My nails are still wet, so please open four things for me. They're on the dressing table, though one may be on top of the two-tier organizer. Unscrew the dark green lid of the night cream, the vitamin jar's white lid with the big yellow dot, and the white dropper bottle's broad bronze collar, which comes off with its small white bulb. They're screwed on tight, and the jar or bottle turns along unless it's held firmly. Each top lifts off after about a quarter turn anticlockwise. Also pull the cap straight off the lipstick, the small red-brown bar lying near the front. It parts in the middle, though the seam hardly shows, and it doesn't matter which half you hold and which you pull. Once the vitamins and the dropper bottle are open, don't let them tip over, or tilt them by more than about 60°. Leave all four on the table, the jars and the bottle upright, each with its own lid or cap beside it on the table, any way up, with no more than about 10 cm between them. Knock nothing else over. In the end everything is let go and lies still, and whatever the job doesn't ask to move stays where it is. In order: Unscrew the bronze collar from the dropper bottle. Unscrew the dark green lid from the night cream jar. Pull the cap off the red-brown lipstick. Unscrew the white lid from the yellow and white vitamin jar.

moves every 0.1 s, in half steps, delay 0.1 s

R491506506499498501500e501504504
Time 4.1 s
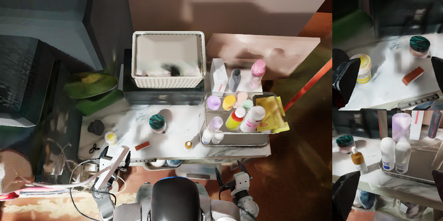C570 R553765293472530591596503529083e546740211 L449767307526528592597492475082e460755222

R467520524493494504500e506516517
R435538545487490507500e510532533
R405550557480484503500e515542547
R384552559479478496500e515544558
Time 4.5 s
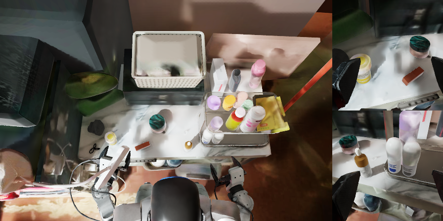C570 R544769300466533588594508533083e547744215 L449767307526528592597492475082e460755222

R381548550479476487500e515542564
R392538539483478480500e511536562
R415526525487482476500e510526552
R445516512493488482500e505516537
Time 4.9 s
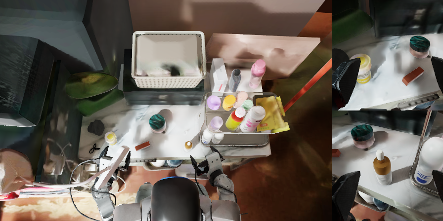C570 R526776309460545580590503544083e549750225 L449767307526528592597492475082e460755222

R472508503496494490500e503508517
R489502500
R493496501
R494494503
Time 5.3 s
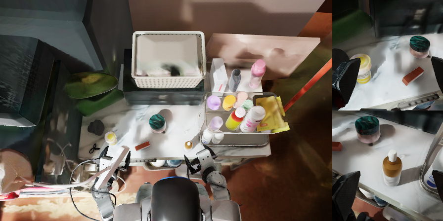C570 R523777309460549578589500546083e550751228 L449767307526528592597492475082e460755222

R494494503
R494494503
R496496501
R497496500
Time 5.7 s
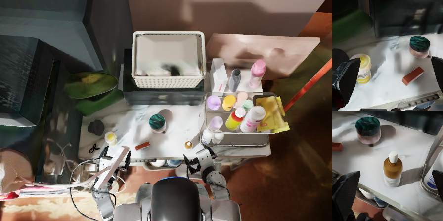C570 R522777309460548578589500546083e550752228 L449767307526528592597492475082e460755222

hold
hold
hold
hold
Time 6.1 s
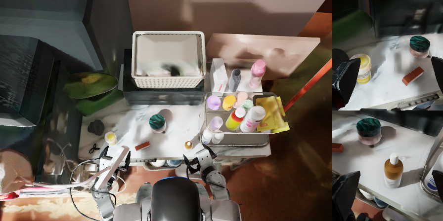C570 R522776309460548578589499546083e550752228 L449767307526528592597492475082e460755222

R493516513500498500478
R486530525499498499478
R489528523499498499487
R490528518
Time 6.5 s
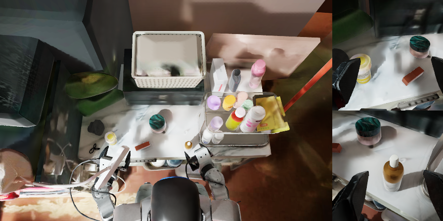C570 R520779312459548577588499547061e549753231 L449767307526528592597492475082e460755222

R489526517
R489528520
R491520511
R493516510
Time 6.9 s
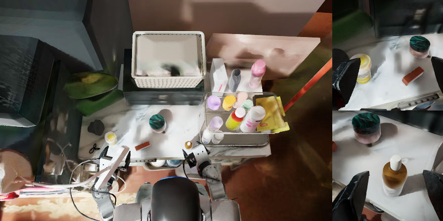C570 R519784315459549577588498548061e548754234 L449767307526528592597492475082e460755222

R493514510
R493514513
R493514513
R491514511
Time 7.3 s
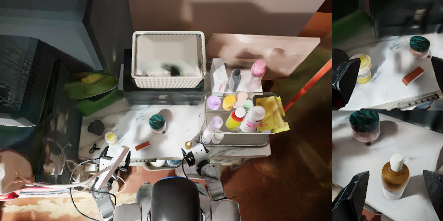C570 R518786317459549577588498548061e548755236 L449767307526528592597492475082e460755222

R491514511
R494510508
R496504504
hold
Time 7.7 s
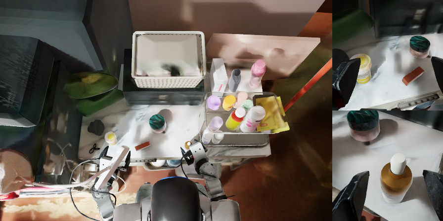C570 R518788318459549577588498548061e547755238 L449767307526528592597492475082e460755222

R497498503
R497498503
R497500503
hold
hold
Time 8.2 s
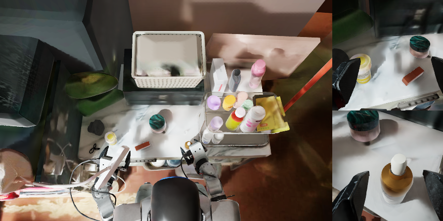C570 R517788318459549577588498548061e547756238 L449767307526528592597492475082e460755222

hold
hold
R500498500500498500460 L500500500500500500478
R500498500500498500460 L500500500500500500478
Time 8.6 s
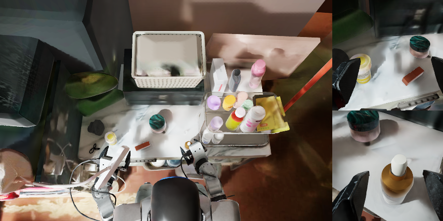C570 R517788318459549577588498548048e547756238 L449767307526528592597492475074e460755222

R500500500500500500460 L500500500500500500487
R500500500500500500467
R500500500500500500467
R500500500500500500467
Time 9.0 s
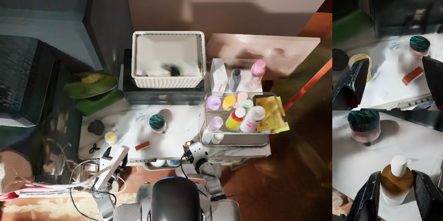C570 R517788318459549577588499548033e547756238 L449767307526528592597492475061e460755222

hold
R497486500500498500490 L513502501500508503500
R494470500 L525504500500514506500
R479460498503490500490 L544508502500526508500
R465462496504484501490 L552510502500532511500
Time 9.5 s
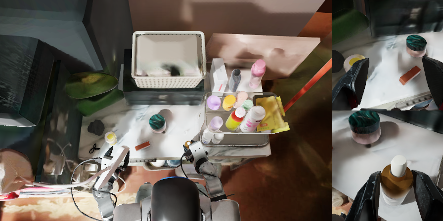C570 R517784318458549577587499549033e547756238 L453768307532529590595494469061e459755223

R452472494506476503490 L562514500500538511500
R445478493508474503490 L566512502501540513500
R445484493510472501490 L571512503501540513500
R445486493508474500490 L572514502500540514500
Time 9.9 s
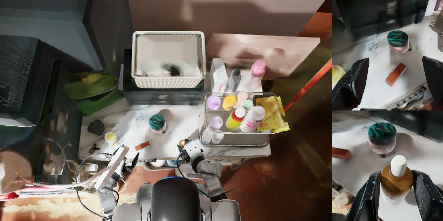C570 R508780317447545572579498561033e548756241 L464770308549531581585500448061e455755225

R449488494507476501490 L571514500499540513500
R453488493507478501490 L569516499499542513500
R456490493507478501490 L569516499500542514500
R458490494506480500490 L569518499500540514500
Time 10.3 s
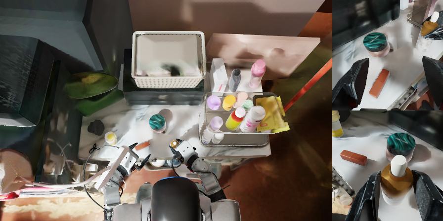C570 R500778316437542565571496571033e548756244 L476772309565536567570506429061e452756230

R455490494506478500490 L565520500500536511500
R451490493507476501490 L561524505499532510500
R465494493504484501490 L545538512499520507500
R482496496503492500490 L534550517499510504500
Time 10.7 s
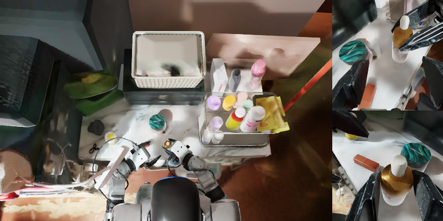C570 R493777315429540558561494579033e548756247 L487776310574540554555510417061e451758236

R493496499 L517538511
R496496501 L518530516
R496494501 L520526520
R496494501 L522528523
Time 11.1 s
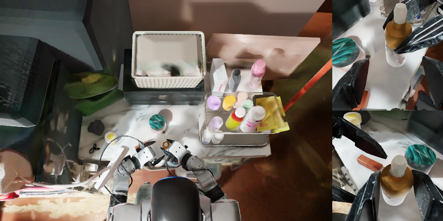C570 R492777315429540558561494579033e548756248 L490782312575541552554509416061e452759239

R497496500 L515518513
L514512511
L514506514
L515506516
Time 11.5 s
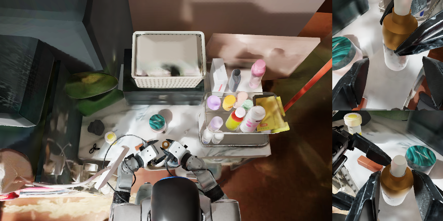C570 R492777315429540558561493579033e547756248 L493786314575541552554509416061e454760242

L514506514
L515506513
L515504513
L514504514
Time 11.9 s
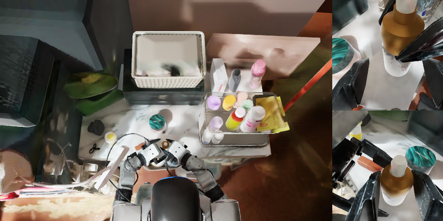C570 R492776315429540558560493579033e547756248 L494788315574542552554509416061e455760244

L510500510
L507498507
L506494506
L503494506
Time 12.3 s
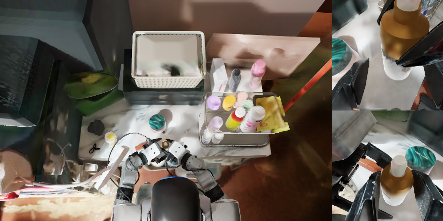C570 R492776315429540558560493579033e547756248 L495788316575542552554509416061e456760245

L503494506
L503494506
L503496506
L503498503
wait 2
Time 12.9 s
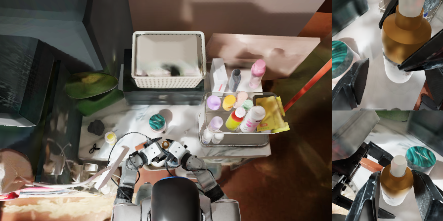C570 R492776315429540558560493579033e547756248 L496788317575541552553510416061e456760245

hold
L503500494500500500460
L507500490500500500460
L506500492501500501460
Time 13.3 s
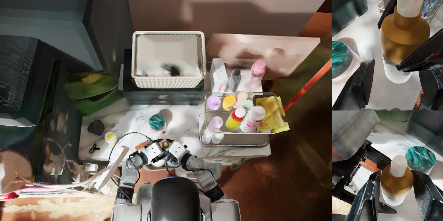C570 R492776315429540558561493579033e547756248 L496788316575541552553509416032e456760245

L503498497501498501470
L501498499500500500470
L501498499501500499470
hold
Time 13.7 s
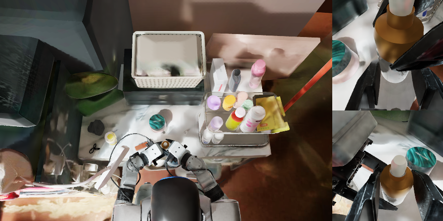C570 R491776315428540557560493580033e547756248 L496788316574541553554510416032e456760244

hold
R504500499503490503490 L506500497501516504490
R507500496506478503490 L509498494503530509490
R509500492507468504490 L511500492503542511490
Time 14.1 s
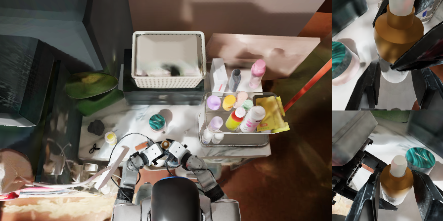C570 R492776315426538555557491582033e549756249 L497788316576542549548513413032e455760246

R510502487507468504490 L511502489503544511490
R511502489507468504490 L513500490501546510490
R509500489507468504490 L513500490501544510490
R510500490508468503490 L513498490500544511490
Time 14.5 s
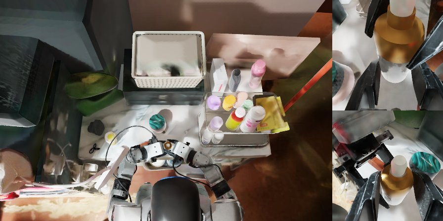C570 R494776313416535542540487591033e554754253 L499788315583548528523516404032e451758255

R510498490508468503490 L513498490501544513490
R510498490510468504490 L513496490501544513490
R510498490510468504490 L511498492501544513490
R513498490510470504490 L510498493501544513490
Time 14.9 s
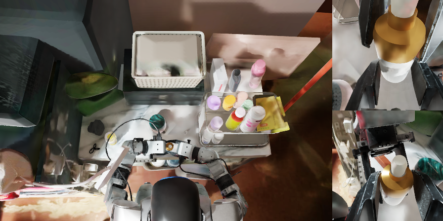C570 R495776312409533527521481596033e556753257 L500789313583556506496517402032e451755264

R513498490511470503490 L511496494501544513490
R511492492508474503490 L510500496500538511490
R511488492508476503490 L509504497499532510490
R510484493506486503490 L507508501499520504490
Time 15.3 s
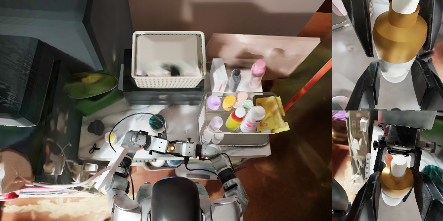C570 R497776309406532513505476597033e557751261 L502789312577563486470515406031e452752273

R506478497504494504490 L501510507500508500490
R503476500 L500510508
R503482503 L501502510
R503488506 L504496510e494492508
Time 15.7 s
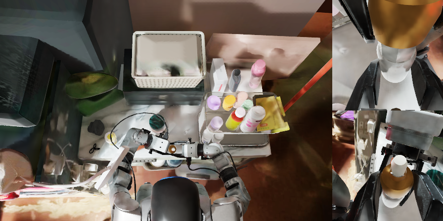C570 R497773308405530509501474596033e558751262 L502792311576563482466514407031e454750276

R506496506 L503492511e493492507
R507498507 L499490513
R507498507 L499490513
R507498507 L497490514
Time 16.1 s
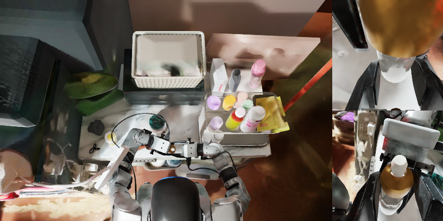C570 R497773308405530509501474596033e558751262 L503792311575563481465514408031e454749277

R508500506 L496492513
R507502504 L499494507
R504502501 L499498504
hold
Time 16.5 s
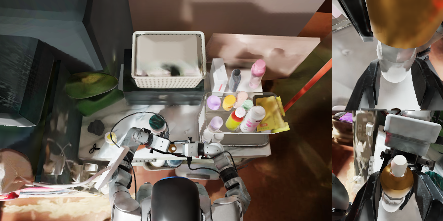C570 R497773309405530510502475597033e558751262 L502791312576562483466515407031e454749277

hold
hold
R520504500494512500490 L490502504499494499490
R538510502490526499490 L479504507496488496490
R545516506487538499490 L480506506492482491490
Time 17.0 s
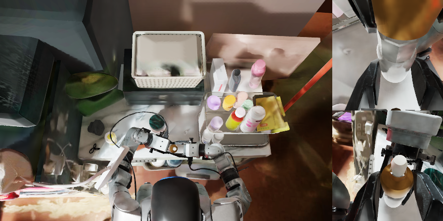C570 R501774308406530515509477597033e559751259 L501791313577562484469515406031e454749277

R538520510489542497490 L491504503492480489490
R532524513489544497490 L503504500490478487490
R531528514487546496490 L507502501492478489490
R527532516487546496490 L510502501492478489490
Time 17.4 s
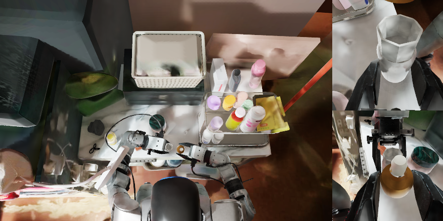C570 R507778310413533537534486593033e561751250 L500792314582556492483511402031e453751274

R525534517487544496490 L513502501492478489490
R525538517487544496490 L518500502490478487490
R527540519487544496490 L521500502490478487490
R524540519486544494490 L521500502490478487490
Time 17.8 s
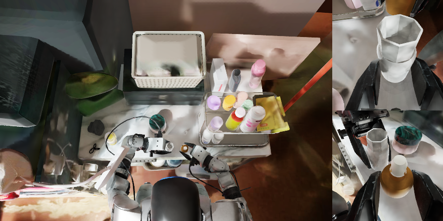C570 R512784313427538557559493581033e558753244 L502793314587550500497507400031e453753270

R524540516486544494490 L520500500489478489490
R523542511486542494490 L520504500490480490490
R520540509487538496490 L518506499492482491490
R513532507490528496490 L514506497494488491490
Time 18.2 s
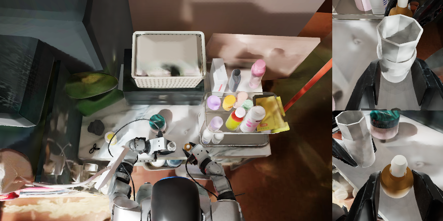C570 R517791316444544570578498563033e553754241 L505793315589545509510501400031e454755267

R510532501493518496490 L510510496494492494490
R504530499496510496490 L507514496496496496490
R500526497497506497490 L506518494
R497520497497504497490 L506516494499498499490
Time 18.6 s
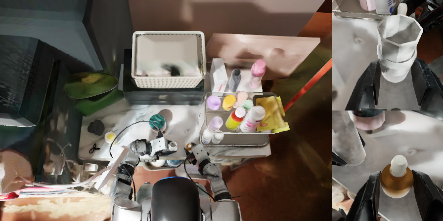C570 R519796317452548574584500555033e551755241 L505795315590543512514499401031e455756266

R497518500499504499490 L506516494
R494518500500504497490 L507516493499498499490
R494516500 L506518492
R493510499 L506512492
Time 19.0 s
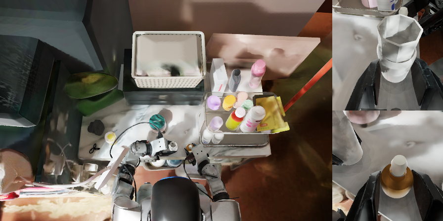C570 R520799317455549575586500551033e549756241 L506797315590542514517498401031e456756267

R493504499 L504508493
R490500499 L504504493
R490498499 L506504492
R490500499 L506504492
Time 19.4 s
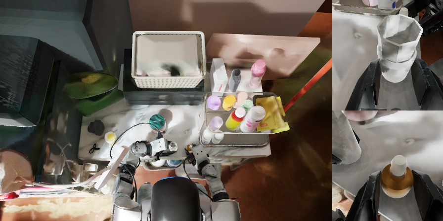C570 R520799317456549575586500551033e549756241 L506797315590542515517498401031e457756267

R490498499 L506504492
R490498499 L503506492
R493500499 L501504493
R496500499 L501502496
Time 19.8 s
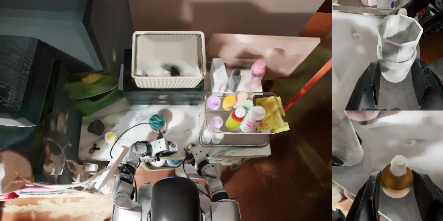C570 R519799317455549575585499552033e549756241 L506798315590542514516498401031e457756267

hold
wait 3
R500500500499502501520 L500500500500500500521
R500500500499502501520 L500500500500500500521
R500500500499500501518 L500500500500500500518
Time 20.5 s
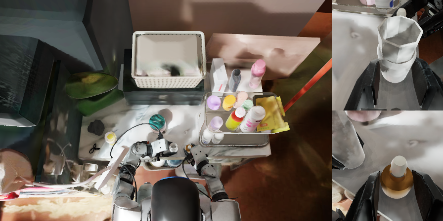C570 R518799317455548575585499552050e549756241 L506798314590542514516498401048e457756267

hold
hold
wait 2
R511480486 L483484497
R519462473 L463470494
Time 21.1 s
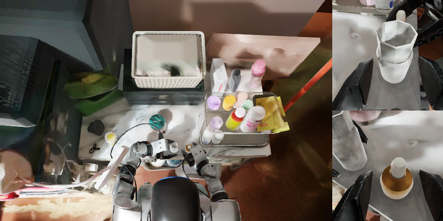C570 R519799316455549575585499552052e550755240 L506797314590542513515498401051e455756266

R519434470497496497500 L451460495500496497500
R510420479497494497500 L449456503499492496500
R507416482496492496500 L452458503500492494500
R486428503493490496500 L458468505501490496500
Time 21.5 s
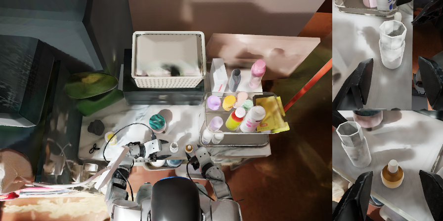C570 R522787312454551572584498555052e553753237 L497791313590542515518498402051e450756261

R467438524492488494500 L462480507501490496500
R453446535487486493500 L466486508499488496500
R446470534486488494500 L466490508499488496500
R440490536486490494500 L469492505499490496500
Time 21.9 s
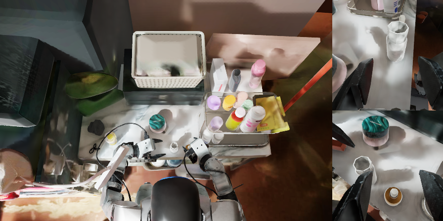C570 R515776319450555567579497562052e554754246 L492789314590540520523498403051e447756259

R439504541486490494500 L470492507500490497500
R462512527490494493500 L477494506501492499500
R463518528490494493500 L477496506501492499500
R455518537492494494500 L477494506500492497500
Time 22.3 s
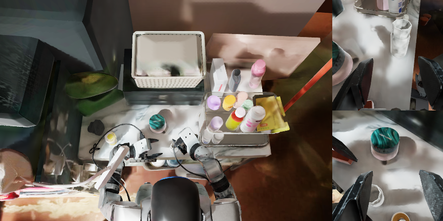C570 R506776324448560561575499566052e549755259 L489788314589538523526498403051e446755257

R443514548493492493500 L473494504500492497500
R460516534493494493500 L476496504499492499500
R470518530494496494500 L479496504500494500500
R473514530496496496500 L482496504500494500500
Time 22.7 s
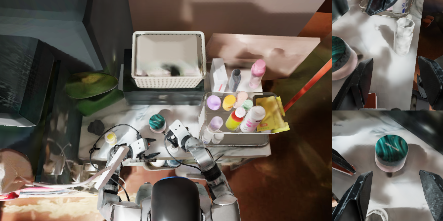C570 R498778331447564555572500569052e543753268 L487787314589537526529498404051e445755256

R470508530 L482498504499494499500
R474506525499496496500 L482498504499494499500
R480504523 L483498503
R484502521 L483500503
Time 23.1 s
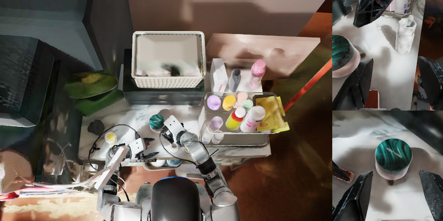C570 R493780335447566553571500571052e540751272 L485787315589537527530498405051e444755256

R486500517501498499500 L484500501
R486498517501496499500 L486500503500494500500
R484498518 L486498503
R483498517501498499500 L486498503
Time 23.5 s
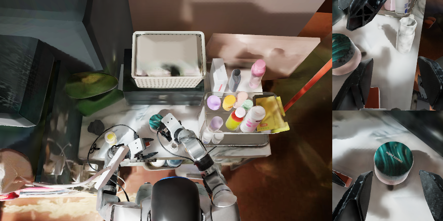C570 R491781337447567551570501572052e538750275 L485787314589537528531497405051e444755256

R487496513 L487498504
R494492511 L487500504
R497490508 L489500503
R497490508 L489500503
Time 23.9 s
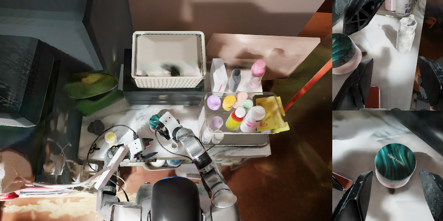C570 R490782337447568550569501572052e537749276 L484787315589537528531498405051e444755256

R497490508 L489500503
R497490508 L493500501
R497492508 L496502501
R497494506
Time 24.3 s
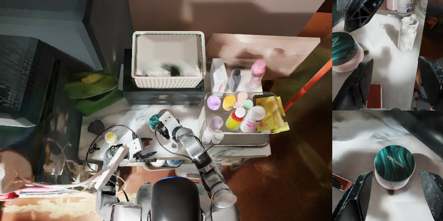C570 R490781338447567551569500572052e537749276 L483786315588537529532498405051e444755255

hold
hold
hold
R491516508500498497530
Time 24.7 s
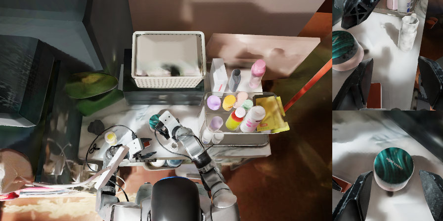C570 R489781338447567551569500572052e536749277 L483787315588537529533497406051e444755255

R483534514500498497530
R480546517499498496518
R483546514
R489540511
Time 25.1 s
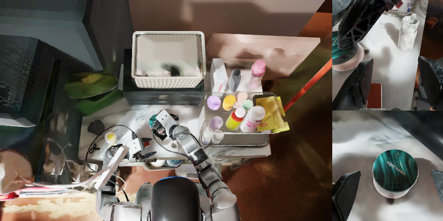C570 R486786341447568551569499573082e534747279 L483787315588537529533497406051e444755255

R494526506
R497520506
R496516507
R491518506
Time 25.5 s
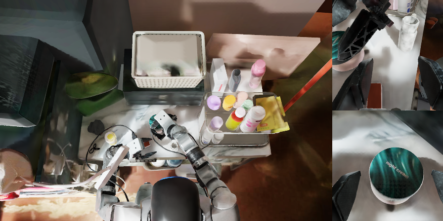C570 R485790342447568550568499573082e531746280 L483787315588537529533497406051e444755255

R494518506
R496518504
R497516506
R497514503
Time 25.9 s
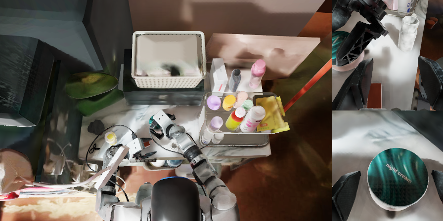C570 R484793343447568550569499573082e529744282 L483787315588537529533497406051e444755255

R499508501
R500504500
hold
hold
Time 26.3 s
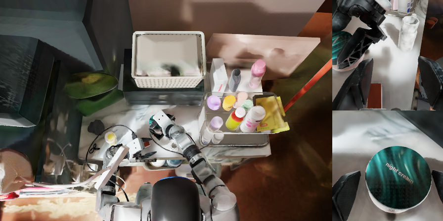C570 R484794343447569550569499573082e528743282 L483787315588537529533497406051e444755255

hold
R499500501501498499460 L500500500500500500532
R500500500500498500460 L500500500500500500532
R499500499500498500460 L500500500500500500519
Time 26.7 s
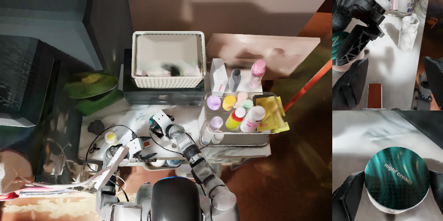C570 R484794343447568551568499573070e528743282 L483787315588537529533497406079e444755255

R499500499500500500460
R501500499500500500460
hold
hold
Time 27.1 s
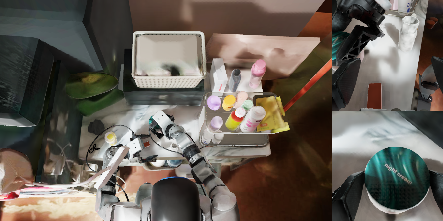C570 R483794343447568550568499573070e528743282 L483787315588537529533497406082e444755255

R500484497 L494498497501496499500
R499466493500496500490 L489496497504492499500
R493454470503486503490 L477492494509482497500
R489454449507476504490 L470488493511476497500
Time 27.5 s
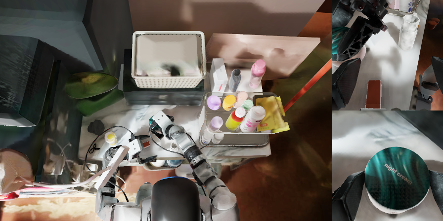C570 R484791341446568549567499575070e531746280 L481787314587536534537498407082e443755252

R483460435508472506490 L465484493513470496500
R481464440510474507490 L466482497514472497500
R482470450508476506490 L470482498514476497500
R489478463507482504490 L479486498511482497500
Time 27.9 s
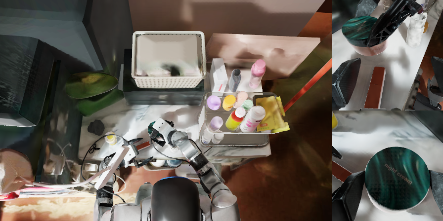C570 R482786331437565543555498584070e537750275 L475785313580533550552503415082e443755245

R490484470504486504490 L486490500509486497500
R492488474504490504490 L493494501506488497500
R494490477503492503490 L496496501504490499500
R497490480503494503490 L497498500504492499500
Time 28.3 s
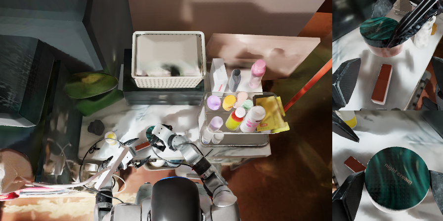C570 R481784326433563539548496588070e539751272 L473784313576530558559506419082e443755241

R497492483503494503490 L497500497503494500500
R497494483503494503490 L497502497503494500500
R499494484501494501490 L497504497501494499500
R497492489
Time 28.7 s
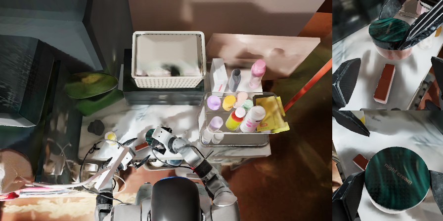C570 R480783323431562537544496589070e541752271 L472784314574528561562508422082e444755240

R497494494 L500504494
L500504494
L500504494
hold
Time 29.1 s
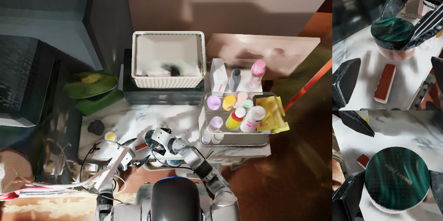C570 R480783322431562537543495590070e541752271 L472784313574528562563507422082e444755240

hold
hold
hold
hold
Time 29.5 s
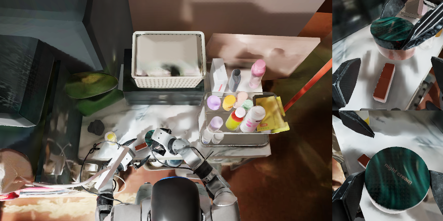C570 R480783322431562537544496590070e541752270 L472784313573528562563507422082e444756240

hold
hold
L517512511
L532522521
L541530527
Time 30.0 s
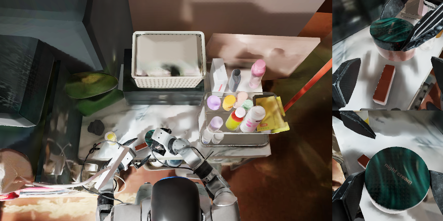C570 R480782322431562537544496590070e541752270 L474785315574526562563508423082e445756241

L535530521
L530524519
L518516510
L517512509
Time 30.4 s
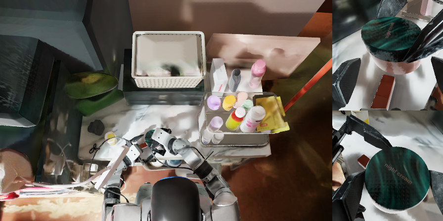C570 R480782322431562537544496590070e541752270 L479788319573527562563507423082e449758246

L517510509
L520508511
L517508511
L517508511
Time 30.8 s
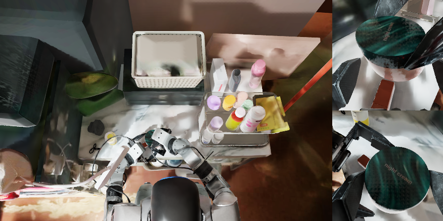C570 R480782322431562537544496590070e541752270 L481790320573527562563507423082e450759248

L515508510
L516508507
L511506506
L508504503
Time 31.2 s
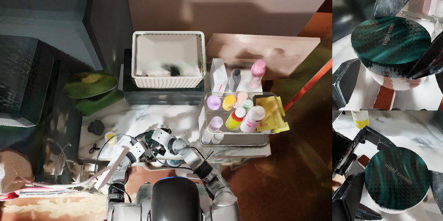C570 R480782322431562537544496590070e541752270 L483791322573528562563507423082e451759249

L506502500
L506500500
L506500500
L506500500
L504500501
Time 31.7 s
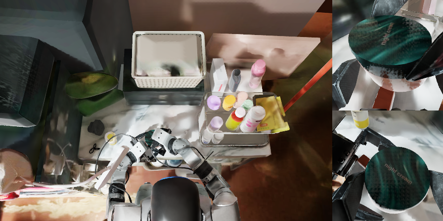C570 R480782322431562537544496590070e541752270 L483791322573528562563507422082e451759250

hold
hold
hold
hold
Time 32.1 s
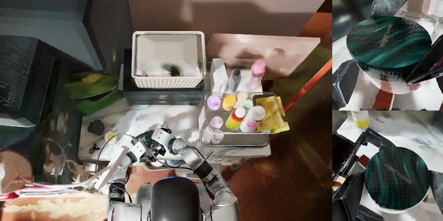C570 R480782322431562537544496590070e541752270 L484791322574528562562507422082e451759250

hold
L500500500501498501460
L500500500501498501460
L499498501500498500460
L499498501500498500460
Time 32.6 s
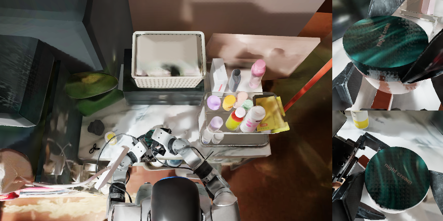C570 R480782322431562537544496590070e541752270 L484791322574528562562508422071e451759250

L499498501500498500460
R497496491503484500490 L493494496501508501490
R493492487506468500490 L490492490503516503490
R487490479508454500490 L486490483503524503490
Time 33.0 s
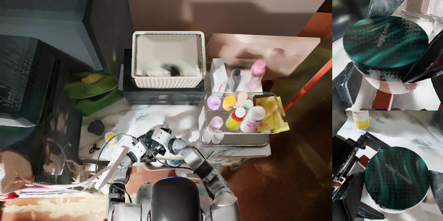C570 R479781322428561533538494592070e542751272 L484790321575528560560509420071e450759250

R487492476507452499490 L483492480501526504490
R486490474507452499490 L482490479501526504490
R487490479507454499490 L483490480501524504490
R489492480506454497490 L483490480501524504490
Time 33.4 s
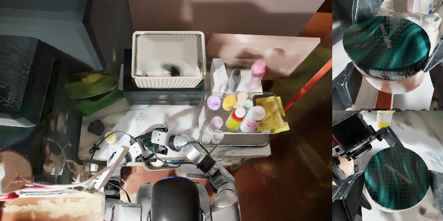C570 R477780318422561515510489599070e544748277 L482788318583529548546511412071e447757253

R490490479507454499490 L483490480501524504490
R492490480509454497490 L483488480503526503490
R492490480509454497490 L483488480503526503490
R492490483507456496490 L483488483501524504490
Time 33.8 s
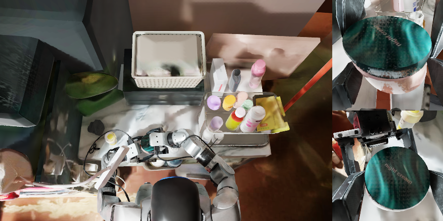C570 R475778314422562496482484597070e543744282 L480787315588531535532514406071e444755256

R492490483507456496490 L482490482503524506490
R496494490506472497490 L487492487501516504490
R497494491506474497490 L489492489503516503490
R497492491506474497490 L489490489501516501490
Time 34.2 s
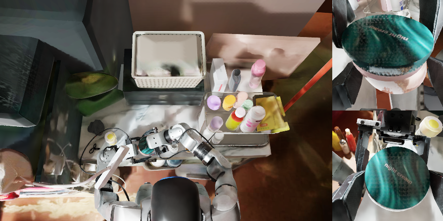C570 R473777311425564482462481591070e540741286 L478786312591533525521515403071e443754259

R496492493506474497490 L486490491503516503490
R497490494504482499490 L489498494501510501490
R501486499501490499490 L492504500
R501482501 L493508501e496490521
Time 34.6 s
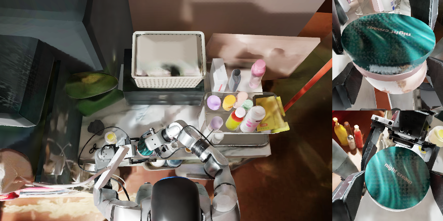C570 R472775309429566474450479584070e538739287 L477786311592535518513516402071e442752261

R501486501 L496504501e494490514
R500490503 L496500501
R503494509 L497496503
R503496509 L493496504
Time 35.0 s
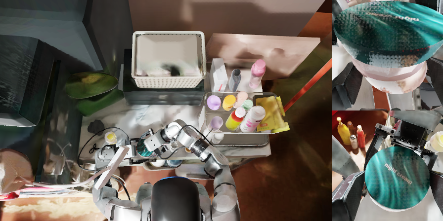C570 R472774308430566473448479583070e538738288 L477787311592534518513515402071e442752262

R503496509 L493496504
R503496509 L493496504
R503496509 L496496501
R501496507
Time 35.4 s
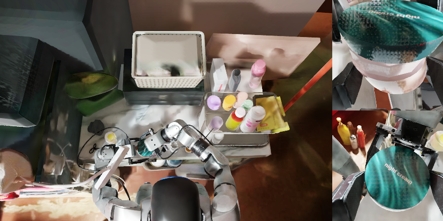C570 R472774308430566473449480584070e538738288 L476786311592534519514516402071e442752263

R500498506
hold
hold
hold
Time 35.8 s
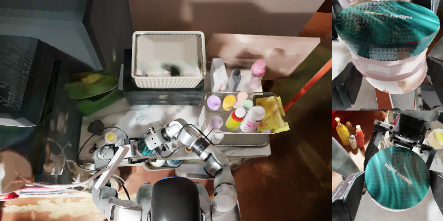C570 R473774309429566474450480584070e538738288 L476786311592534518514516402071e442751262

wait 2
R510496510499514501490 L491506508497492500490
R521496521497528500490 L486508514497484500490
R522496526494542500490 L486510523496474499490
R518500524493546501490 L494508525496472499490
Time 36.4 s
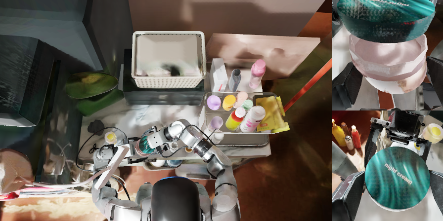C570 R475773312426565482461481590070e541740286 L474787313591534525522514403071e442752261

R514500523493548501490 L501506530496472499490
R514502526493548501490 L504506530496472499490
R514502528493548501490 L503506531496472499490
R517506528493548501490 L504506530496472499490
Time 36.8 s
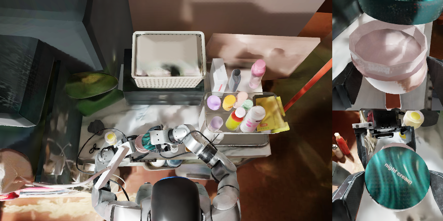C570 R477773316423564501488485598070e545743282 L474788318585534540538511408071e441753258

R518506530494550500490 L505504531496472499490
R518506530493550499490 L505504531496472499490
R521506533493548499490 L503502534496474499490
R524508535493548499490 L500504534497474500490
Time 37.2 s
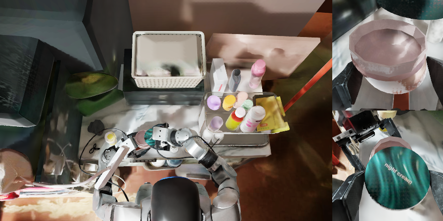C570 R480774322426564520517489598070e545746279 L474789323578535552553508416071e442754256

R529512538494548497490 L498504535497474500490
R531512540494550497490 L497504537496474499490
R535516544494550497490 L497504540496474499490
R537518545494550497490 L494504542496474499490
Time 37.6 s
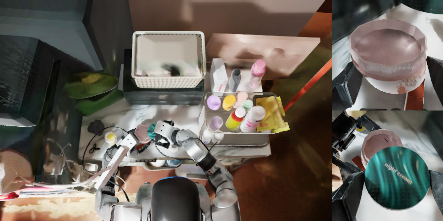C570 R484775328433565537544494590070e542748277 L472791329568536563566504425071e444755256

R541528550494548497490 L497504548497472500490
R546538553493550496490 L497506551497468500490
R548552554493546496490 L503512554496464499490
R545560554493542496490 L505514554493462499490
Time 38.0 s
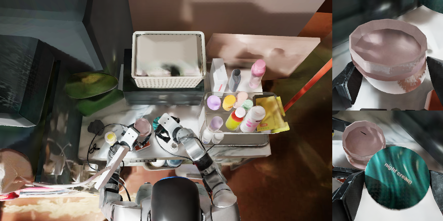C570 R490779338446566552568498574070e538749276 L471792337556537574580502439071e447756258

R534550540496528496490 L507512541494472500490
R524548533499520496490 L510514533496476501490
R520548526501514496490 L513516530497478503490
R514550523501512496490 L518516530497480500490
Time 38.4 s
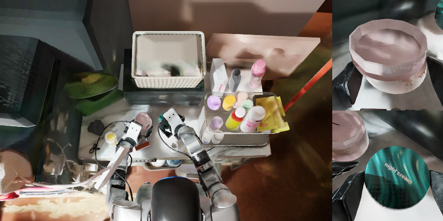C570 R495788344454568557578500562070e534749277 L472794343542540581589498455071e452757262

R513542518501510496490 L514514526499484501490
R506528511501504496490 L511508517500490503490
R503524506 L511506511503494503490
R501522504501500496490 L514504511
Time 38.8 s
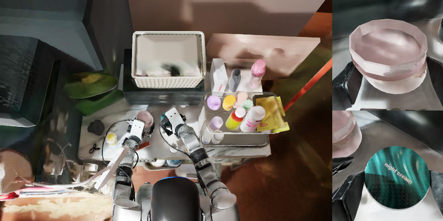C570 R497794347458569559582500558070e532747279 L472798346534542584593497463071e456757265

R500522503 L515506510504500501490
R500520500 L516506507
R500520500 L516504507503500503490
R499518501 L517504509
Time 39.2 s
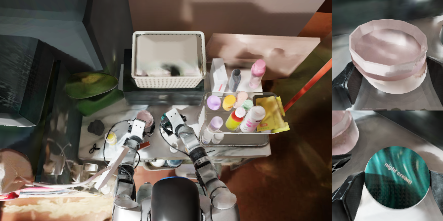C570 R498798347459569560582500557070e531746280 L473800347532542585594497466071e458756267

R499518501503498497490 L518502510504500501490
R499514499 L516500507
R499508499 L516496504
L516494504
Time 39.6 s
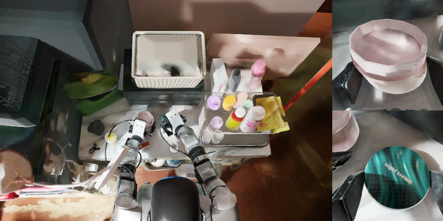C570 R498800348459569560583500556070e530744282 L473801347531542586595497468071e459756268

L517494503
L517494503
L517494503
L516494502
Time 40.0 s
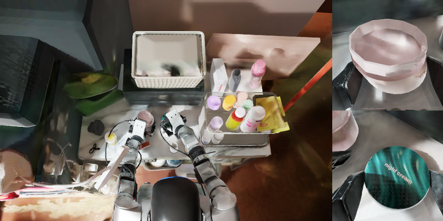C570 R498800348459569560583500556070e530744282 L473801347531542585594498467071e459756268

L511494503
L506494503
hold
hold
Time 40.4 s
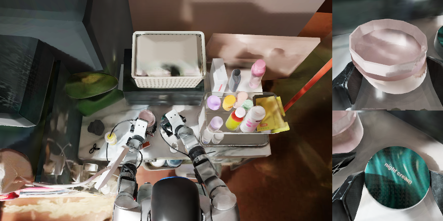C570 R498800348459569560582499557070e530744282 L475801348532541585594499466071e459756268

hold
R500500500500500500514 L501498501500500500514
R500500500500500500509 L500500500500500500511
R500500500500500500508 L500500500500500500509
L499506499
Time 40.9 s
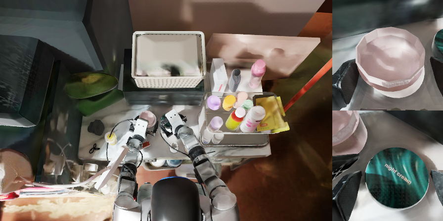C570 R498800348459569560582499557079e530744282 L475799348532540586594499466080e460756269

L497508497
L499508496
R506480489 L492488480
R511460480 L486472463497502500500
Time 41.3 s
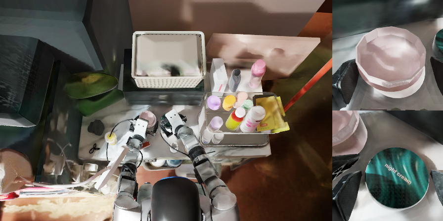C570 R498799347459569560582499557079e531745281 L475800347532541585594499466080e458756265

R492432483499494499500 L481446440497512503500
R476418493499488496500 L481426429496520504500
R453436501496480493500 L485434428493532507500
R439454510494476491500 L495446435490538507500
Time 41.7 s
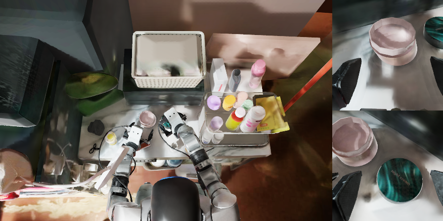C570 R494786346456568558578497563079e532746279 L470792335538546580590502456080e449757253

R445474504494474489500 L492470443486540508500
R456490487490474487500 L489482443486540508500
R469490474490474487500 L483492449486538508500
R476486473492474489500 L480496449486538508500
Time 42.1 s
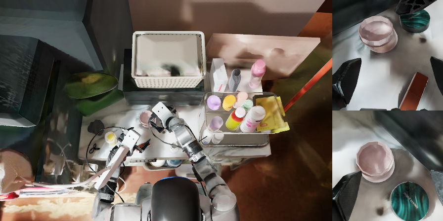C570 R484781347451572549566494575079e528741285 L468788326553554565576503435080e439753250

R476486473493474490500 L478498455486536508500
R476482481496476493500 L479498462489532508500
R483486489496482493500 L479500470490524507500
R487494493496488493500 L479498479493518504500
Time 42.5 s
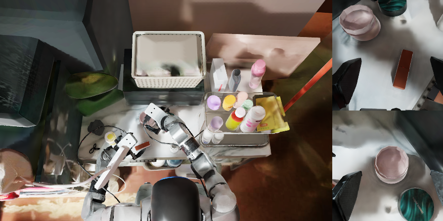C570 R478777343447575539553493584079e527737287 L467788319563561548560501420080e434748250

R490498496494492494500 L479498484494514506500
R492498497496494496500 L479498487496510504500
R489498497497492497500 L479498487496510504500
R489496497497492497500 L477498489496510504500
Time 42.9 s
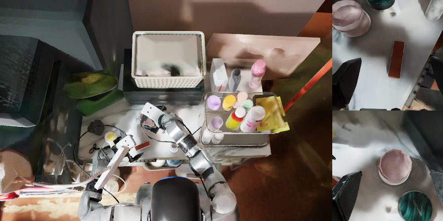C570 R476776342448578536548492587079e525734289 L466788315566564540552499415080e432746250

R490496499497492497500 L477498489496508504500
R494500500 L480498494
L483498500
R503502500 L483498503
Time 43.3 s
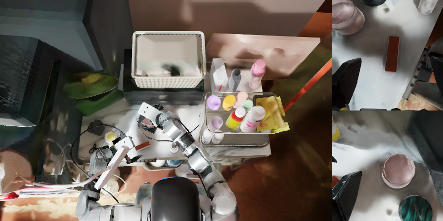C570 R474775342448578533544492589079e523732290 L465788314567565535548498412080e431745251

R504500501 L484498504
L484498504
R504502501 L484498504
L487496504
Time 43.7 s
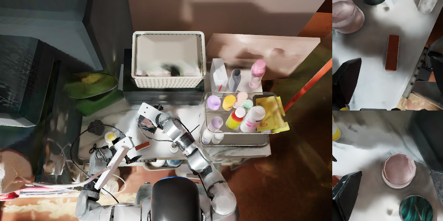C570 R474775342447578533544492589079e523732290 L464788314566566536548499412080e431745251

L491498503
L496498501
hold
hold
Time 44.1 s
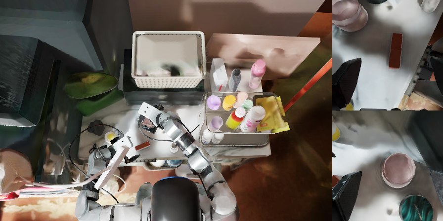C570 R474775342447579533545493589079e523732290 L463787314566566536549499413080e431745251

hold
L506520500500504500466
L510538504499506501466
L513550504499508501479
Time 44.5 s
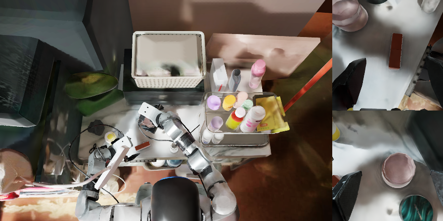C570 R474775342447579533545493589079e523732290 L463789315567565536549499413051e431746252

L513548501499508501500
L513540499499506501500
L509526497
L509520497
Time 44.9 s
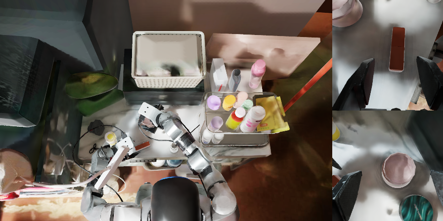C570 R474775342447579533545493589079e523732290 L465796315567566533546498411047e434748254

L510518501
L511520503
L510520501
L510520501
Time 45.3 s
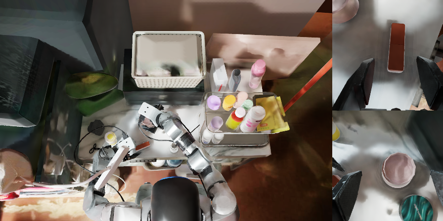C570 R474775342447579533545493589079e523732290 L465799315567566533546498411047e436749255

L510520501
L510514501
L508508500
L508504500
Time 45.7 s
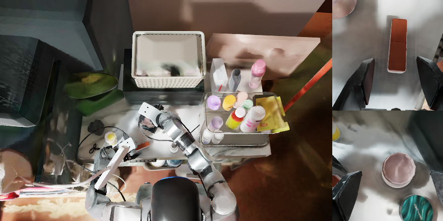C570 R474775342447579533545493589079e523732290 L466801315567566533546498411047e437750256

L508502500
L508502500
L508502500
L506502500
hold
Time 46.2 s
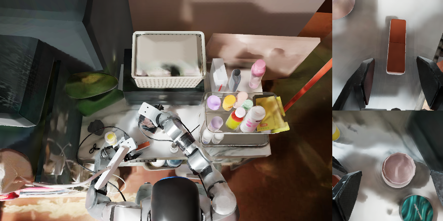C570 R474775342447579533545493589079e523732290 L466801315567566533545498411047e437750256

hold
hold
hold
R500500500500500500467 L500500500500502500460
R500500500500500500467 L500500500500502500460
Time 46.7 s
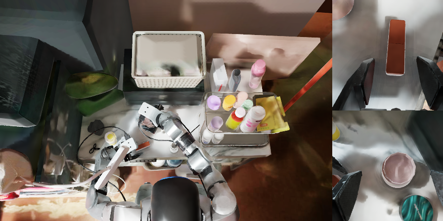C570 R474775342448579533545493589067e523732290 L467801316567566533545498411034e437750257

R500498500500500500480 L500500500500500500467
L501500499499500499482
L501500499499500499482
L500500500499500499482
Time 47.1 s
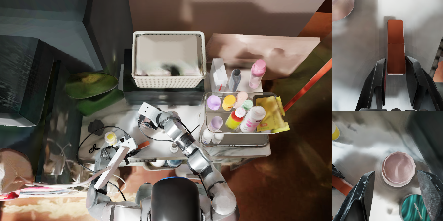C570 R474775342448579533545493589047e523732290 L467801316567566532545498411019e437750257

hold
R499498490501494499500 L500484500
R500496480501488496500 L501470499501502499490
R502492462504478493500 L503456497507508496490
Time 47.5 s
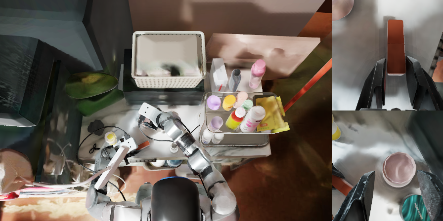C570 R474775340447579531543493590047e525733290 L467800315568566532544497410019e436749256

R503490449506470489500 L504452499513512493490
R502488439507464487500 L506458497517518492490
R500486435507460487500 L509460497518522490490
R499486434507460487500 L504466499518520490490
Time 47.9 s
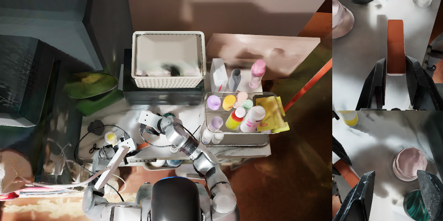C570 R475774331447581523524488596047e530736289 L469793314574561529535502406019e435748255

R502488434507460487500 L497468500517518492490
R500490435507460487500 L496472501516516493490
R502490436507460487500 L494472503516516493490
R500496441506462489500 L496472501517518492490
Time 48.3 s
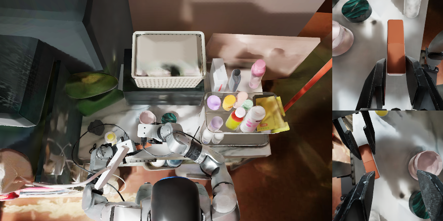C570 R476772319449585513499484599047e535736289 L469789314579555526525509404019e435748257

R500500446506464489500 L496470501518520490490
R496518473506478494500 L497480500513514493490
R492530494504490499500 L497490500507506496490
R491536511 L499496501
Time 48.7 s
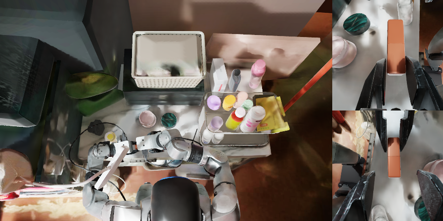C570 R475774312451587507482482597047e537736289 L469786313584550522517515403019e435748259

R494524511 L499494504
R496520510 L499494504
R497518508 L499494504
R496520507 L500496503
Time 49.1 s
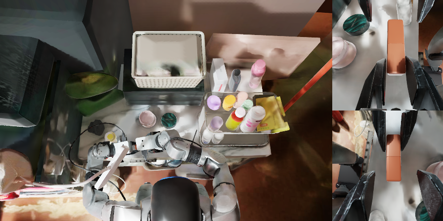C570 R475779313451587507482482597047e536738288 L469785314584550522517515403019e435748259

R496518510
R494516508
R497516508
R497518506
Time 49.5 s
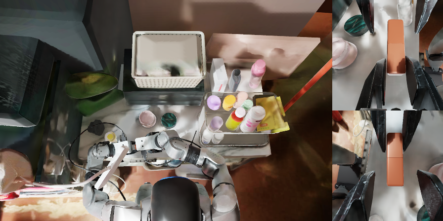C570 R474782314451587507482482597047e535739287 L469785314584549522517515403019e435748259

R497512506
R497506506
R499502504
R499500504
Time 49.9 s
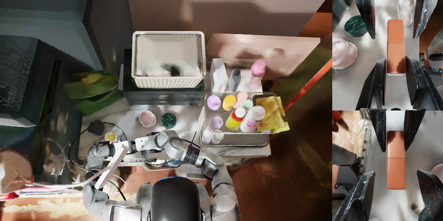C570 R474783314451587507482482597047e534739287 L469785314584549523517516403019e435748259

hold
hold
hold
hold
hold
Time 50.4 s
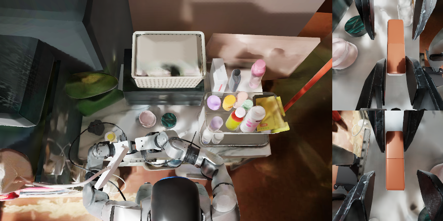C570 R474783314451587508483482597047e534739287 L469785314584549523517516403019e435748259

hold
hold
R500500500500500500460
R500500500500500500460
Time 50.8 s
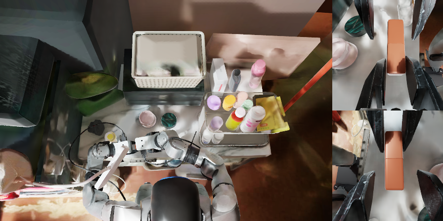C570 R474783315451587508483482597033e534739287 L469785314584549523517516403019e435748259

R500500500500500500467
R501500501500500500481
R501500501500500500481
R501500501500500500481
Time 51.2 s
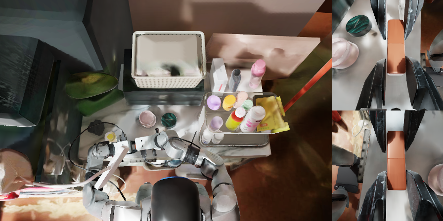C570 R474783314451587507482482597019e534739287 L469785314584549523518516403019e435747259

R513498501501502496490 L487504496497500503490
R524496504503502492490 L476506496497500506490
R533494504503502489490 L467508496499498507490
R538496507501502487490 L462514496497496508490
R541500507500504486490 L458516494494494511490
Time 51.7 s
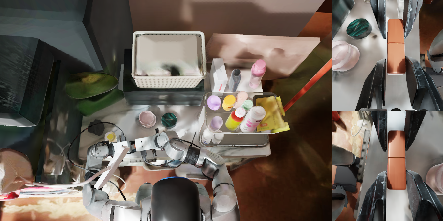C570 R476782314453588509482481596019e536739287 L467784314584549523516517403019e435747259

R528502509500504489490 L467512496494496508490
R508494500 L484504498
R511494500501498496490 L486504500500498503490
R514494500501498496490 L483504500
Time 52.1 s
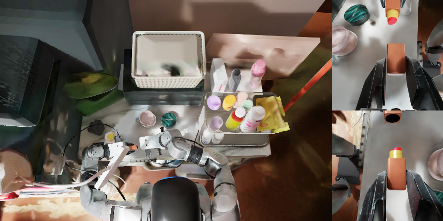C570 R480782315457590509483482597019e538738288 L462786313582553522517515403019e434746259

R517494503501500493490 L482502501501498504490
R511494503 L484504501
R504494501 L491500503
R501496501 L497500503
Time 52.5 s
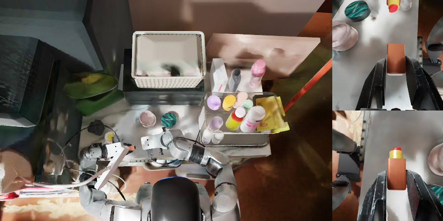C570 R482782315460591510483482597019e539738288 L460787312581554523517515403019e434746260

hold
hold
L496502501
L496502501
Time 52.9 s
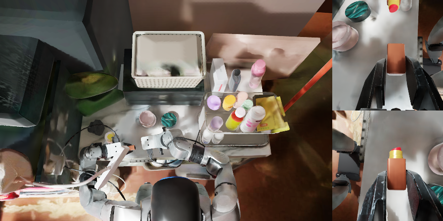C570 R482782315460591510483482597019e539737288 L460786312581554523517515403019e434746260

hold
hold
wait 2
R496508510499512504490 L501500504497486500490
R490516518497522511490 L501502510492470500490
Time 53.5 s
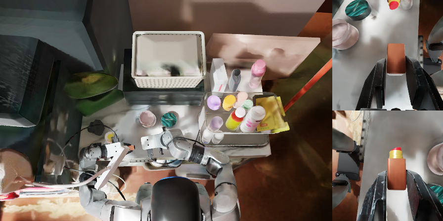C570 R482782316460591510483482597019e538738288 L459787313580555525520515403019e433746258

R489524528494532514490 L504504513489460500490
R487524527493534516490 L507502518489456500490
R486526525491534517490 L507502521490454499490
R487528524491536517490 L507504521490454499490
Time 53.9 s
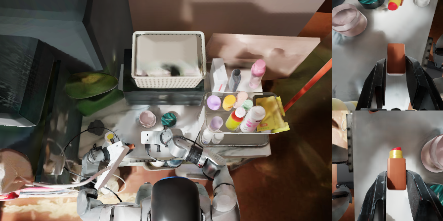C570 R480785321455588517504483598019e535741286 L459789314571558540543509410019e432746251

R487528524491536520490 L506508523489454497490
R487528524491536520490 L507514521489456497490
R486528523491536520490 L506518523489456497490
R481528521491536520490 L504520521487454499490
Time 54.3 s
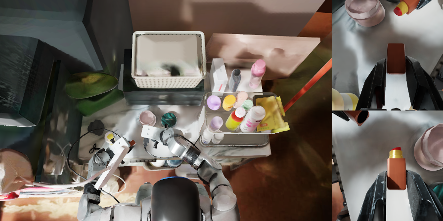C570 R478789327451584525526487596019e531743283 L459791319558561554565504425019e433748248

R483532520490538521490 L501522521487456499490
R483532517490536518490 L503524517487460499490
R487526510491526514490 L503520511490470499490
R490524501494516508490 L504518507493482499490
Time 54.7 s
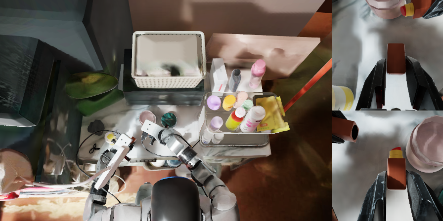C570 R477794330449580532547495588019e527744281 L459795322543565562582500442019e436751248

R492520500499508507490 L504518504496490499490
R486518497499504507490 L506520503499494499490
R489518497499504507490 L506522500499494499490
R487516496497504506490 L507518501
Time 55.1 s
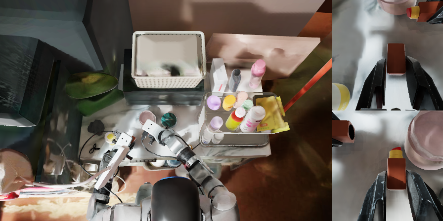C570 R477798331449579534552497586019e525743281 L458798323540566563585499448019e438752249

R487516496499504504490 L507516501499496499490
R487512496 L508514500
R490508496 L510510499
R490502496 L510506499
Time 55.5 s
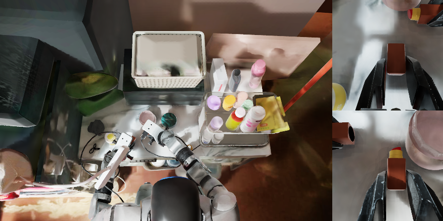C570 R476800332449579535554497584019e523742281 L458800323538567564587498450019e439753249

R489500494 L510502499
R489498494 L510500499
R490498493 L510500499
R492498494 L510500499
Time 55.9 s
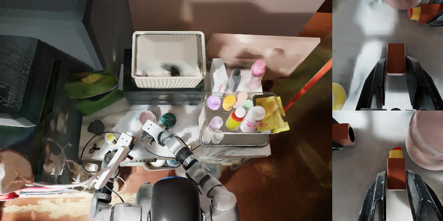C570 R476800331449578535554498584019e523742281 L458800323538567564587498450019e439753249

R494498497 L509500497
R500504497 L507500499
R500504497 L504500499
hold
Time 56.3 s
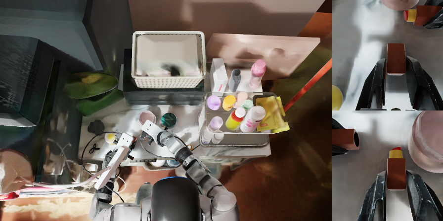C570 R475800331448578534553498585019e523742281 L459800323539566564586498449019e440753249

hold
hold
hold
R500500500499500501516 L500500500500498500528
R500500500499500501516 L500500500500498500528
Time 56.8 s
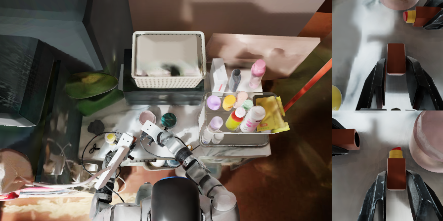C570 R475800331448578534553498585021e523742281 L459801323539566564586498449023e440753249

R500500500500500500514 L500500500500500500523
L499500501499500501505
hold
hold
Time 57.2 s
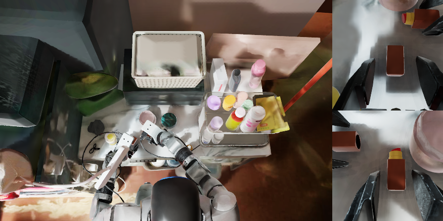C570 R475800331448578534553498585034e523742281 L459801323539567564586498450046e440753249

hold
R511476492 L492478486
R523452486 L483456472503498500500
R517418477503490503500 L466438449510492496500
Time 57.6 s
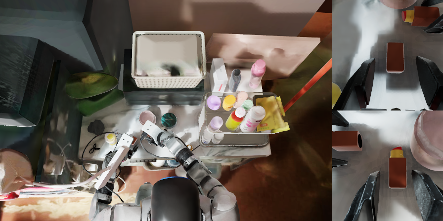C570 R477797330448578534554499584034e526744280 L458799320538568563586499449046e439752245

R507402470503482503500 L457430439520484489500
R489416469504476504500 L438444457530478487500
R478440472501476504500 L431454487535478487500
R476462479500478503500 L435472502531480492500
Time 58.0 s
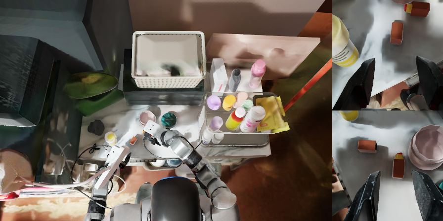C570 R476783325442576529543499590034e532746280 L449790311534557575591499459046e437749233

R482470487500482503500 L442486501521482493500
R486478489500486503500 L452492505516486493500
R489482491500490503500 L459496507513488493500
R492484494500492503500 L466500505509490494500
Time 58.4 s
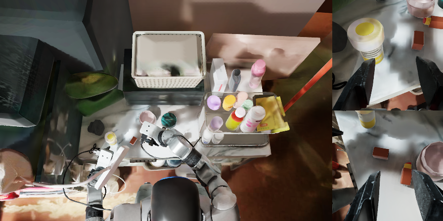C570 R473779323438575524534499594034e532745281 L441789312530548583594500466046e438749230

R494488497500494503500 L472500503507492496500
R496490499500494503500 L475500500506492494500
R494490497 L477500500506492494500
R494488500501494501500 L479500501506492494500
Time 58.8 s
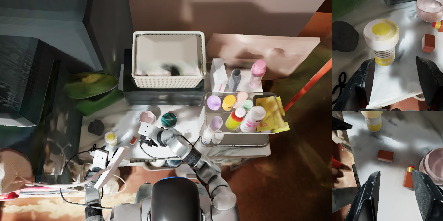C570 R471777322437575521531499595034e532744282 L437789313527544586595500470046e439750232

R493488499 L479500501506494497500
R496490499 L482500498504494496500
R500496500 L489500497
R500496503 L493500496
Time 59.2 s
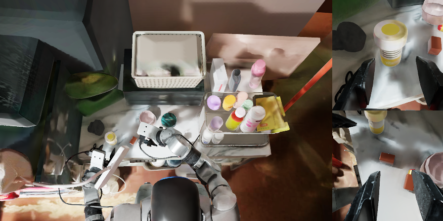C570 R470776322436575520529499596034e532743283 L435789313526541587596499472046e439751232

L494500497
L494500497
L496500496
L497500497
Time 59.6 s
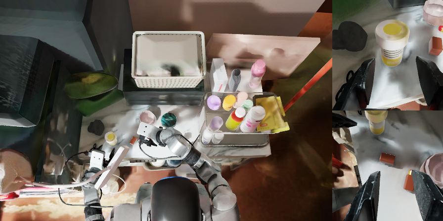C570 R470775322436574520529499596034e531743283 L434789313526541588596499472046e439751232

hold
hold
hold
hold
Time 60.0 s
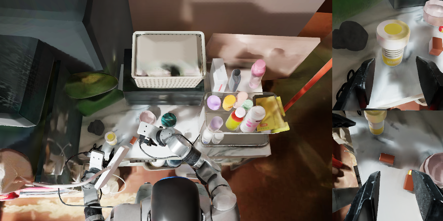C570 R471775322436574520529499596034e531743283 L434788313525541588596498473046e440751233

L503516517500500500518
L507528533501500501518
L510538538501500501511
L511540528
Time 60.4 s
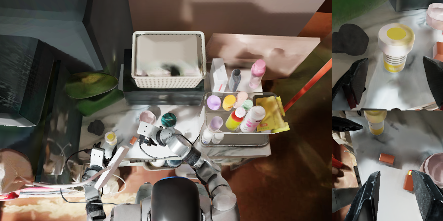C570 R470775322436574520529499596034e531743283 L435791318525538589597498474064e441753237

L508536523
L507524513
L507520510
L508516511
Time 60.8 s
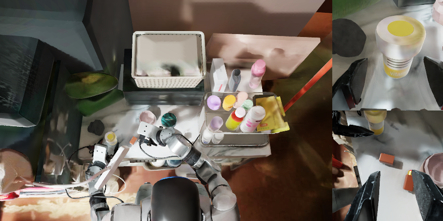C570 R470775322436574520529499596034e531743283 L435796321524539589597498474064e442755243

L510514516
L510514513
L510514513
L511514514
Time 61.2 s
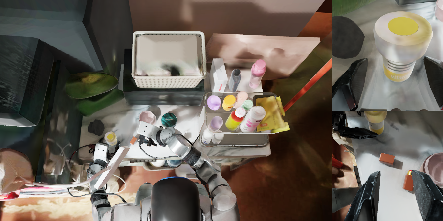C570 R470775322436574520529499596034e531743283 L436798324524539589597498474064e443755246

L511512511
L510510507
L508506503
L508502503
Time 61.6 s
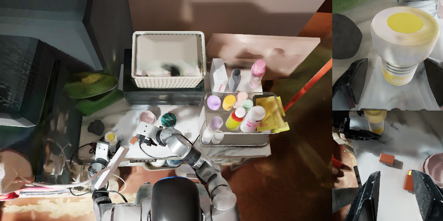C570 R470775322436574520529499596034e531743283 L436799325524539589597498475064e444756248

L508500503
L508500503
L508500503
L507498504
L504498504
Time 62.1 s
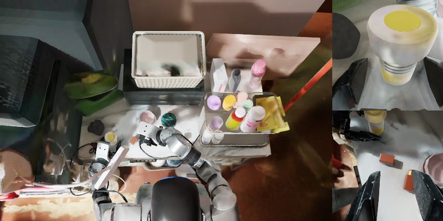C570 R470775322436574520529499596034e531743283 L437799325525540588596498473064e444756248

hold
hold
hold
hold
R500500500500498500538 L500500500500500500460
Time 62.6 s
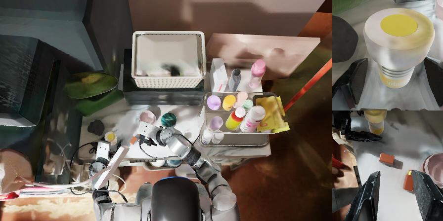C570 R471775322436574520529499596034e532743283 L437799325525539588596499473064e444756249

R500500500500498500538 L500500500500500500460
R499500499500498500524 L499500499500500500460
R500502497500500500505 L499500499500500500464
L500500500500500500464
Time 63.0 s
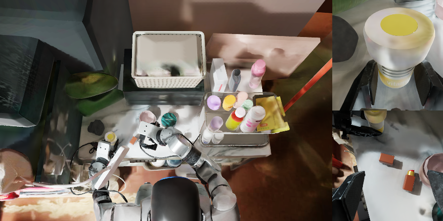C570 R471775322436574520528499596071e532743283 L437799325525539588596499473037e444756249

L500500500500500500464
hold
R499498493500496500500 L503484497
R494492489503490500500 L506468497503502500490
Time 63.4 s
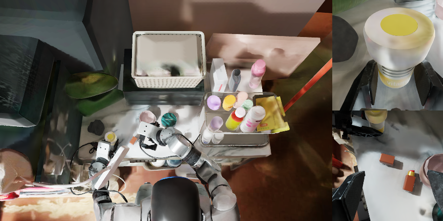C570 R470775322436574520528499596071e532743283 L437799325526540588596498472037e444756247

R490484479510480499500 L528456492510512499490
R486476474514474500500 L547452490518518499490
R482466467520466500500 L565460481523526500490
R479462465521464499500 L576462478527530499490
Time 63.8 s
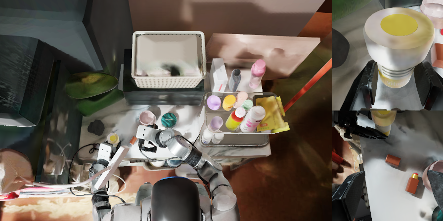C570 R468772317434573515515493599071e533743284 L443793322533535588593500464037e443755243

R485472476517474500500 L557474483520522500490
R485474476517474500500 L554480483517520500490
R483472474520470500500 L557482481517522500490
R480476474521468499500 L569484476521526499490
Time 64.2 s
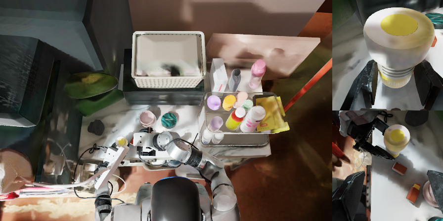C570 R465768312432572510497484599071e534741285 L454790319546525585588504452037e445756240

R480484477518470499500 L569486476521526499490
R480514494511482500500 L545494483514518500490
R479532507506492500500 L523496492508508500490
R482542515 L509498497
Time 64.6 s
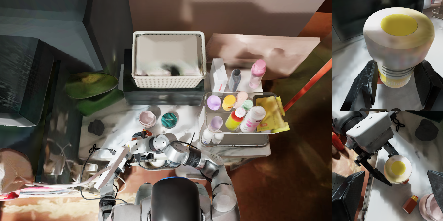C570 R461768308431572505483477596071e534740286 L462788316555518581581509443037e447757240

R490528513 L504498499
R494524511 L504498499
R493522510 L504498499
R491524508
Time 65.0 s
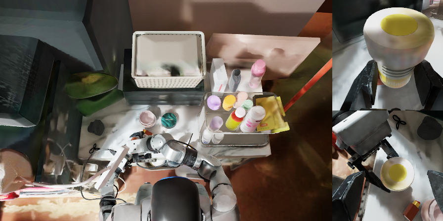C570 R459773309431572505482477596071e532741285 L462788316556518581581509442037e447757240

R493522510
R494518508
R494518508
R494516508
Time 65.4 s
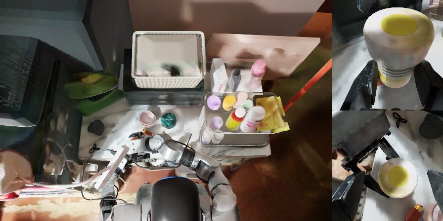C570 R458776310431572505483477596071e530741285 L463788316556517581581509443037e447757240

R496516507
R497510506
R499504504
hold
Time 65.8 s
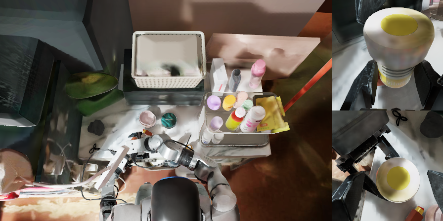C570 R458778310431572505483477596071e529741284 L463788316556517581581509443037e447757240

hold
hold
R500502503503502500460
R500500503501502501460
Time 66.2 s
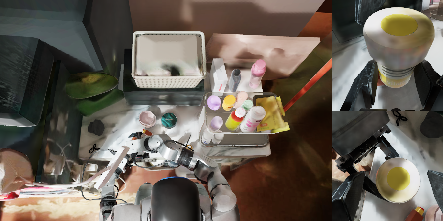C570 R458778311431572506483476596058e529741284 L463788316556517581581509443037e447757240

R501500501500500500460
R500498500500500500460
R500498500500500500460
R499498501500500500460
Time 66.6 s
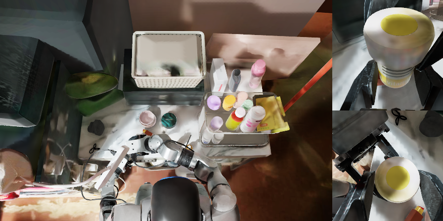C570 R458778311431572506483476596047e529741284 L463788316556517581581509443037e447757240

R507498499500488500490 L507498499500514506490
R516496496500478500490 L516498496501528513490
R521494490500468503490 L521498493501538518490
R524496490500468500490 L521500490500540520490
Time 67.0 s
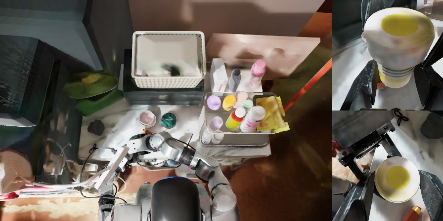C570 R460778311430572500474475593047e531740286 L465787316564519575574514434037e445756243

R523496489500466500490 L521500490498540521490
R523496492500468500490 L520500492500540520490
R524498490499468501490 L520500492497540520490
R524496490499468501490 L520500492498538518490
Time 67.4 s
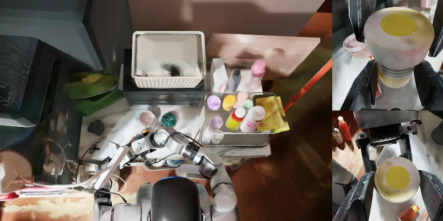C570 R464777309432572487457475587047e533738288 L469787315577528557553521418037e442755248

R523494492501466501490 L520498492497538520490
R524494493501468501490 L518498493497538520490
R523494492501468501490 L518498493497538520490
R523494492500470503490 L518498493497538520490
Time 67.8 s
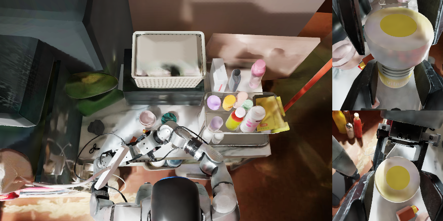C570 R468777307436573475440474576047e533736290 L473786313585538537530525408037e440753253

R514496494500480503490 L511498497499524513490
R510494496500482503490 L507500499497520511490
R511492497501482501490 L507498499499520510490
R510492499503484503490 L507498501497520511490
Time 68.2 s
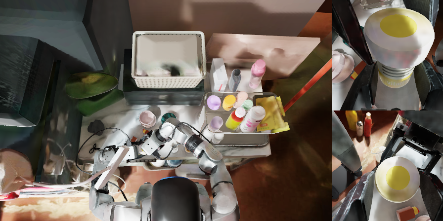C570 R472776306441573467430474567047e532734291 L476786312587544523513525404037e439751258

R506486497501490504490 L500504503499514507490
R501482496 L496510507499506504490
R499478496 L494510508
R499484499 L496506507
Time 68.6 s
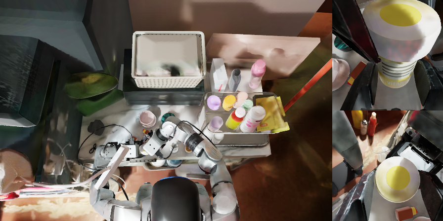C570 R472775305442573465427472562047e532733291 L476788312586547517506524403037e440751261

R497492500 L496500507
R500496503 L496498507
R500496503 L497496506
R500496503 L497496506
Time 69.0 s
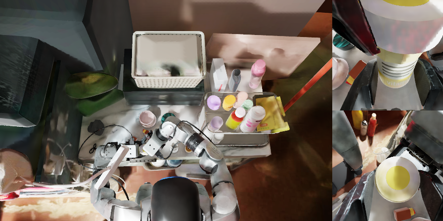C570 R472774305442573465427472562047e533733291 L476788312586547517506524403037e440751262

R500496503 L497496506
L497498506
L496498504
hold
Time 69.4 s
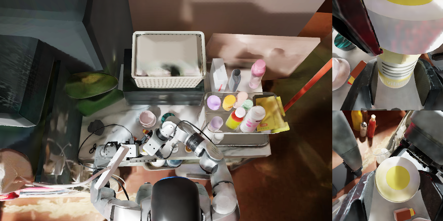C570 R472774305441572464428472563047e533733291 L476788313586548517506524403037e440751262

hold
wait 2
R507502510497512500490 L479504501497488497490
R514502523493524501490 L458508500496478493490
R510510524489536503490 L448510501494466491490
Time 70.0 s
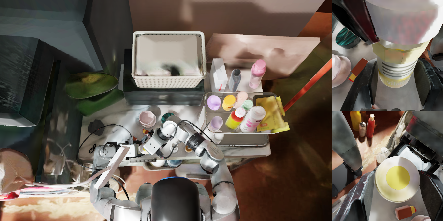C570 R474774307439572467432473568047e535734291 L473789313586547521511523403037e440751260

R498516518489542503490 L450508504494460489490
R493522516487544501490 L456506504493458490490
R490524515489544500490 L460502508494458489490
R487532515489546500490 L465498510496460490490
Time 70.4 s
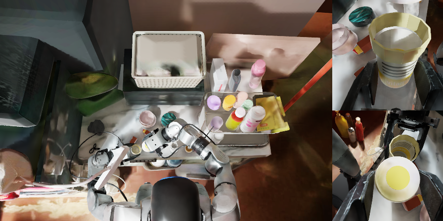C570 R473777311431569479452478585047e538738288 L465791312581544539536516408037e438751254

R487536513489546500490 L467496513497462489490
R484538513489544500490 L469496511496462490490
R482534513492544500490 L467500510494462491490
R480536511492544500490 L473502510494464491490
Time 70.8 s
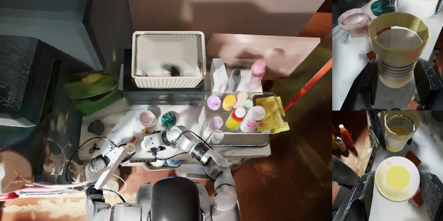C570 R471784313427568494479486597047e538742284 L459791313572541555557511418037e438752248

R483536511492544500490 L474502511496464490490
R482534507492544500490 L477504508494464489490
R484532507492544500490 L477506508493464490490
R486534506490544499490 L480510508493466490490
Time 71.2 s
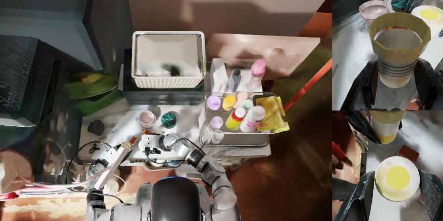C570 R469791315427568510507493600047e535746280 L454792315561539569573505432037e439753243

R484530504492540500490 L483514508494468491490
R490524501494528500490 L487512504496476493490
R496524499497516500490 L492514500497486497490
R494520497499508499490 L493516499499492499490
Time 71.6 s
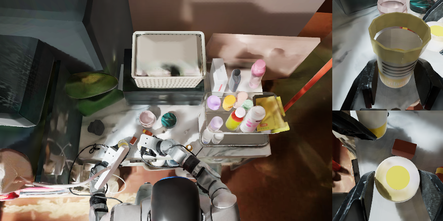C570 R468795317430568521527497596047e532749276 L452794316552538576583500443037e441754241

R490518493499506501490 L496520499497492500490
R490518493500504500490 L497520497497494500490
R490516493500504500490 L499520496497494500490
R489516491500504500490 L499520496
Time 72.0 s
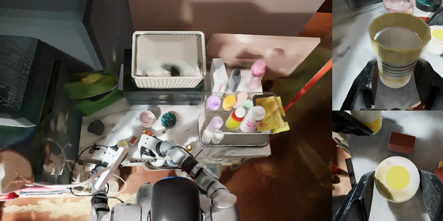C570 R468799317432569524531499595047e530749275 L451796317549539578585498447037e442754242

R490512493 L500516494
R490508493 L501512496
R492504491 L503508494
R492500491 L504506496
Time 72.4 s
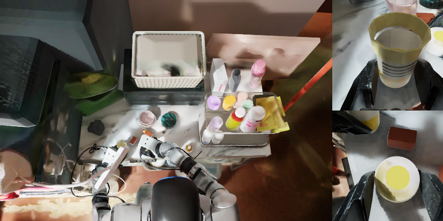C570 R468801317433569525534499594047e529749275 L450798317548539579586498449037e442755243

R489496491 L503504494
R489496491 L503504494
R489496491 L503504494
R492498491 L503502497
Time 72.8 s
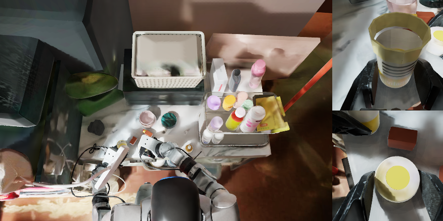C570 R468800317432569525534499594047e529749275 L450798316548539578586498448037e442755243

R494498494
hold
hold
hold
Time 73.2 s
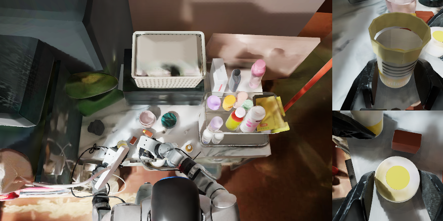C570 R467800316432569525532498595047e529749275 L451798316548539578585499448037e443755243

hold
R500500500499500501516 L501502499499498499522
R500500500499500501516 L501502499499498499522
R500500500499502501514 L500502500500498500520
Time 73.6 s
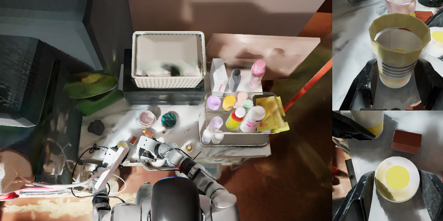C570 R467800316431568524532498595060e529749275 L451798316548539578586498448054e443755243

hold
hold
hold
hold
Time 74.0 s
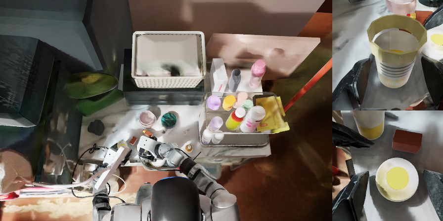C570 R467800316431569525533499594062e529749274 L451799316548539579586498449058e442754241

R500478500 L490484484
R501454499 L480468469
R516420496 L465438453
R528402492 L455418452
R550394485 L452410457
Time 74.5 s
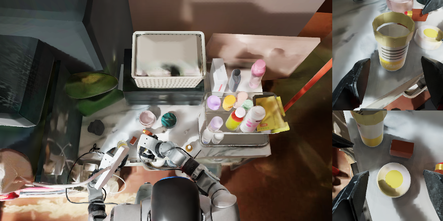C570 R470790316432569526534498594062e534750274 L445792307547541578586498449058e439750233

R565396478 L455410469506500497500
R548432483 L469438486
R520464489 L483464497
R501490496 L493486504
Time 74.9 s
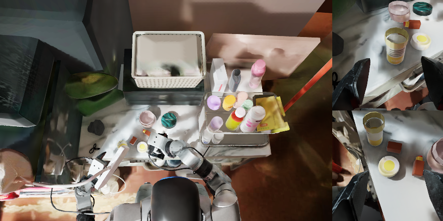C570 R477777314432568525533498594062e542750274 L441782303548539579586498449058e435744226

L493494501
L492496500
L492496500
L494496500
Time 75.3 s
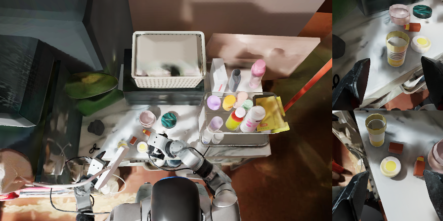C570 R477776314431568525533499594062e542750274 L440781304548538579586499449058e435744226

L496498499
hold
hold
hold
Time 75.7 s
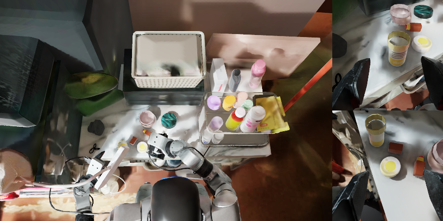C570 R478776314431568525533499594062e542750274 L440781303547539579586498449058e435744226

hold
hold
hold
hold
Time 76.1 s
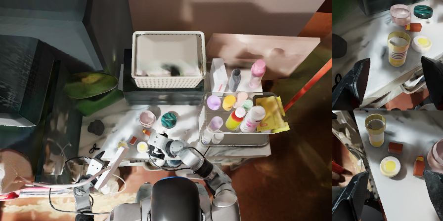C570 R478776314431568525533499594062e542750274 L440781303547539579586498449058e435744226

hold
hold
hold
hold
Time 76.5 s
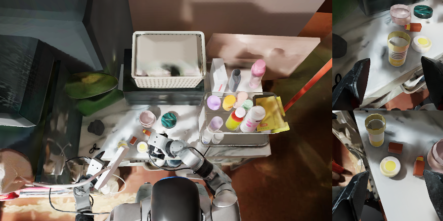C570 R478776314431568525533499594062e542750274 L440781303547539579586498449058e435744226

hold
hold
hold
hold
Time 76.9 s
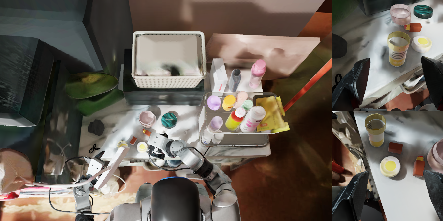C570 R478776314431568525533499594062e542750274 L440781303547539579586498449058e435744226

done
